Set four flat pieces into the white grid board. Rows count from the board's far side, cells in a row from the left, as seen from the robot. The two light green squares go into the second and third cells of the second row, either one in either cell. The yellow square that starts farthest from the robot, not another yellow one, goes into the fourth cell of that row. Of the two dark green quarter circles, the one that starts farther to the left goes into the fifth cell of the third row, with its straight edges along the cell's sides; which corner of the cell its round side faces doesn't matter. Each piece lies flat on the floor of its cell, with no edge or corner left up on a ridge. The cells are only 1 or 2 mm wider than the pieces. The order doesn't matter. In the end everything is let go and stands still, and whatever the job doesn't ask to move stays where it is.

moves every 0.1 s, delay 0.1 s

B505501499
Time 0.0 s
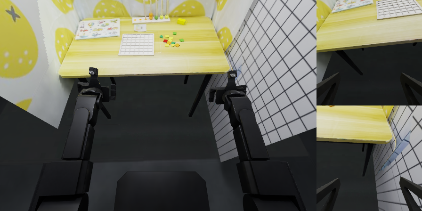C560 R576631348510556582599485498099e579605231 L437627350490553584599516501099e432605232

R498501500 B509503499
R498501500 B514504500
B518506500
B520506500
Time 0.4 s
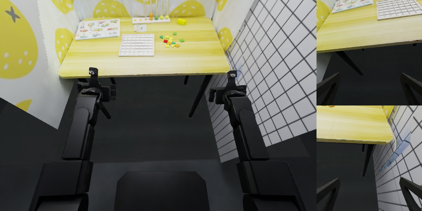C560 R576631348510556582599485498099e579605231 L437627350490553584599516501099e432605232

B520507500
B520507500
B520507500
B520507500
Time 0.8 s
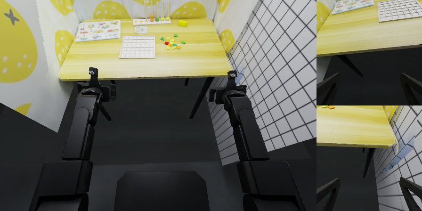C560 R574632348510556582599485499099e578606231 L435628349490553584599516502099e430606231

B520507500
B520507500
B520506500
B520506500
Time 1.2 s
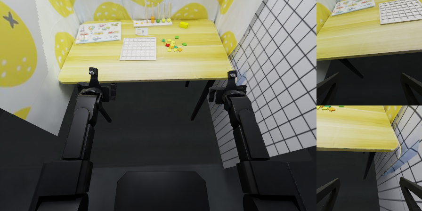C561 R575633349510556582599485498099e579607232 L436629351490553584599516502099e432606233

B520506500
B520507500
B520507500
B520507500
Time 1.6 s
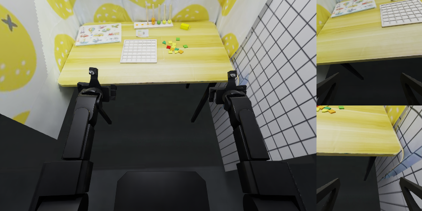C560 R574633348509556582599485499099e580607232 L435629349489553584599516503099e432607231

B520507500
B520507500
B520507500
B520507500
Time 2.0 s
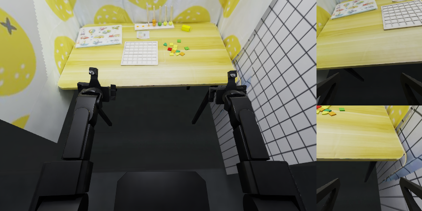C560 R573633351509556582599485499099e578607235 L434629352489553584599516503099e431606234

B520507500
B520506500
B520506500
B520506500
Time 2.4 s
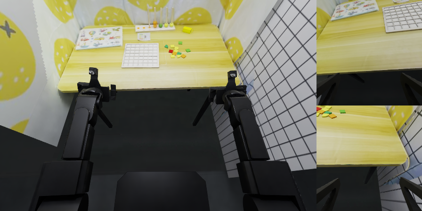C561 R575634350509556582599485499099e580608233 L436630350489553584599516503099e433608232

B519507500
B519507500
B519507500
B520507500
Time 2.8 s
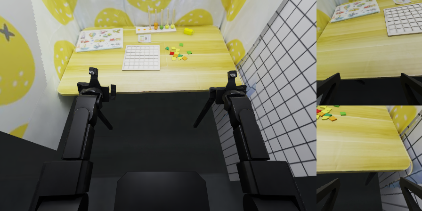C560 R572633350509556582599485499099e578607233 L433629350489553584599516503099e430607232

B520507500
B520507500
B520507500
B520506500
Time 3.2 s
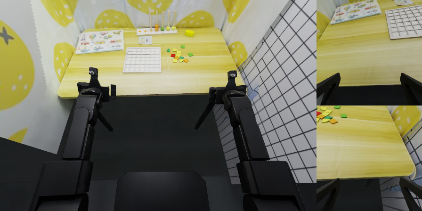C560 R577631352509556582599485499099e582605235 L438627353490553584599516502099e434605235

B520506500
B520506500
B520507500
B520507500
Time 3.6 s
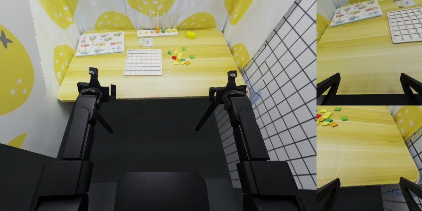C560 R577632350510556582599485498099e581606233 L438628352490553584599516502099e433606234

B520507500
B520507500
B520507500
B520507500
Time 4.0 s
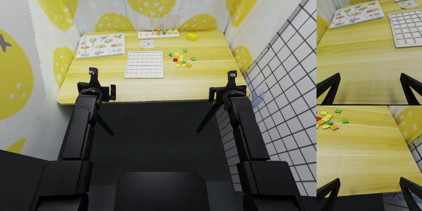C560 R574631352510556582599485498099e578605235 L435627354490553584599516502099e430605236

B520507500
B520507500
B520507500
B520506500
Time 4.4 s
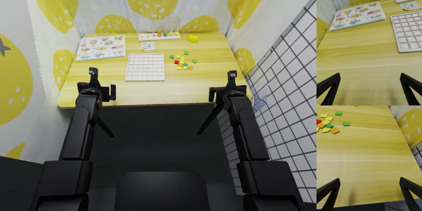C560 R573633350509556582599485499099e578608233 L434629351490553584599516502099e430607233

B520506500
B520506500
B520507500
B520507500
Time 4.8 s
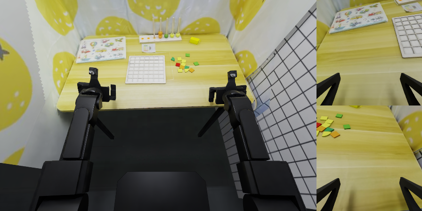C560 R575634351509556582599485500099e580608234 L436630351489553584599516503099e432608233

B520507500
B520507500
B520507500
B520507500
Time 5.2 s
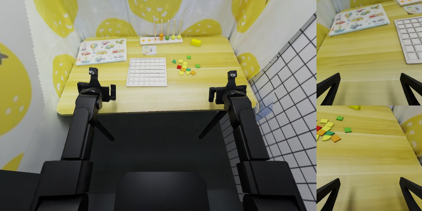C561 R575634349509556582599485499099e580608232 L436630350489553584599516503099e432607232

B520507500
B520506500
B520506500
B520506500
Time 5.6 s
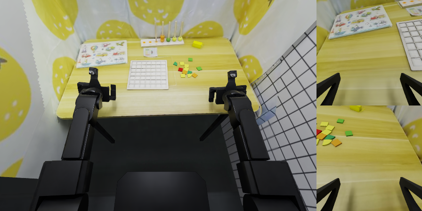C560 R572629350510556582599485498099e576603233 L432625352490553584599516502099e428603234

B520507500
B520507500
B519507500
B519507500
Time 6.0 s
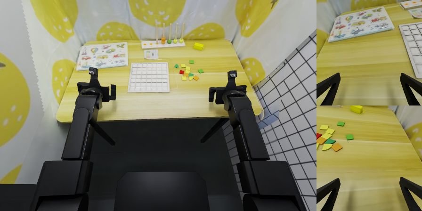C560 R575633348509556582599485499099e581607231 L436629348489553584599516503099e433607230

B519507500
B520507500
B520507500
B520507500
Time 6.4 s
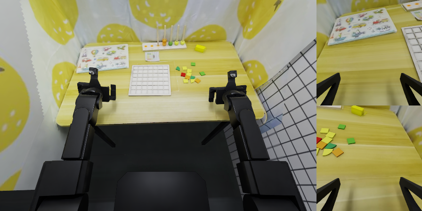C560 R578636350510556582599485498099e582610233 L439632352490553584599516502099e434610234

B520506500
B520506500
B520506500
B520507500
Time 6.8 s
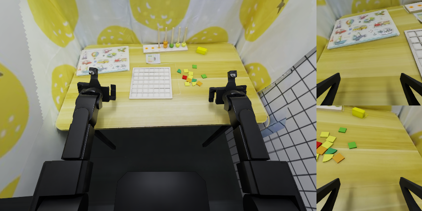C560 R575628350508556582599485500099e581602234 L436624349488553584599516504099e434602231

B520507500
B520507500
B520507500
B520507500
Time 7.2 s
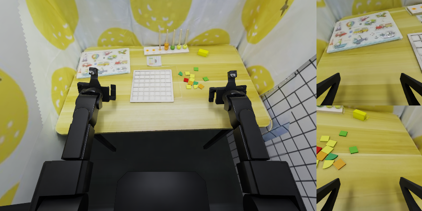C561 R578635349510556582599485499099e582609232 L439631350490553584599516502099e434609232

B520507500
B520507500
B520507500
B520506500
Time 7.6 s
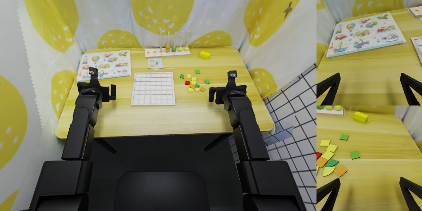C560 R574633349510556582599485498099e578607232 L435629351490553584599516502099e430606233

B520506500
B520506500
B520507500
B520507500
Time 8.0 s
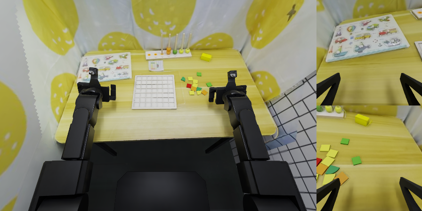C560 R575634351509556582599485499099e580608234 L436630351489553584599516503099e432607233

B520507500
B520507500
B520507500
B520507500
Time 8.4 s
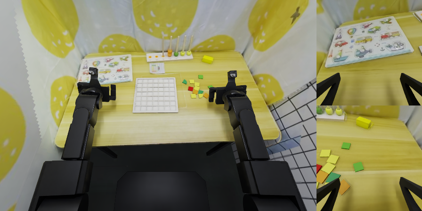C560 R576634351509556582599485500099e581608234 L437630351489553584599516503099e434607233

B520507500
B520507500
B520506500
B520506500
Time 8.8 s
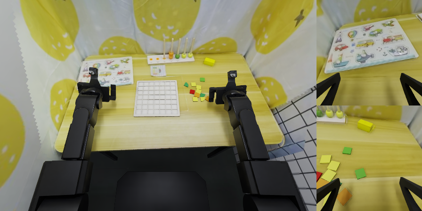C560 R575633351509556582599485499099e580607234 L436629352489553584599516503099e433607234

B520506500
B520507500
B520507500
B520507500
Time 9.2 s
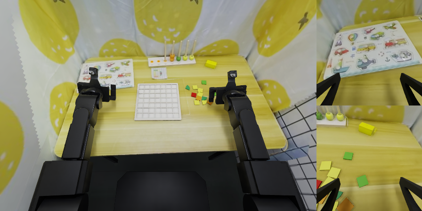C560 R574630352510556582599485498099e578604235 L435626354490553584599516502099e431604236

B520507500
B520507500
B519507500
B519507500
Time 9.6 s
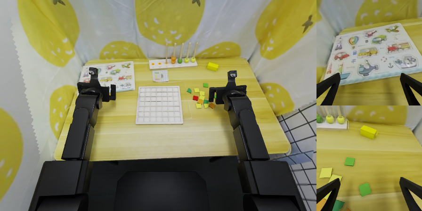C561 R569632349510556582599485499099e574606232 L430628350490553584599516502099e426605232

B519506500
B520506500
B520506500
B520507500
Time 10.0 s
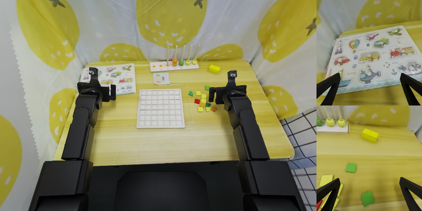C560 R577634350510556582599485498099e581608233 L438630352490553584599516502099e433608234

B520507500
B520507500
B520507500
B520507500
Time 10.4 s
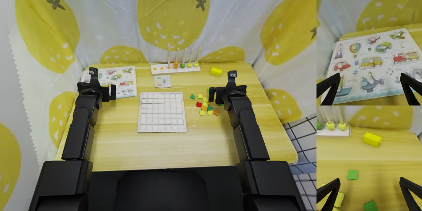C561 R574635349509556582599485499099e579609232 L435631350490553584599516503099e432609232

B520507500
B520507500
B520507500
B520506500
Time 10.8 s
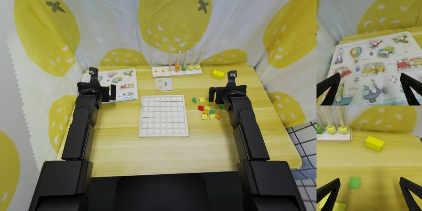C560 R575631344509556582599485499099e580605228 L436627345490553584599516502099e432605228

B520506500
B520506500
B520507500
B520507500
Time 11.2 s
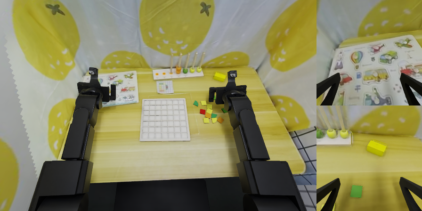C560 R574632349509556582599485499099e579607233 L435628350489553584599516503099e431606232

B520507500
B520507500
B520507500
B520507500
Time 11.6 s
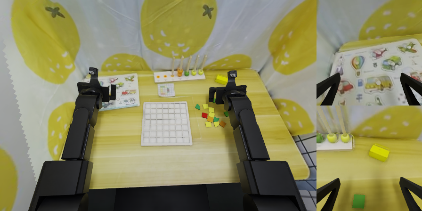C560 R576632351509556582599485499099e581606235 L437628352490553584599516502099e433606235

B520507500
B520507500
B520506500
B520506500
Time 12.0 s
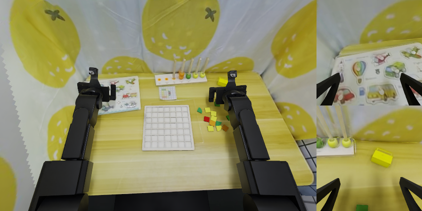C561 R576634349510556582599485498099e580608232 L437630351490553584599516502099e433608233

B515505500
B510504500
B506502500
hold
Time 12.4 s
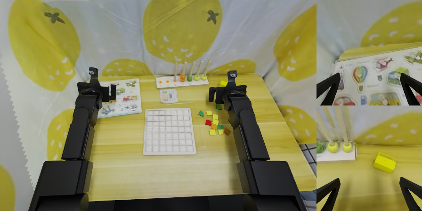C561 R575633348509556582599485499099e580607231 L436629348490553584599516503099e432607231

hold
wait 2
R499501498498492500500
R497501496495484500500
R505500495494482497494
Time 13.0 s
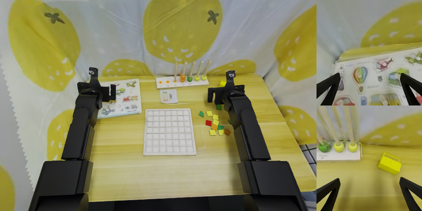C561 R572633347501558581599487508099e582606231 L436629348490553584599516503099e432607230

R506500496495483497494
R500499498495482498494
R499498500495481497500
R503498501496482496495
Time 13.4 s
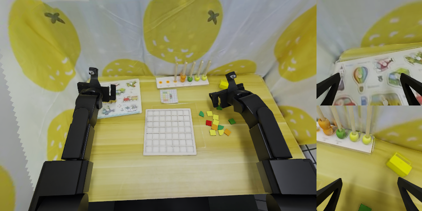C561 R571634344481564574593487535092e594602232 L436629348490553584599516503099e432607231

R504499500495482496500
R502501498495482496500
R503501500495482496500
R503501499495482496495
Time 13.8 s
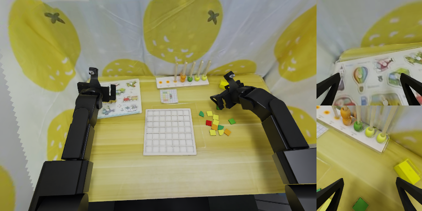C561 R569634342465570562579487560087e604595238 L436629348490553584599516503099e432607230

R504500500496483495495
R503500500496483495494
R502501500496482495500
R503500500496482495495
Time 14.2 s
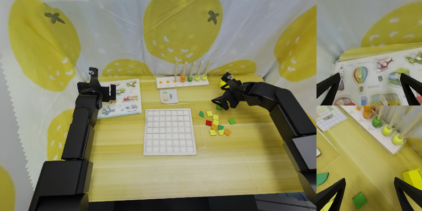C561 R567635340454576546559487580080e611588246 L436629348490553584599516503099e432607230

R505500500496483494500
R506502499497483493495
R505502499497483493500
R504501499497483493500
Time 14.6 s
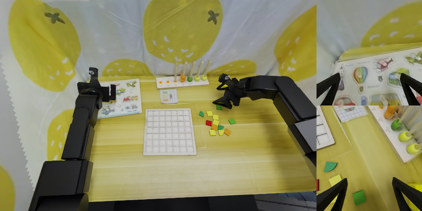C561 R566636338449581529535488593074e614582256 L436629348490553584599516503099e432607230

R505500500498482493500
R505500500499482492494
R505500499499483492494
R504500498499482493494
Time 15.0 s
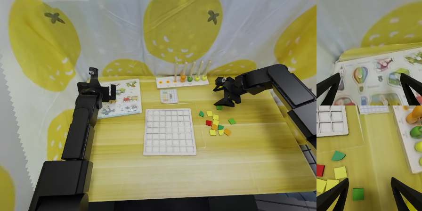C561 R565637336450585513507489599068e614574266 L436629348490553584599516503099e432607230

R504500498499482492500e504470528
R505499499500482492500e503468527
R507499498501481491500
R505499497501482492494
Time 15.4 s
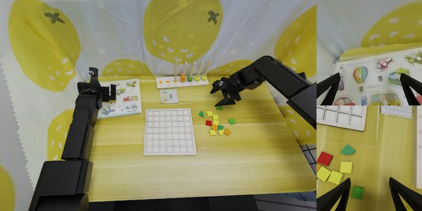C561 R564637334455589499480491598064e614565276 L436629348490553584599516503099e432607230

R502500497501481493494
R501498498502480493494
R501497498503480492500
R499497497503480493500
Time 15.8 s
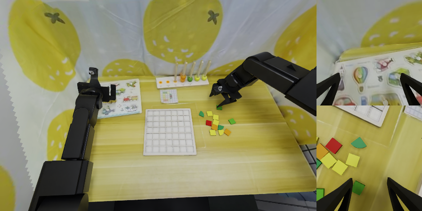C561 R564639333465593490455493589056e612557284 L436629348490553584599516503099e432607230

R498498497503480494500
R497498498504480494494
R496498497504480494494
R496498496504480495494
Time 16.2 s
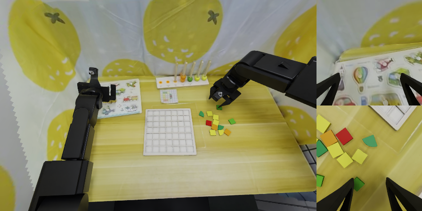C561 R564639331476596486432494573051e610551289 L436629348490553584599516503099e432607230

R495498497504480495500
R495498497504480495500
R494498497504479496500
R491498497505479497494
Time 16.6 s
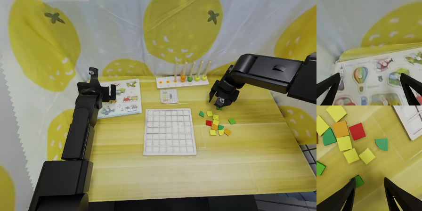C561 R565640329487598487415496553047e609547292 L436629348490553584599516503099e432607230

R491498496505479496494
R491498496505479497494
R491498497505479498500
R492498496505480498500
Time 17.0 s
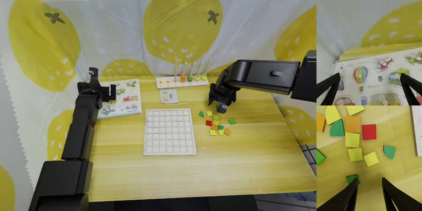C561 R563640328495599491404497527039e607544294 L436629348490553584599516503099e432607230

R493498496505480497500
R493498496506479498500
R494497496506479499500
R496497497503488499500
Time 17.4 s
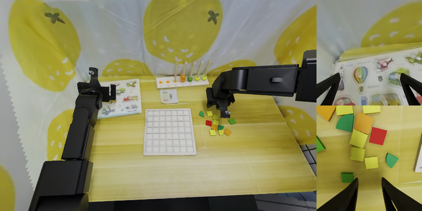C561 R562641327499600497400499503038e606541296 L436629348490553584599516503099e432607230

R499497499501497499500
R500497503
R500497503
R499497502
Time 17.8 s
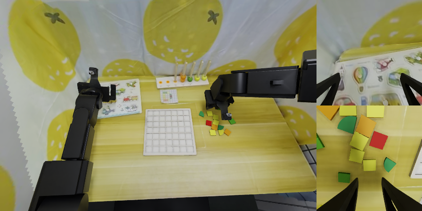C561 R560641325500600499400500493038e606540296 L436629348490553584599516503099e432607230

R499497502
R500497502
R500498502
hold
hold
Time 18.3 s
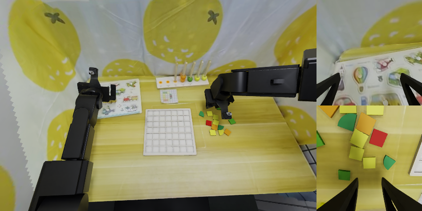C561 R560640326500600500400500492038e606540296 L436629348490553584599516503099e432607230

hold
R500505498
R501510497
R502513495
R502512494499500499500
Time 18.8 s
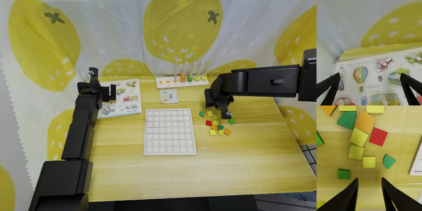C561 R560640327500600501400500492038e606540296 L436629348490553584599516503099e432607230

R501513493
R500515491
R499517491
R499517491498499499500
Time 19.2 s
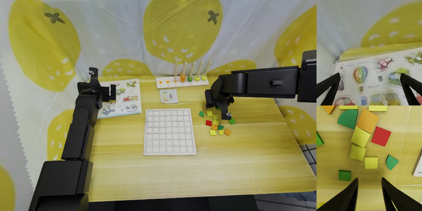C561 R561642326500600502400500493038e606541296 L436629348490553584599516503099e432607230

R499514492
R498510493
R498508494
R498508494
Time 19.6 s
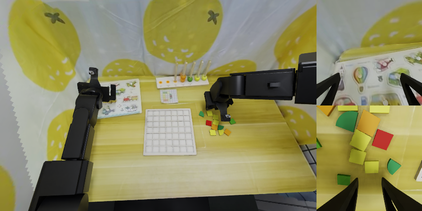C561 R561644326501600501400501492038e605542296 L436629348490553584599516503099e432607230

R498508494
R498508494
R498506495
R500503498
hold
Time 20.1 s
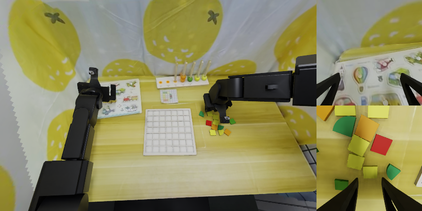C561 R561646324501600500400501492038e604543296 L436629348490553584599516503099e432607230

hold
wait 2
R499504499
R499506499500499501500
R498508498
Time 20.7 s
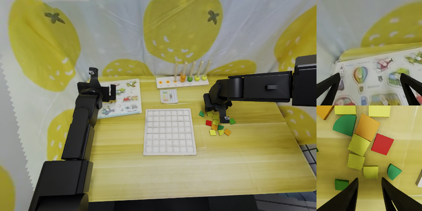C561 R561646324501600500400501491038e604544296 L436629348490553584599516503099e432607230

R499508499500499501500
R499506499
R501503499
R501502499
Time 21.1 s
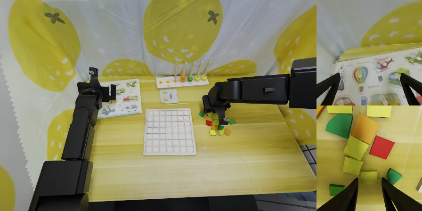C561 R560649324499600500401499490038e604545296 L436629348490553584599516503099e432607231

R501502499
R501502499
R501502499
R501502499
R501502499
R501502499
R501502499500500500479
R501502499500500500479
R498502499500500501488
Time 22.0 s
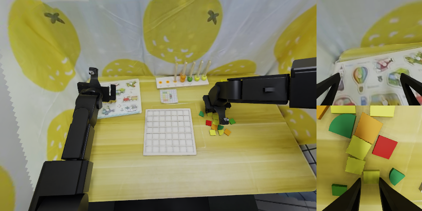C561 R561649324500600501400500491026e604545296 L436629349490553584599516502099e432607231

R499501497500500501495
R500501497500500500495
R500501497500500500495
R500494501500500501505
R499487506
R498482505501506501500
R494480503501511501500
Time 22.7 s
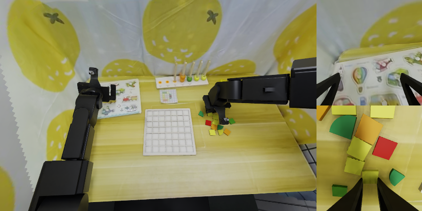C561 R561648324501600500400501491023e604545296 L436629348490553584599516503099e432607230

R488481502502516503500
R489486502502519503500
R487490499502519503500
R488497493500519503500
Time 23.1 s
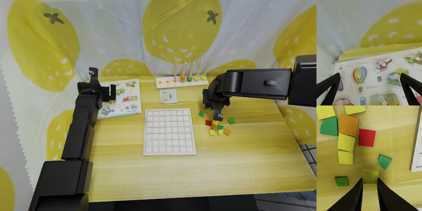C561 R558642326501600504401500515023e605546295 L436629348490553584599516503099e432607230

R486497492500518504500
R484495497502519503500
R481494497502519504500
R478496496501518505500
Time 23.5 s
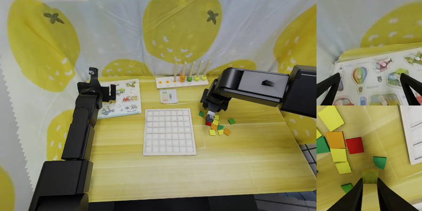C561 R556642324502600506409499542023e606555290 L436629348490553584599516503099e432607230

R481496496501518504500
R482496498501519504500
R482496497501520504500e487540476
R483497497501520504500e485537477
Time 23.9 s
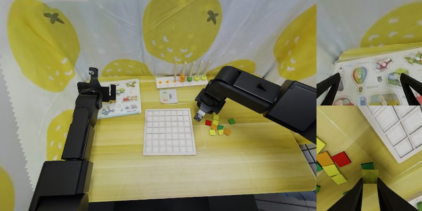C561 R551641323502600508421497561023e604568283 L436629348490553584599516503099e432607230

R487498500501520503500
R489498499501521503500
R493499500501521501500
R491501497500521502500e485523482
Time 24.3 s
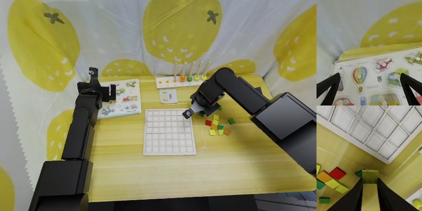C561 R545640322504599511443493582023e598582274 L436629348490553584599516503099e432607230

R488502496500521502500
R493500498500519499500
R490500496500518501500e501500499
R488499497501519501500e503498501
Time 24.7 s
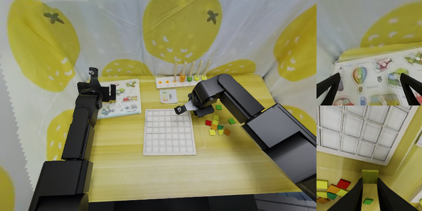C561 R542641320506599510471492595023e593589268 L436629348490553584599516502099e432607230

R492497496502516498500
R495495499502517499500
R490498495501518501500e510488510
R491497496501516499500e512480519
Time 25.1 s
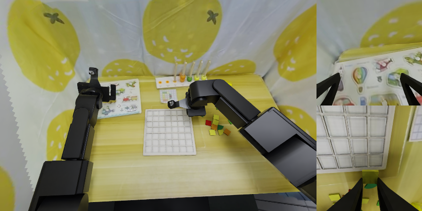C561 R536642319509599508500492600023e593589268 L436629348490553584599516503099e432607230

R498494500502515497500
R499488509504517497500
R495489506504517498500e505475527
R496491503503515497500
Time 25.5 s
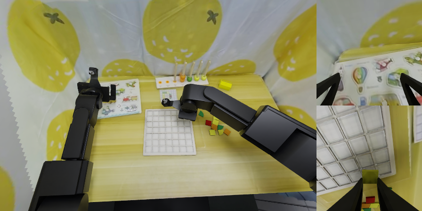C561 R532643316512599505527492596023e594584274 L436629348490553584599516503099e432607230

R497491503502515497500
R495492503502517498500
R494492504502516498500
R491491503502516499500
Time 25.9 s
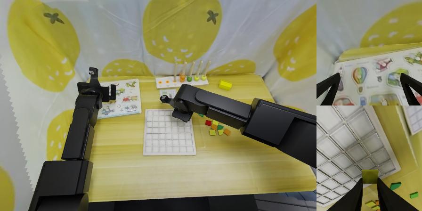C561 R530643314517599502551489585023e592578282 L436629348490553584599516503099e432607230

R488492503502516499500e486481524
R484491502502515499500e482482525
R485490505502515498500
R486492503501517499500
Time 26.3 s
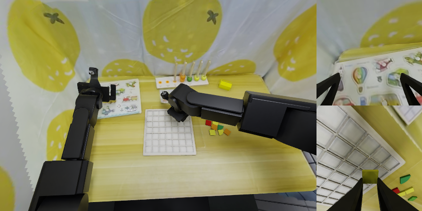C561 R527642313520598498572487568023e587574289 L436629348490553584599516503099e432607230

R486494501500517500500
R489495503501517499500
R490494506501518498500e481488515
R489494505500518498500e480489514
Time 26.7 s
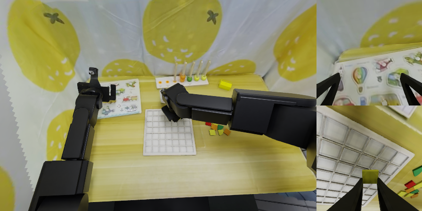C561 R522642311519598491587487547023e580573292 L436629348490553584599516503099e432607230

R488494508502517498500
R488495506501518499500
R489498504500518499500
R490500503499516499500
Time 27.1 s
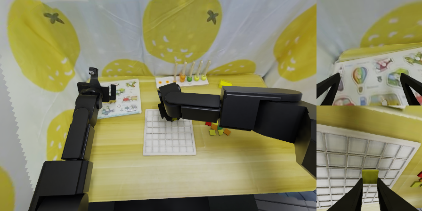C561 R518642311520597487596484523023e573572295 L436629348490553584599516503099e432607230

R493499503499511500500e488491508
R495499505500508501500e492489509
R499498512502505499500
R496498512501505500500
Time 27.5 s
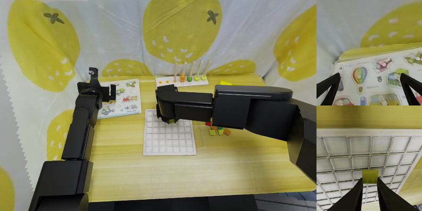C561 R515644309517597481598484508023e568572296 L436629348490553584599516503099e432607230

R495500509501505500500
R497499505500503500500e495493506
R498497505e497491506
R500494508
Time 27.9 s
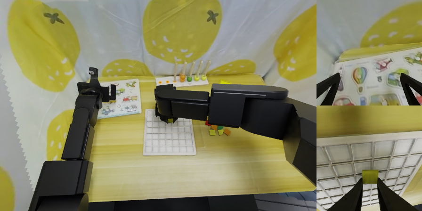C561 R514646309516596479599484503023e566572296 L436629348490553584599516503099e432607230

R500493511
R500493510
R500493509
R499495507
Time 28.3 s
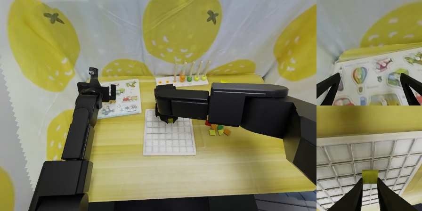C561 R514645310517596479599484503023e566571297 L436629348490553584599516503099e432607231

R499498503
hold
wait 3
R499502501500499501500
R498505501500498502500
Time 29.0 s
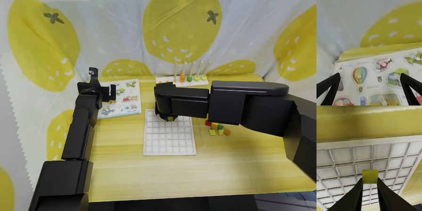C561 R514644312517597481599484504023e566570298 L436629348490553584599516503099e432607230

R498507500499499502500
R499508497e498497502
R499505497e498496503
hold
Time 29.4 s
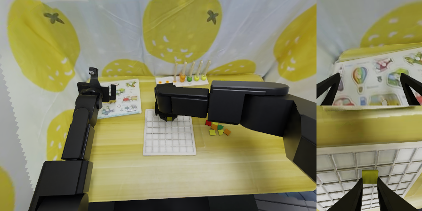C561 R513646312515597481599486505023e566570298 L436629348490553584599516503099e432607230

hold
hold
R498500500499500501500
R497500502498500502500
R496500502498501502500
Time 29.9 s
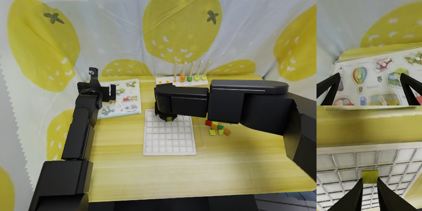C561 R513647312515597481599486506023e565569298 L436629348490553584599516503099e432607231

R496499502
R496499501498501502500e498493505
R497499501e498491506
R500498503
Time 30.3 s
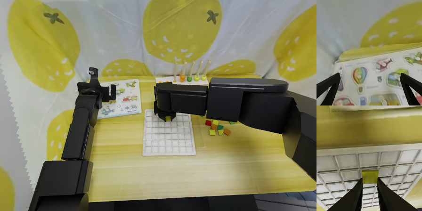C561 R512646313512597478599489505023e565568299 L436629348490553584599516503099e432607230

hold
R499500498
hold
hold
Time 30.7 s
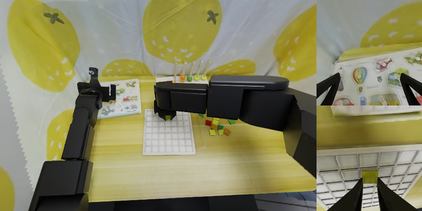C561 R512646313513597479599488506023e564567300 L436629348490553584599516503099e432607230

hold
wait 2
R501501499500501500500
R502502498499502500500
R502502498
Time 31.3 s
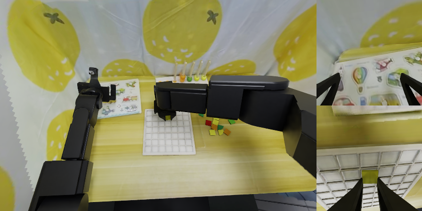C561 R511646313512597478599489505023e564567300 L436629348490553584599516503099e432607230

R502502498
R502502498
R502502498
R502502498
R502502498
R502502498
R502501499
R502501499
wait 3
R499500501
R499500501
R498500502500500501500
R499501502
hold
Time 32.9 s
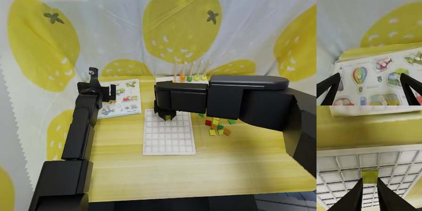C561 R512646313512597478599489505023e564567300 L436629348490553584599516503099e432607230

hold
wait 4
R499500500500500501500
R498500499
R498500499
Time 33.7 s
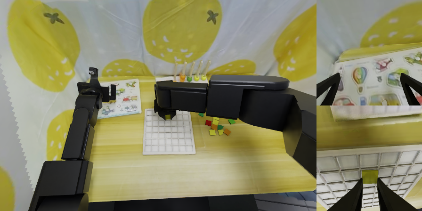C561 R511646314511597478599490504023e564567300 L436629348490553584599516503099e432607230

R498501498500500501500
R499501498
R499501497
R498502495
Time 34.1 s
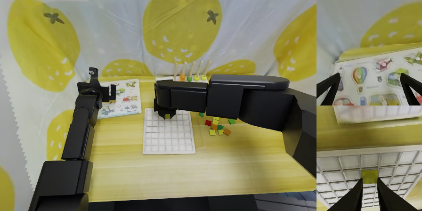C561 R511646315510597479599490504023e564567300 L436629348490553584599516503099e432607230

R499502496
R500502497e500497502
R500501498
hold
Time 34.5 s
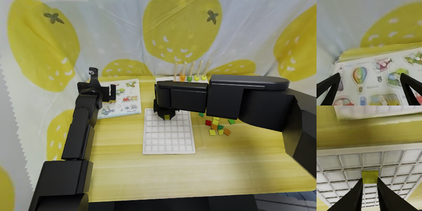C561 R510646314509597478600492502023e564567300 L436629348490553584599516503099e432607230

R502499503
R503499503
R502500502
R501500502
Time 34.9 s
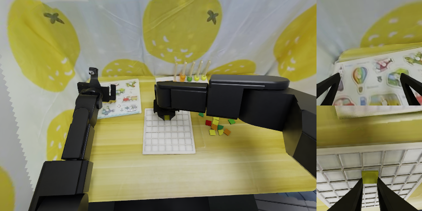C561 R510646313509597478600492503023e564567300 L436629348490553584599516503099e432607230

R501499502
hold
hold
R501498500499500499500
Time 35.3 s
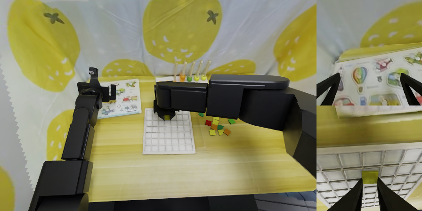C561 R510646313509597478600491504023e564567300 L436629348490553584599516503099e432607230

R503496499498500498500
R505495498495501495500
R506494499493501493500
R502495504496501494500
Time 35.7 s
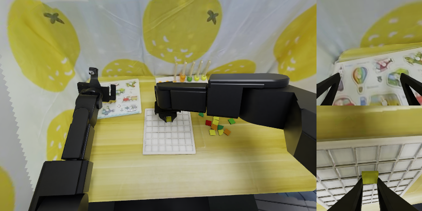C561 R513646311515595472599486505023e563565301 L436629348490553584599516503099e432607230

R497495507e489488507
R495496504e494491505
R496495506
R495495504
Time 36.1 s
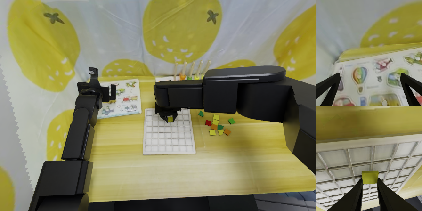C561 R514646311519593469598482505023e560562303 L436629348490553584599516503099e432607230

R495495504
R495496504
R497497503
R498498501
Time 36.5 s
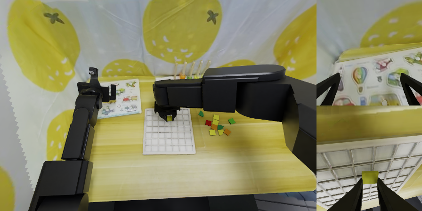C561 R513646312518593470598482505023e560562303 L436629348490553584599516503099e432607230

R500499500
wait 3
R498502501497500503500
R496503503493500505500
R499503505495501503500
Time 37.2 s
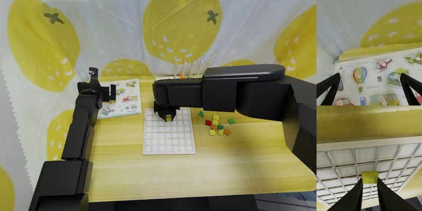C561 R512646312516593467599485506023e560562303 L436629348490553584599516503099e432607230

R501503504
Re497496502
R498500500e497496502
R500499503
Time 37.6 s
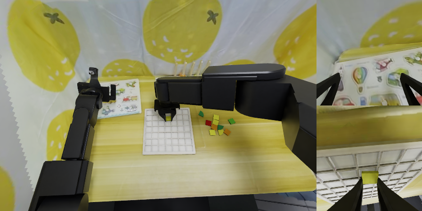C561 R512646312513592463599488505023e560561303 L436629348490553584599516503099e432607230

hold
hold
hold
R500501498
hold
hold
R500501499
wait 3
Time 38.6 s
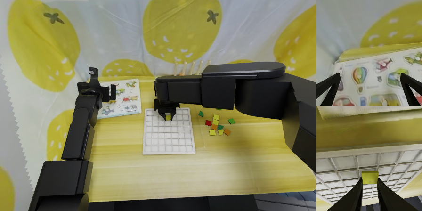C561 R512646313514592464599487505023e559561304 L436629348490553584599516503099e432607230

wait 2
R499501502
R497501503499499501500
R497500503
R498500503500500501500
R498500502
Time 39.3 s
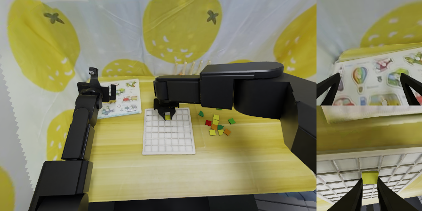C561 R511646314513592463599488506023e558560304 L436629348490553584599516503099e432607230

R498499502e497493504
R498499502e497493504
R500499503
R500499503
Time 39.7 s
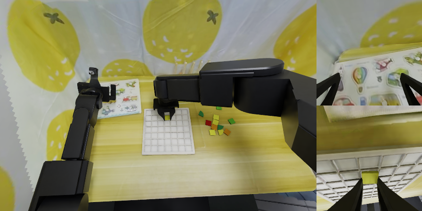C561 R511646313512592462599489506023e557559304 L436629348490553584599516503099e432607230

R500499503
R500500502
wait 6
R500499501
R499499501500501501500
R498499501
R498499501
hold
R499500501499502500500
hold
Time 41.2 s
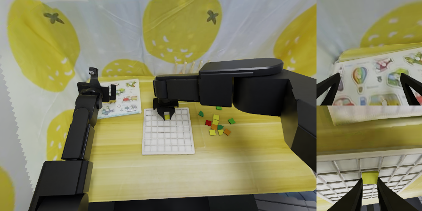C561 R511646314513592463599489506023e557559305 L436629348490553584599516503099e432607230

Re498496502
Re499496502
hold
hold
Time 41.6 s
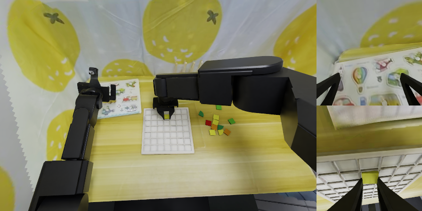C561 R510646314511592462599490504023e556558305 L436629348490553584599516503099e432607230

hold
hold
hold
hold
R499500500500500501500
hold
R499500499
hold
R498500499
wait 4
R499501500500500501500
R499500501
hold
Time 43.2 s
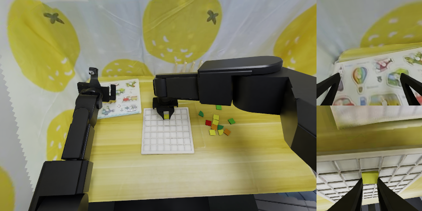C561 R510646314511592462599490505023e556558305 L436629348490553584599516503099e432607230

hold
hold
R500500501
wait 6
R500500500501500500514
R500500500501500500506
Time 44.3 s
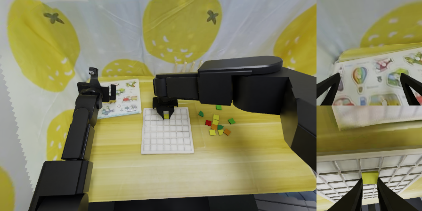C561 R510646315511592463599491505024e556558305 L436629348490553584599516503099e432607230

hold
hold
hold
hold
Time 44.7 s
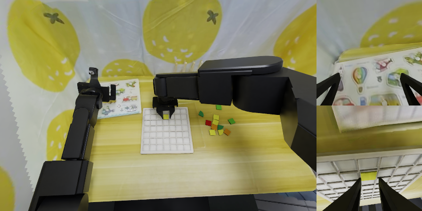C561 R510646315510592463599491504028e557558305 L436629348490553584599516503099e432607230

hold
R508491500502503501500
R515481501505506501500
R528483502506509502500
R536489506508511503500
R531494503506510503500
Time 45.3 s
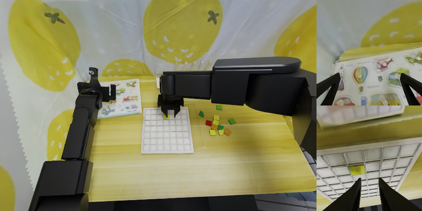C561 R516642317507595471599491495028e567558304 L436629348490553584599516503099e432607230

R531498499506510502500
R531505493506511501500
R529506491504510501500
R533505496505510500510
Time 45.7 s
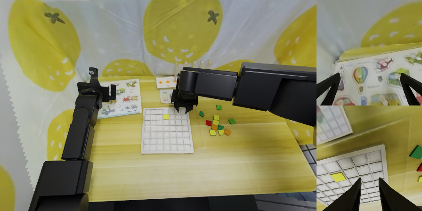C561 R527640319502598481598495481028e581560300 L436629348490553584599516503099e432607230

R534503501508511500510
R532503498506510500506
R530506496504509500500
R524506498505507500500
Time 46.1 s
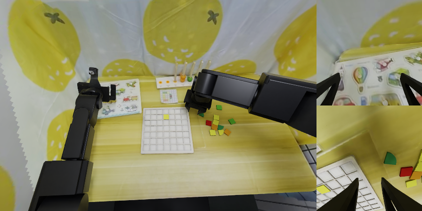C561 R541641320500600491594497465037e595565292 L436629348490553584599516502099e432607231

R522506498505507499500
R521506496503506499500
R516505497502505499500
R512503498501504499500
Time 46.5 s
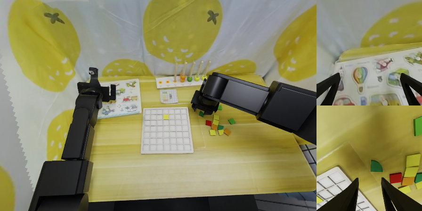C561 R547642321500600497590499457037e600568286 L436629348490553584599516503099e432607230

R508506498501503499500
R506509497
R506511496500502499500
R506511496501503499500
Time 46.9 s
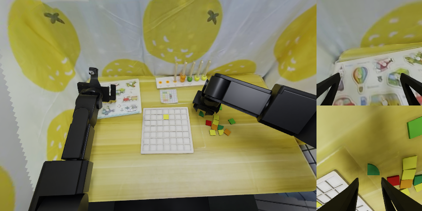C561 R549643321500600500589500455037e601570284 L436629348490553584599516503099e432607230

R506512498501503499500
R504510496
R505507497
R503504498
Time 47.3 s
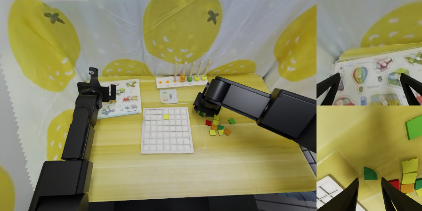C561 R550646321501600501588500453037e601572282 L436629348490553584599516503099e432607231

R503504498
R503504498
R503504498
R502503498
R502502499
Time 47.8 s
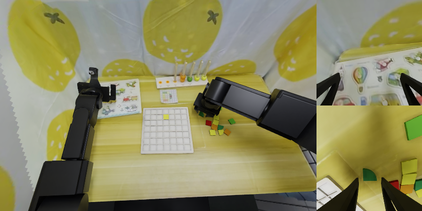C561 R551646320501600501588499452037e601572282 L436629348490553584599516503099e432607230

hold
hold
R499503498500501501500
R498506497
R498508496500501502500
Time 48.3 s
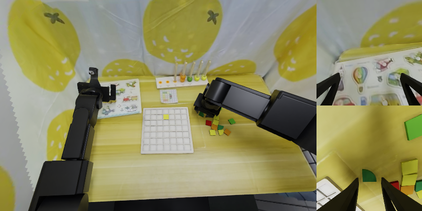C561 R551647320501600501588500452037e601573281 L436629348490553584599516503099e432607231

R498507497
R498503499
R499502499
R499502499
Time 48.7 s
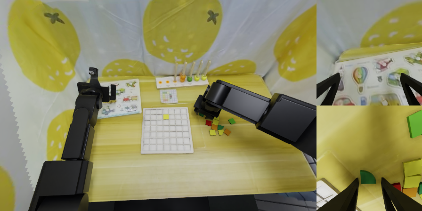C561 R551649319499600501587501451037e602574279 L436629348490553584599516503099e432607231

R499502499
R499502499
R499502499
R499501499
R499502499
R499502499500500500480
R499502499500500500480
R498502499500499501488
R498500498500499500495
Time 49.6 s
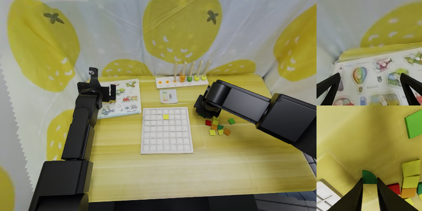C561 R551649319500600501587501451022e602574279 L436629348490553584599516503099e432607231

R499500497500500500495
R499500498500500500495
R499494502500500500505
R499487506
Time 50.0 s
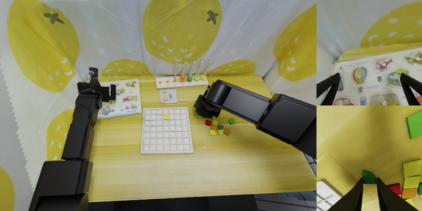C561 R551649320499600502587501450022e602574280 L436629348490553584599516503099e432607231

R488478502498493500500
R475473496496488500500
R465475496496483499500
R459483492495482499500
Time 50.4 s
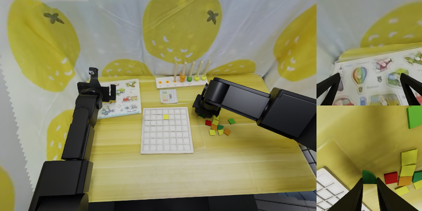C561 R548644317501600495590497457022e600571284 L436629348490553584599516503099e432607230

R465491491496485500500
R468492491496486499500
R469492489495485497500
R469492494497487498500
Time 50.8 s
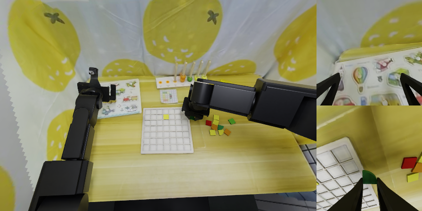C561 R538642312504599489596493473022e593567292 L436629348490553584599516503099e432607231

R470493496497488499500
R480497495496490497500
R482497498498490496500
R481495499499491498500
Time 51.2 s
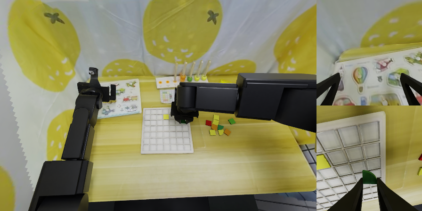C561 R526642307510598483599489491022e581563299 L436629348490553584599516503099e432607231

R487496501499494498500
R492498503499496498500
R493500505500497499500
R492500504500497499500
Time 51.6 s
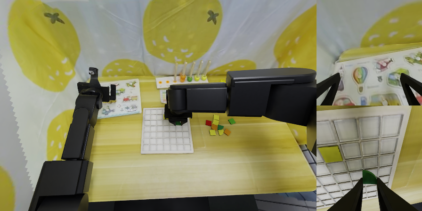C561 R522642306513597481599487498022e574562301 L436629348490553584599516503099e432607231

R492500504500497499500
R492500504500497499500
R492500504500497499500
R495499505
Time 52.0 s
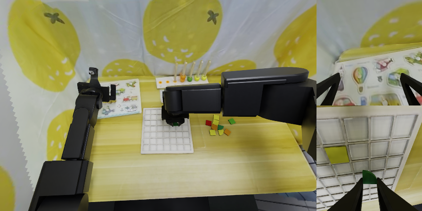C561 R519644306514597480599486501022e571562302 L436629348490553584599516503099e432607231

R497497505
R498495505
R498495505
R498495505
R498495505
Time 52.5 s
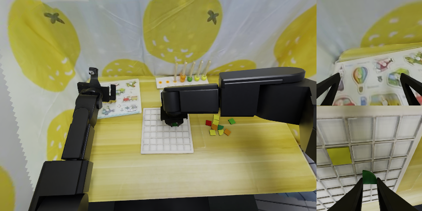C561 R518645306514597480599486502022e570562302 L436629348490553584599516503099e432607231

R498496504
R499498502
hold
hold
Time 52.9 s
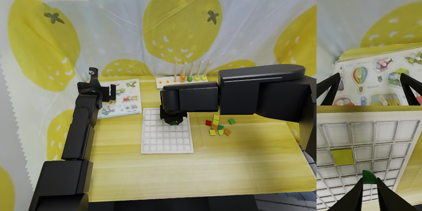C561 R518644307515597481599486503022e569561303 L436629348490553584599516503099e432607231

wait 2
R499502501500498500500
R498505501499496501500
R498507502499496502500
R500505503
R502503502
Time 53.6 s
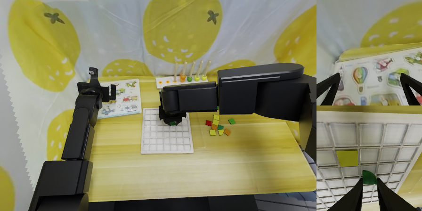C561 R517646307513597480599488508022e568561303 L436629348490553584599516503099e432607231

R502502500
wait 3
R501501499
hold
R501501499
hold
hold
R501501499
R500502499499499500500
hold
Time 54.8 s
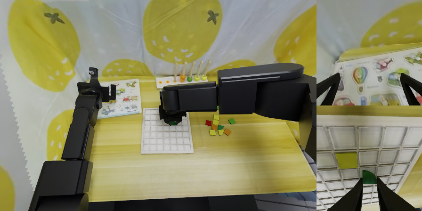C561 R517646307513597480599488508022e568561303 L436629348490553584599516503099e432607231

R502501501
hold
hold
R499500503
R497500504500500501500
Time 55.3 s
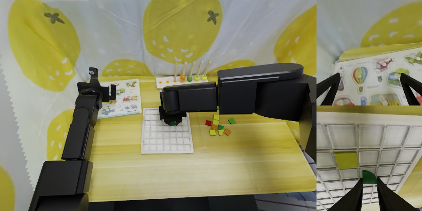C561 R517646307514597480599488509022e568561303 L436629348490553584599516503099e432607231

R496500504
R495499504501500502500
R495499503
R496499503
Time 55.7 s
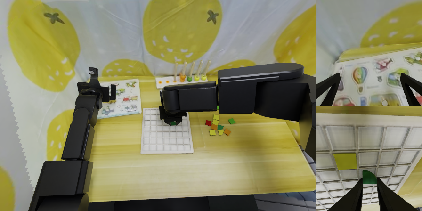C561 R517646307513597479599488509022e568561303 L436629348490553584599516503099e432607230

R497499502
R497499502
R497499502
R497499502
R497499501
R497499501
R497499500
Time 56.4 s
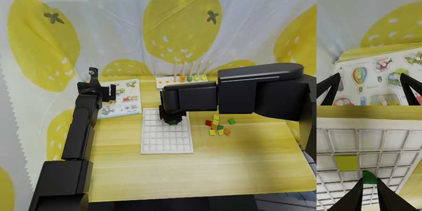C561 R517646308513597480599489509022e568561303 L436629348490553584599516503099e432607231

R498499500
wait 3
R499500500
R498500500499500501500
R498500501
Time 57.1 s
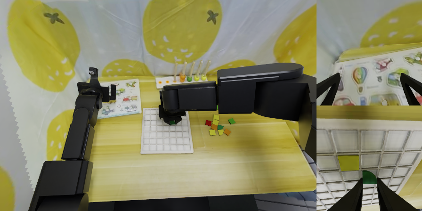C561 R516646308512597480599490509022e568561303 L436629348490553584599516503099e432607230

hold
hold
hold
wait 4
R500500500500500501514
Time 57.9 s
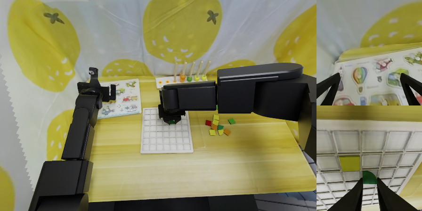C561 R516646309512597480599490509022e568561303 L436629348490553584599516503099e432607230

R500500500500500501507
hold
hold
hold
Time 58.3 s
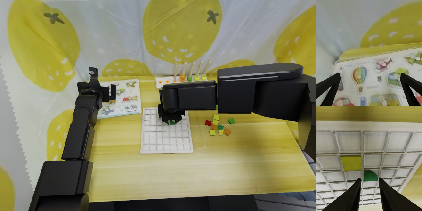C561 R515646309511597480599491509030e568561303 L436629348490553584599516503099e432607230

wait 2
R508490500501499500500
R516480500502498501500
R530482503503496501500
R539488507504496501500
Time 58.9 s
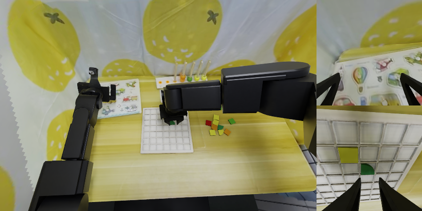C561 R518643308510598480599492511029e572559303 L436629348490553584599516503099e432607230

R542494505504496501500
R543497501503496501500
R542498502504496500500
R542498504504496500500
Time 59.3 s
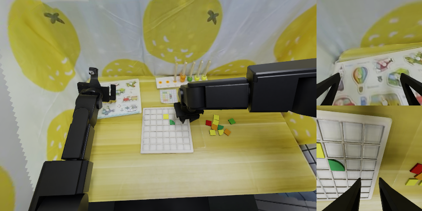C561 R531641309508598483599495515029e585555301 L436629348490553584599516503099e432607231

R541498502504496501509
R543498503504496500509e538491483
R544498502503496500506
R541501499502497501500
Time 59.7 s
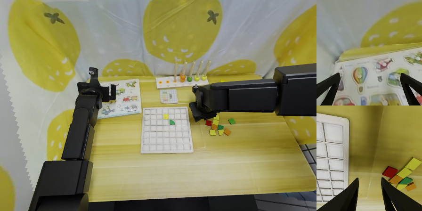C561 R547641311507599491598495521037e601551296 L436629348490553584599516503099e432607230

R541501498502497501500
R542502498503497500500
R544502498503497500500
R544501499502497501500
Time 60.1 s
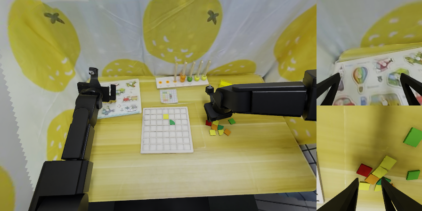C561 R561641311504600494596498526037e612547289 L436629348490553584599516503099e432607230

R544501500503497500500
R542501502503498499500
R536502502502498499500e519494481
R532502505503499499500e516496484
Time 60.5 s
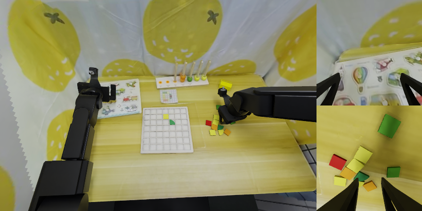C561 R574642310501600497595500532037e621543282 L436629348490553584599516503099e432607230

R526503502
R522506496500500499500
R518506495
R515508495
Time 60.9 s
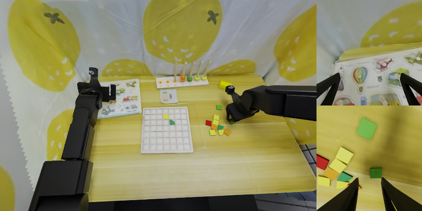C561 R581641313500600501594500534037e625541278 L436629348490553584599516503099e432607230

R512511496
R509512495500500499500
R507512495
R505512495
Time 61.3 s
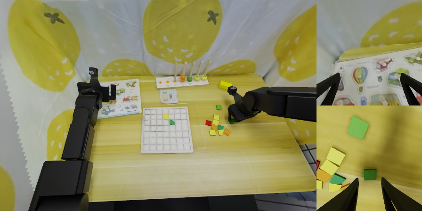C561 R584643313500600502594499534037e626541278 L436629348490553584599516503099e432607230

R505510496499499499500
R505507496
R503505496
R502505496
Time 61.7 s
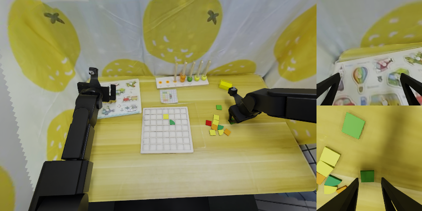C561 R585645313500600502594499534037e626542277 L436629348490553584599516503099e432607231

R502505495
R501504496
R501503497
R500501499
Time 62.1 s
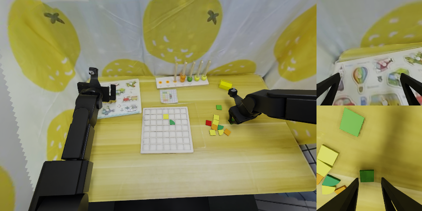C561 R586646312501600501594499534037e626542277 L436629348490553584599516503099e432607231

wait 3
R498503498500500501500
R498506496
R498507495500499502500
R497506496
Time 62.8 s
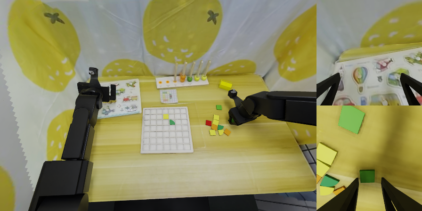C561 R585647311500600501594499534037e626543277 L436629348490553584599516503099e432607231

R499505498
R499503499
R499502500
R499502500
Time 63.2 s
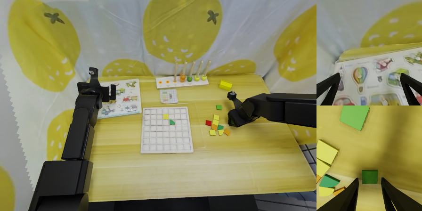C561 R585649310499600502594500535037e626544276 L436629348490553584599516503099e432607231

hold
R499502500
R499502500
R499502500
hold
R499502500500500501480
R499502500500500501480
R500502499500500500488
R500502498500500500495
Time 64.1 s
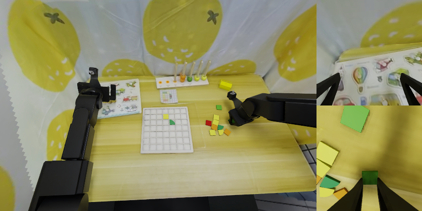C561 R585649311499600502594501535023e626544276 L436629348490553584599516503099e432607231

R499502498500500500495
R499502498500500500495
R499495502500500500505
R499488506
R485479507500501500500
R472473508500503499500
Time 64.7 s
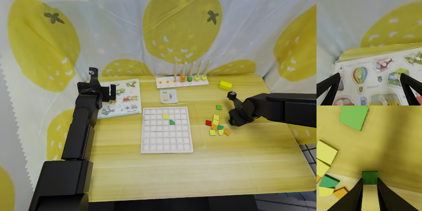C561 R585649310499600501594500535023e626544276 L436629348490553584599516503099e432607230

R454476510500502500500
R446482511500501501500
R451486510501501502500
R457487510501502501500e480511515
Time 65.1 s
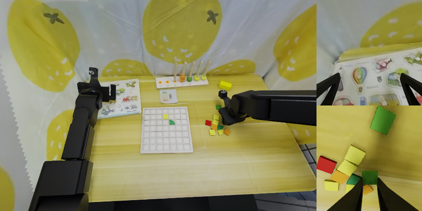C561 R573645309506600497596495529023e619547283 L436629348490553584599516503099e432607230

R459488509500504500500e478512515
R456491510501503501500
R456495502498502501500
R458496500497503500500
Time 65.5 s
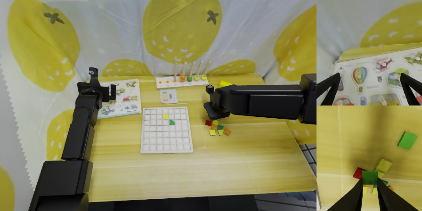C561 R559642312508600497597493524023e610551289 L436629348490553584599516503099e432607231

R461495502498503500500
R460495504498503500500
R462495504498504499500
R462496505499504499500e468511511
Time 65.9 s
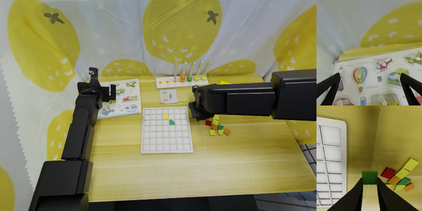C561 R544641311511599492598491520023e597555296 L436629348490553584599516503099e432607231

R461495505499504500500e467511510
R462497505499505500500
R464497504498504499500
R462496504497504499500
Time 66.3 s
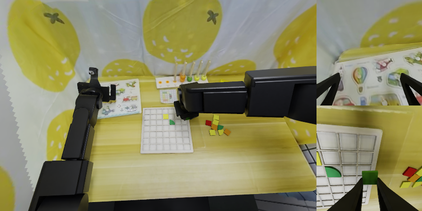C561 R530641312513599490598488515023e583559300 L436629348490553584599516503099e432607231

R462496505497505499500
R465495507499505499500
R468496508499504499500
R473497507498504499500
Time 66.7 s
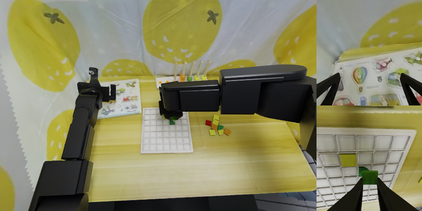C561 R516641311515598485599486510023e569561302 L436629348490553584599516503099e432607231

R478498508499504499500
R483498508500503500500
R487498506499503500500
R491497504
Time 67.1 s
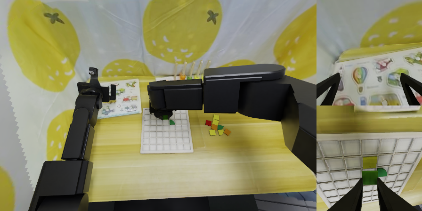C561 R508642312516597484599485507023e560562303 L436629348490553584599516503099e432607231

R492499505
R493500505
R493502504
R492503502
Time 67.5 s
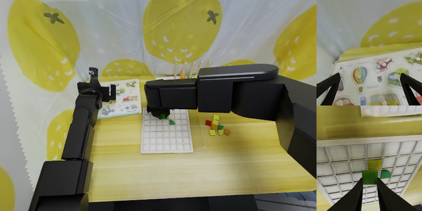C561 R506643314517597483598484506023e556562303 L436629348490553584599516503099e432607231

R492503501499502501500
R494502502
R496499503
R497498502
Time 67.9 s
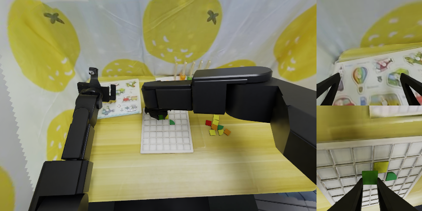C561 R504644314517597482598483505023e553563302 L436629348490553584599516503099e432607231

R498497502
R497497501
R497497501
R497497501
R498498501
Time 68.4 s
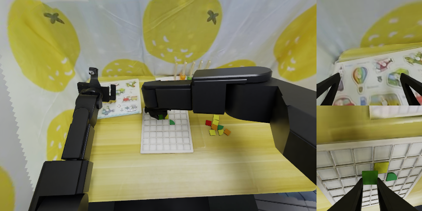C561 R504644314517597481599484504023e553563302 L436629348490553584599516503099e432607230

R499498501
R500498501
hold
R500499502
R501499502
R500499502
hold
R500502501
R499505501500499501500
R498507502500500502500
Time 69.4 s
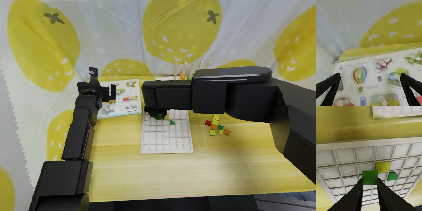C561 R503644314516597481599485504023e553563302 L436629348490553584599516503099e432607231

R499508501
R500507497
R501506495
R500504496
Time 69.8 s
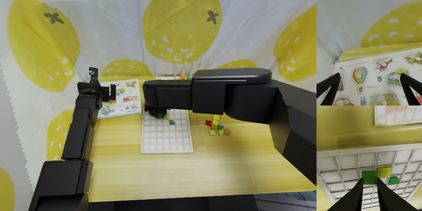C561 R503645315514597482599487504023e553564302 L436629348490553584599516503099e432607230

R499504496
R500503496
R500503496
R499503497
R499502498
hold
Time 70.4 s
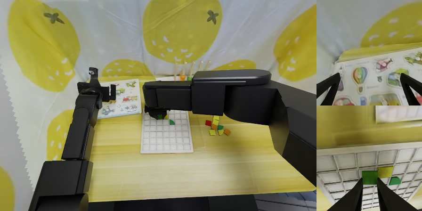C561 R503646315514597481599486504023e553564302 L436629348490553584599516503099e432607230

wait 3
R499500502500499501500
R498499503
R499499504500500501500
R499499505
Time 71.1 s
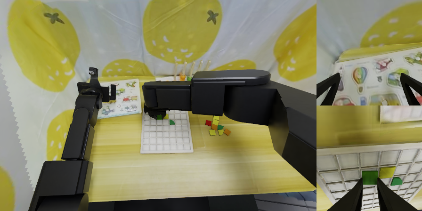C561 R502646315513597481599488505023e553564302 L436629348490553584599516503099e432607231

R499499505
R499499504
R500499503
R500499503
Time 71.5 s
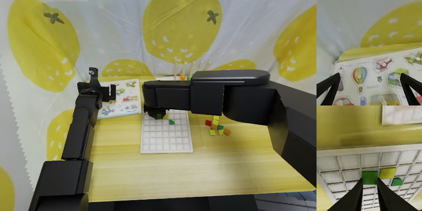C561 R501646315513597481599488505023e553564302 L436629348490553584599516503099e432607230

R501499503
R501498503
R501498503
R501498503
R501499502
hold
R501499502501501501500
R500498504
R501498503
R501498503
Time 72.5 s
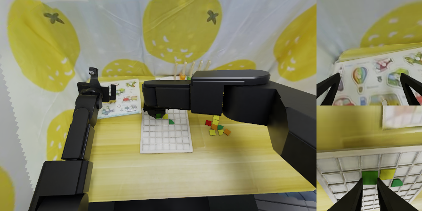C561 R501646316512598482599489505023e553564302 L436629348490553584599516503099e432607230

R502499503
R501499503
R502499502
R501499502
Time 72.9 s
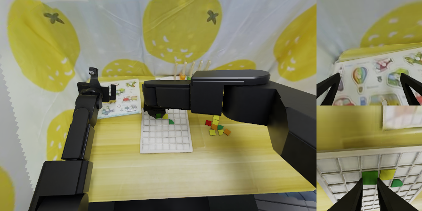C561 R501646316512598482599489505023e553564302 L436629348490553584599516503099e432607230

R501499502
R501499502
hold
R501499501501500500514
R501499501501500500507
hold
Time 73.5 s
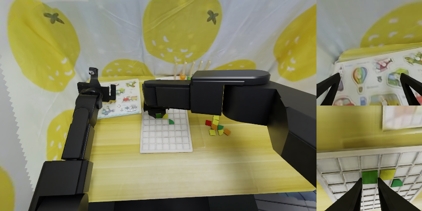C561 R501646316512598482599489505029e553564302 L436629348490553584599516503099e432607230

hold
hold
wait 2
R502492498502500501500
R503484495503500502500
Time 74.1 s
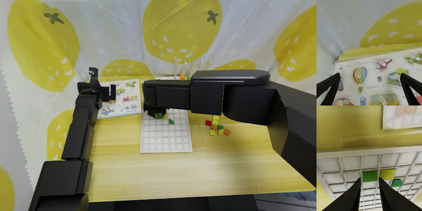C561 R501646316512598482599489505029e553564302 L436629348490553584599516503099e432607230

R510487485507499505471
R515493481509499506471
R515500472506499506485
R509507469502498504500
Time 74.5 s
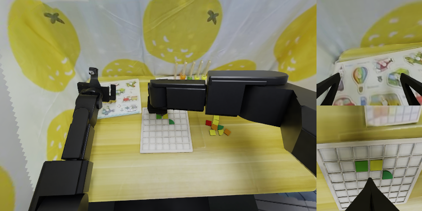C561 R505640315507600494600494502000e563565301 L436629348490553584599516503099e432607231

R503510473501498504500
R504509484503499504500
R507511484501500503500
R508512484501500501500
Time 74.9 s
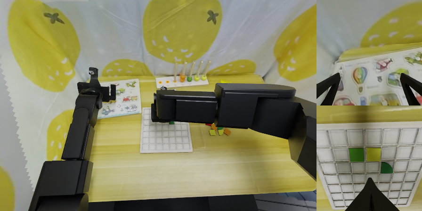C561 R507642308501600499600499503000e570571296 L436629348490553584599516503099e432607231

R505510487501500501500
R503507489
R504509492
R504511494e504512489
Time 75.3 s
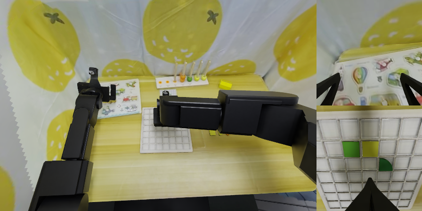C561 R508644306500600501600500504000e573574293 L436629348490553584599516503099e432607231

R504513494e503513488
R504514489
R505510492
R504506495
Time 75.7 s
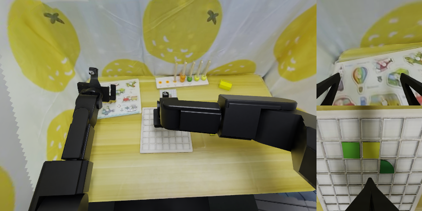C561 R508645306499600503600501504000e573577291 L436629348490553584599516503099e432607231

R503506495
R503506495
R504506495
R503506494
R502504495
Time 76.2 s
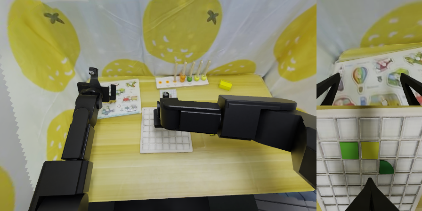C561 R509646305500600502600500504000e573577291 L436629348490553584599516503099e432607231

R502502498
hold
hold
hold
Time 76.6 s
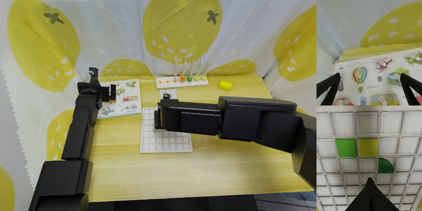C561 R509647304500600501600500504000e573578290 L436629348490553584599516503099e432607231

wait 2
R501502498501500501500
R502506496
R502507495
R500505497
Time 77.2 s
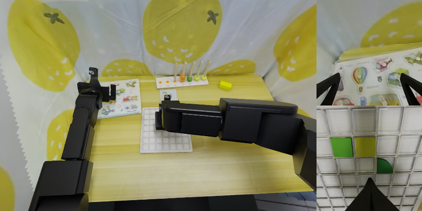C561 R510648304499600501600501503000e574579289 L436629348490553584599516502099e432607231

R501504495
R504503494
R506501492
R508501491
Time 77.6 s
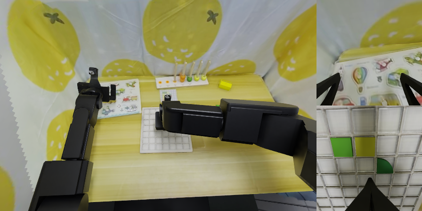C561 R510648304498600502600501503000e575579289 L436629348490553584599516503099e432607231

R507501493
R506503493
R507503493
R508503492
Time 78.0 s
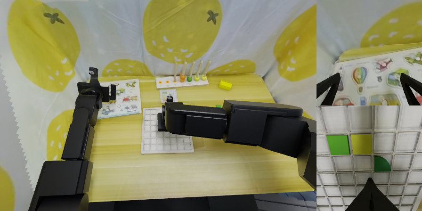C561 R512648302498600502600502503000e577579288 L436629348490553584599516503099e432607231

R506503494
R503502496
R502502496
R502502496
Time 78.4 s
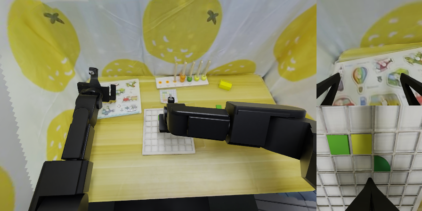C561 R513648301498600502600502503000e579579287 L436629348490553584599516503099e432607231

R500500500
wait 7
R505489503500500500500
R510479505500501500500
R522480512501501501538
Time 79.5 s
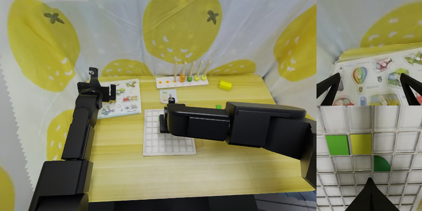C561 R515647300499600500600501502000e580579287 L436629348490553584599516503099e432607231

R529481523503501502538
R533486522502503501530
R531488522501503501509
R528489523
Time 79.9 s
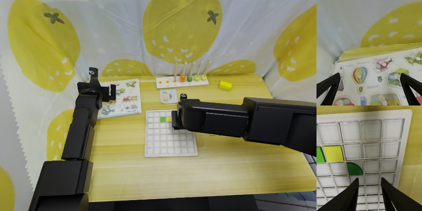C561 R527645304501600500600499501037e590574287 L436629348490553584599516503099e432607231

R529490525502503501500
R533491525502504500500e526489492
R533492524502503501500e525490491
R533495524502504501500
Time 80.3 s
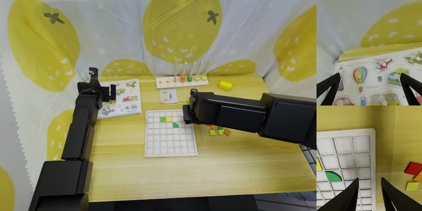C561 R538643310500600500600500500037e599570285 L436629348490553584599516503099e432607231

R535497520500505500500
R534496522501504500500
R533494522502504500500
R535493524502504500500
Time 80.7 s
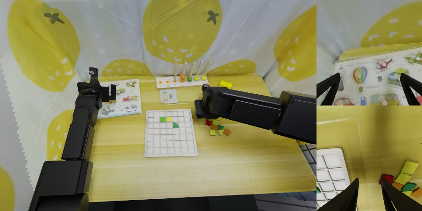C561 R551644315500600500600500498037e607566282 L436629348490553584599516503099e432607231

R534492526502504501500
R534491527502504500500
R532493525502504500500
R526494523502504500500e509494495
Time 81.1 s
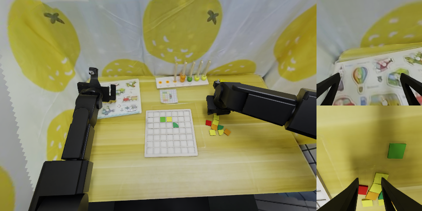C561 R564644320501600499600499495037e613563279 L436629348490553584599516503099e432607230

R521495520502504500500e507497496
R517496517503503501500
R514497513
R512496511
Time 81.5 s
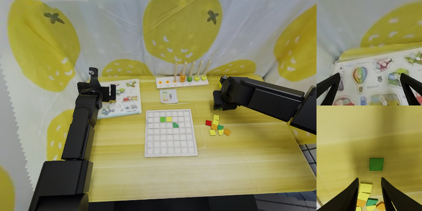C561 R571644326501600500600499494037e615561278 L436629348490553584599516503099e432607230

R506498509
R502500508
R500502508
R498503508
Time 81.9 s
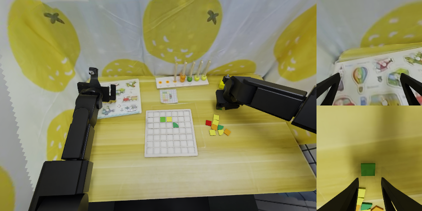C561 R574645328502600501600498493037e616561278 L436629348490553584599516503099e432607230

R496504507
R494502505
R491500504
R488499503
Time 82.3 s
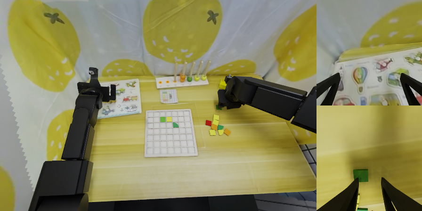C561 R577646329503600501600497491037e616561278 L436629348490553584599516503099e432607230

R489499503
R489499503
R489499502
R492499502
R495500500
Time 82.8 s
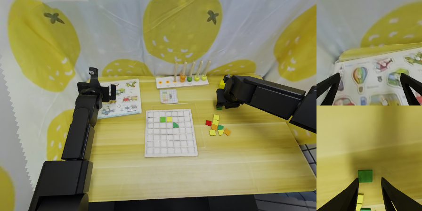C561 R575646330502600502600499491037e615561278 L436629348490553584599516503099e432607230

R498500500
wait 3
R498502499
R497505498500501501500
R496507496
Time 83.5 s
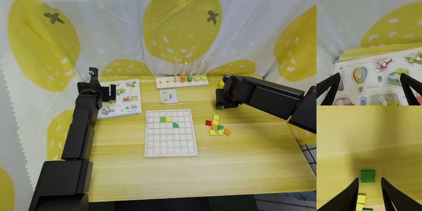C561 R574647330500600502600500491037e615562278 L436629348490553584599516503099e432607230

R498507496500500501500
R500505498
R502503499
R502502500
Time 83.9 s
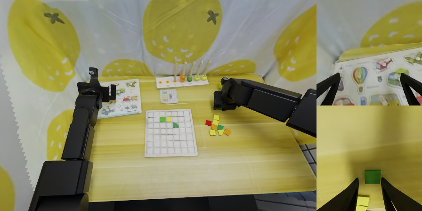C561 R572649328499600502600501492037e615563277 L436629348490553584599516503099e432607230

R502501500
R502501500
R502501500
R502502500
R502502500
R502501500
R502501500500501500480
R502501500500500500480
R500501499500500500489
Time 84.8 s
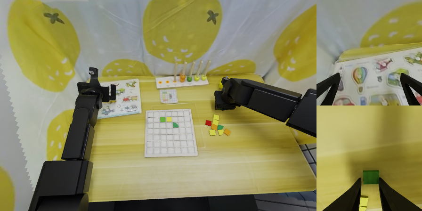C561 R573649329499600502600501491026e615563277 L436629348490553584599516502099e432607231

R500501498500500500495
R500501498500500500495
R500501498500500500495
R500494502500500500505
R500487506
R487480504499499499500
R476475501499498498500
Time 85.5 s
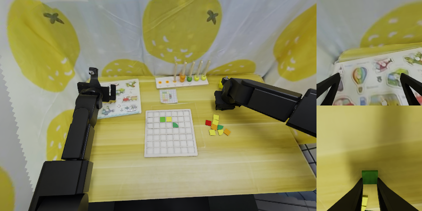C561 R573648328499600500599501489023e614563278 L436629348490553584599516503099e432607230

R471476505501496500500
R465481506502495500500
R467487501500497498500
R461489499500496498500
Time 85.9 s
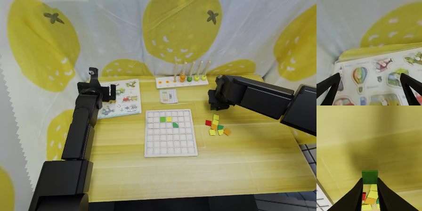C561 R563644325501600496599499490023e610563281 L436629348490553584599516503099e432607230

R458488501500495499500
R460489501500496498500
R464490502501496497500e473503516
R462490500500496498500e471502516
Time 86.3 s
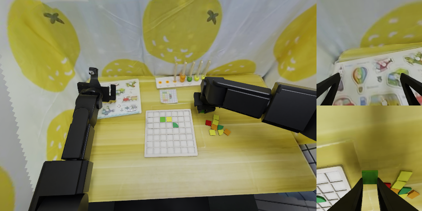C561 R548643321504600492600496493023e600566287 L436629348490553584599516503099e432607230

R462491499499497499500
R464492499499497498500
R464490502500497497500
R465491502500497497500
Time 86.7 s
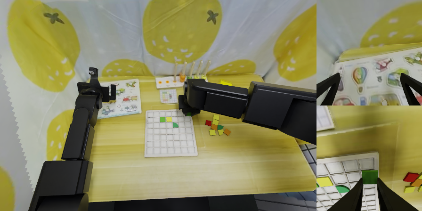C561 R532643317506599487600494497023e588569292 L436629348490553584599516503099e432607230

R466492502501498497500
R467492503501498497500
R466492503500497497500e462488517
R466492504501498497500e461486517
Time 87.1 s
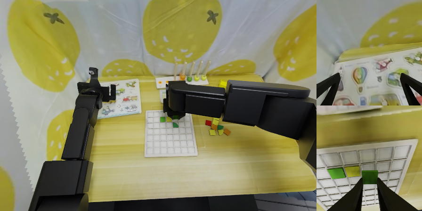C561 R518642312509598483600491500023e574569296 L436629348490553584599516503099e432607230

R469492506501498496500
R475495505500498497500
R481497506501499497500
R487497507
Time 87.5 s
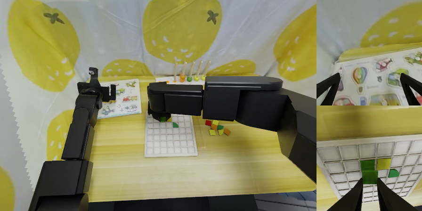C561 R505642310512598481599489504023e560567300 L436629348490553584599516503099e432607230

R489496507501500498500
R493496507e487488507
R496498509e489489506
R498497515503499498500
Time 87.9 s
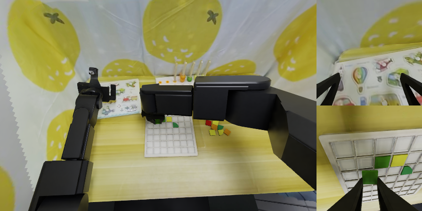C561 R500643308512597478599488504023e554567300 L436629348490553584599516503099e432607230

R498498515503500498500
R497499512503500498500
R497499511503500498500
R498501510
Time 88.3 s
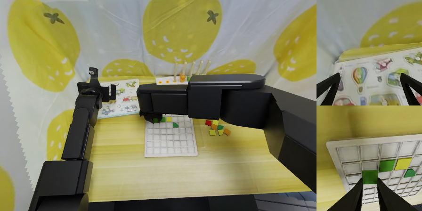C561 R498645309514597478599487504023e551566300 L436629348490553584599516503099e432607230

R500500509
R502498508
R503496508
R502496508
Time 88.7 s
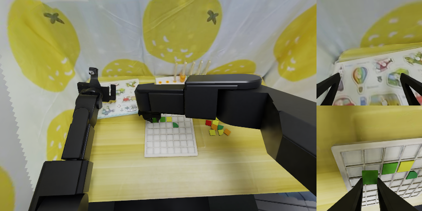C561 R497645310514597479599486503023e549566300 L436629348490553584599516503099e432607230

R502496508
R502496507
R502498505
R501497505
R501497504
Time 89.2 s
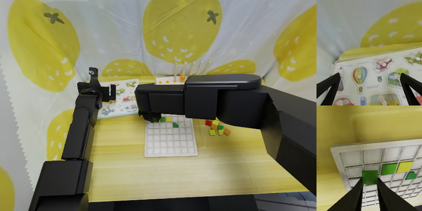C561 R497645310515597480599486504023e549566300 L436629348490553584599516503099e432607230

R501497504
R501498503
hold
hold
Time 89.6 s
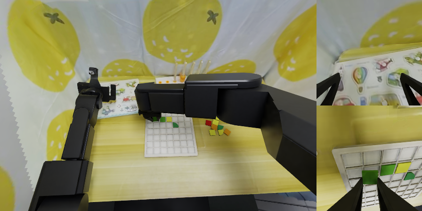C561 R497645311515597480599486504023e549566300 L436629348490553584599516503099e432607230

hold
R503499500
R505499499
R506499498502499500500
R509501497502498500500
R511503496502499500500
R509503497
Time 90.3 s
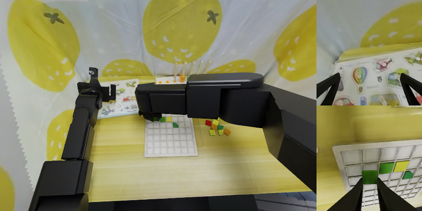C561 R498644311515597483599486505023e550566301 L436629348490553584599516503099e432607230

R505503495
R503503495
R503504496
R504504496
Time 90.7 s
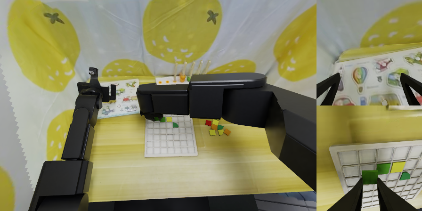C561 R499644312515598485599486505023e552566301 L436629348490553584599516503099e432607231

R504503498
R502501499
hold
R499500498
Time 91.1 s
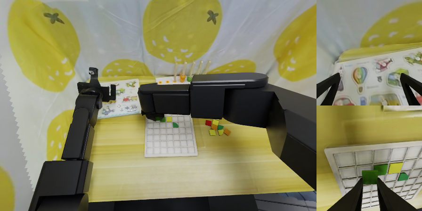C561 R500644312515598485599485505023e552566301 L436629348490553584599516503099e432607231

R499500498
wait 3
R499504498
R499507498499500501500
R499509497
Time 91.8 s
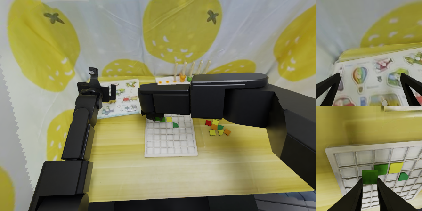C561 R500644312515598485599485505023e552566301 L436629348490553584599516503099e432607231

R500511496498500501500
R500508498
R500504499
R500502500
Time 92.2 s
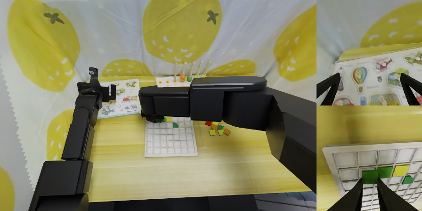C561 R500646311514598484599487507023e552568300 L436629348490553584599516503099e432607231

hold
hold
hold
R499502499
R499501499
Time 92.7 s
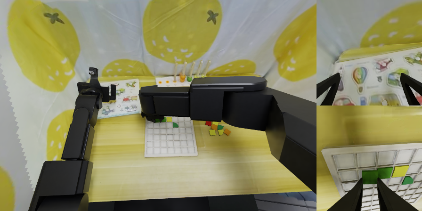C561 R500647311514598484599487506023e553568300 L436629348490553584599516503099e432607231

R500502498
R500502499
R500502498
R501502499
R499501500500501501500
R497501501
R496500501499501502500
R497500501
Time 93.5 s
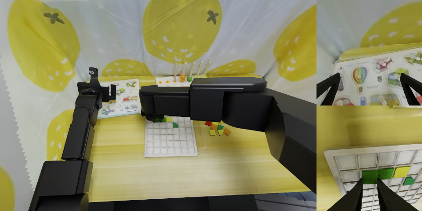C561 R499647312513598484599488505023e553568299 L436629348490553584599516503099e432607231

R498500500
R498500500
R498500500
R498500500
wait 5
R498500500
R497500500
R497499500500500501500
R497499500
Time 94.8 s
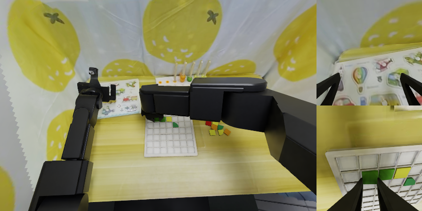C561 R499647312512598483599489504023e553568299 L436629348490553584599516503099e432607231

R497499499
R497499499
R497499499
R497499499
R497499499
R497499499
R497499499
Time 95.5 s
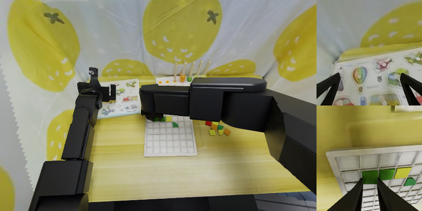C561 R498647312511598483599489504023e553568299 L436629348490553584599516503099e432607230

R498499499
hold
hold
R500499501500501501500
R501500502
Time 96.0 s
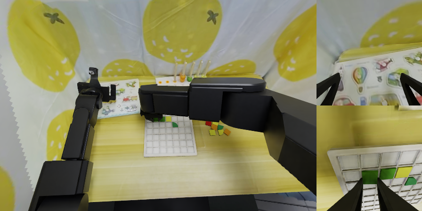C561 R498646312511598483599490504023e552568299 L436629348490553584599516503099e432607231

R502500502
R503501502
R503501502
R503501502
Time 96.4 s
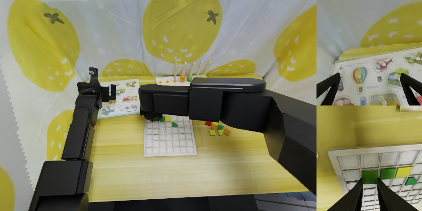C561 R497646312510598483599491504023e552568299 L436629348490553584599516503099e432607230

R503501502
R503501502
R503501502
R502500502
hold
R501500501501500500514
R501500501501500500506
hold
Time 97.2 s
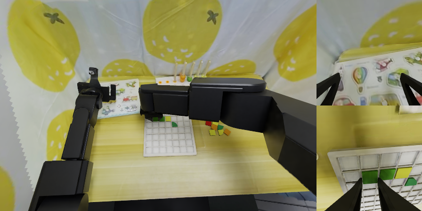C561 R497646312510598484599491504026e552568299 L436629348490553584599516503099e432607230

hold
hold
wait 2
R503491498502500501500
R504482497504501502500
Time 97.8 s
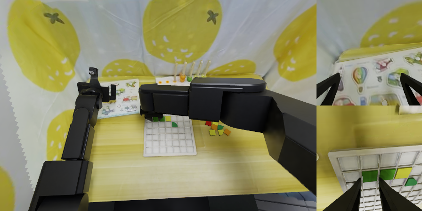C561 R497646312510598484600491503028e554569299 L436629348490553584599516503099e432607230

R512477493509500506500
R518476491513500508500
R515485486507499507510
R506493486503498504510
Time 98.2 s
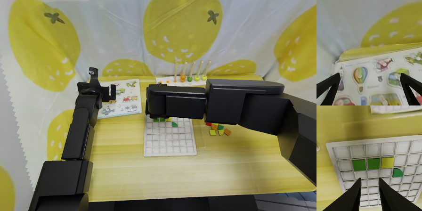C561 R503639310504600496600496500030e564570298 L436629348490553584599516502099e432607231

R501494494503499503506
R501493496503499503500
R507496497503500502500
R506498498
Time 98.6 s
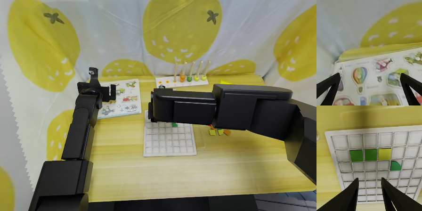C561 R504637307500600499600500501037e568572296 L436629348490553584599516503099e432607231

R502498499
hold
R501499502
R501499502
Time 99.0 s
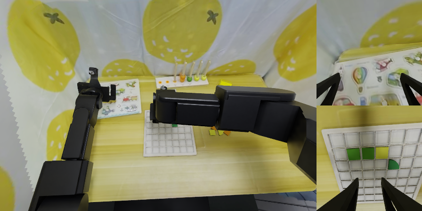C561 R505637306499600500600501501037e570572295 L436629348490553584599516503099e432607231

hold
hold
hold
hold
hold
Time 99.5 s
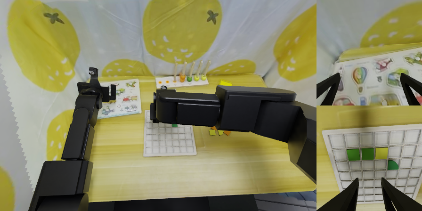C561 R505637307499600500600501501037e570572295 L436629348490553584599516503099e432607231

hold
hold
hold
hold
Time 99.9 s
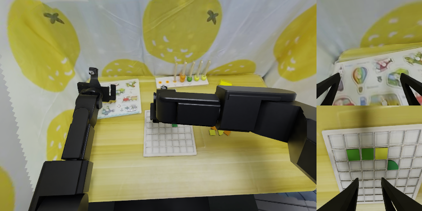C561 R505637307499600501600501501037e570572295 L436629348490553584599516503099e432607231

hold
hold
hold
hold
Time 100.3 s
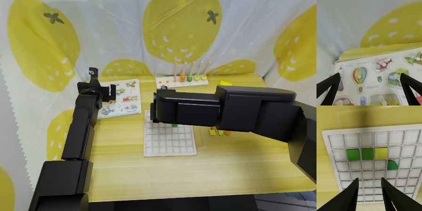C561 R505637307499600501600501501037e570572295 L436629348490553584599516503099e432607231

hold
hold
hold
hold
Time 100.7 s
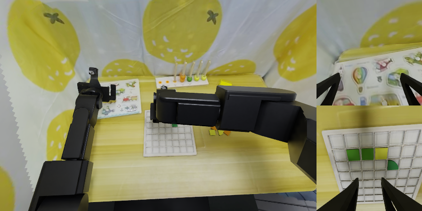C561 R505637307499600501600501501037e570572295 L436629348490553584599516503099e432607231

done
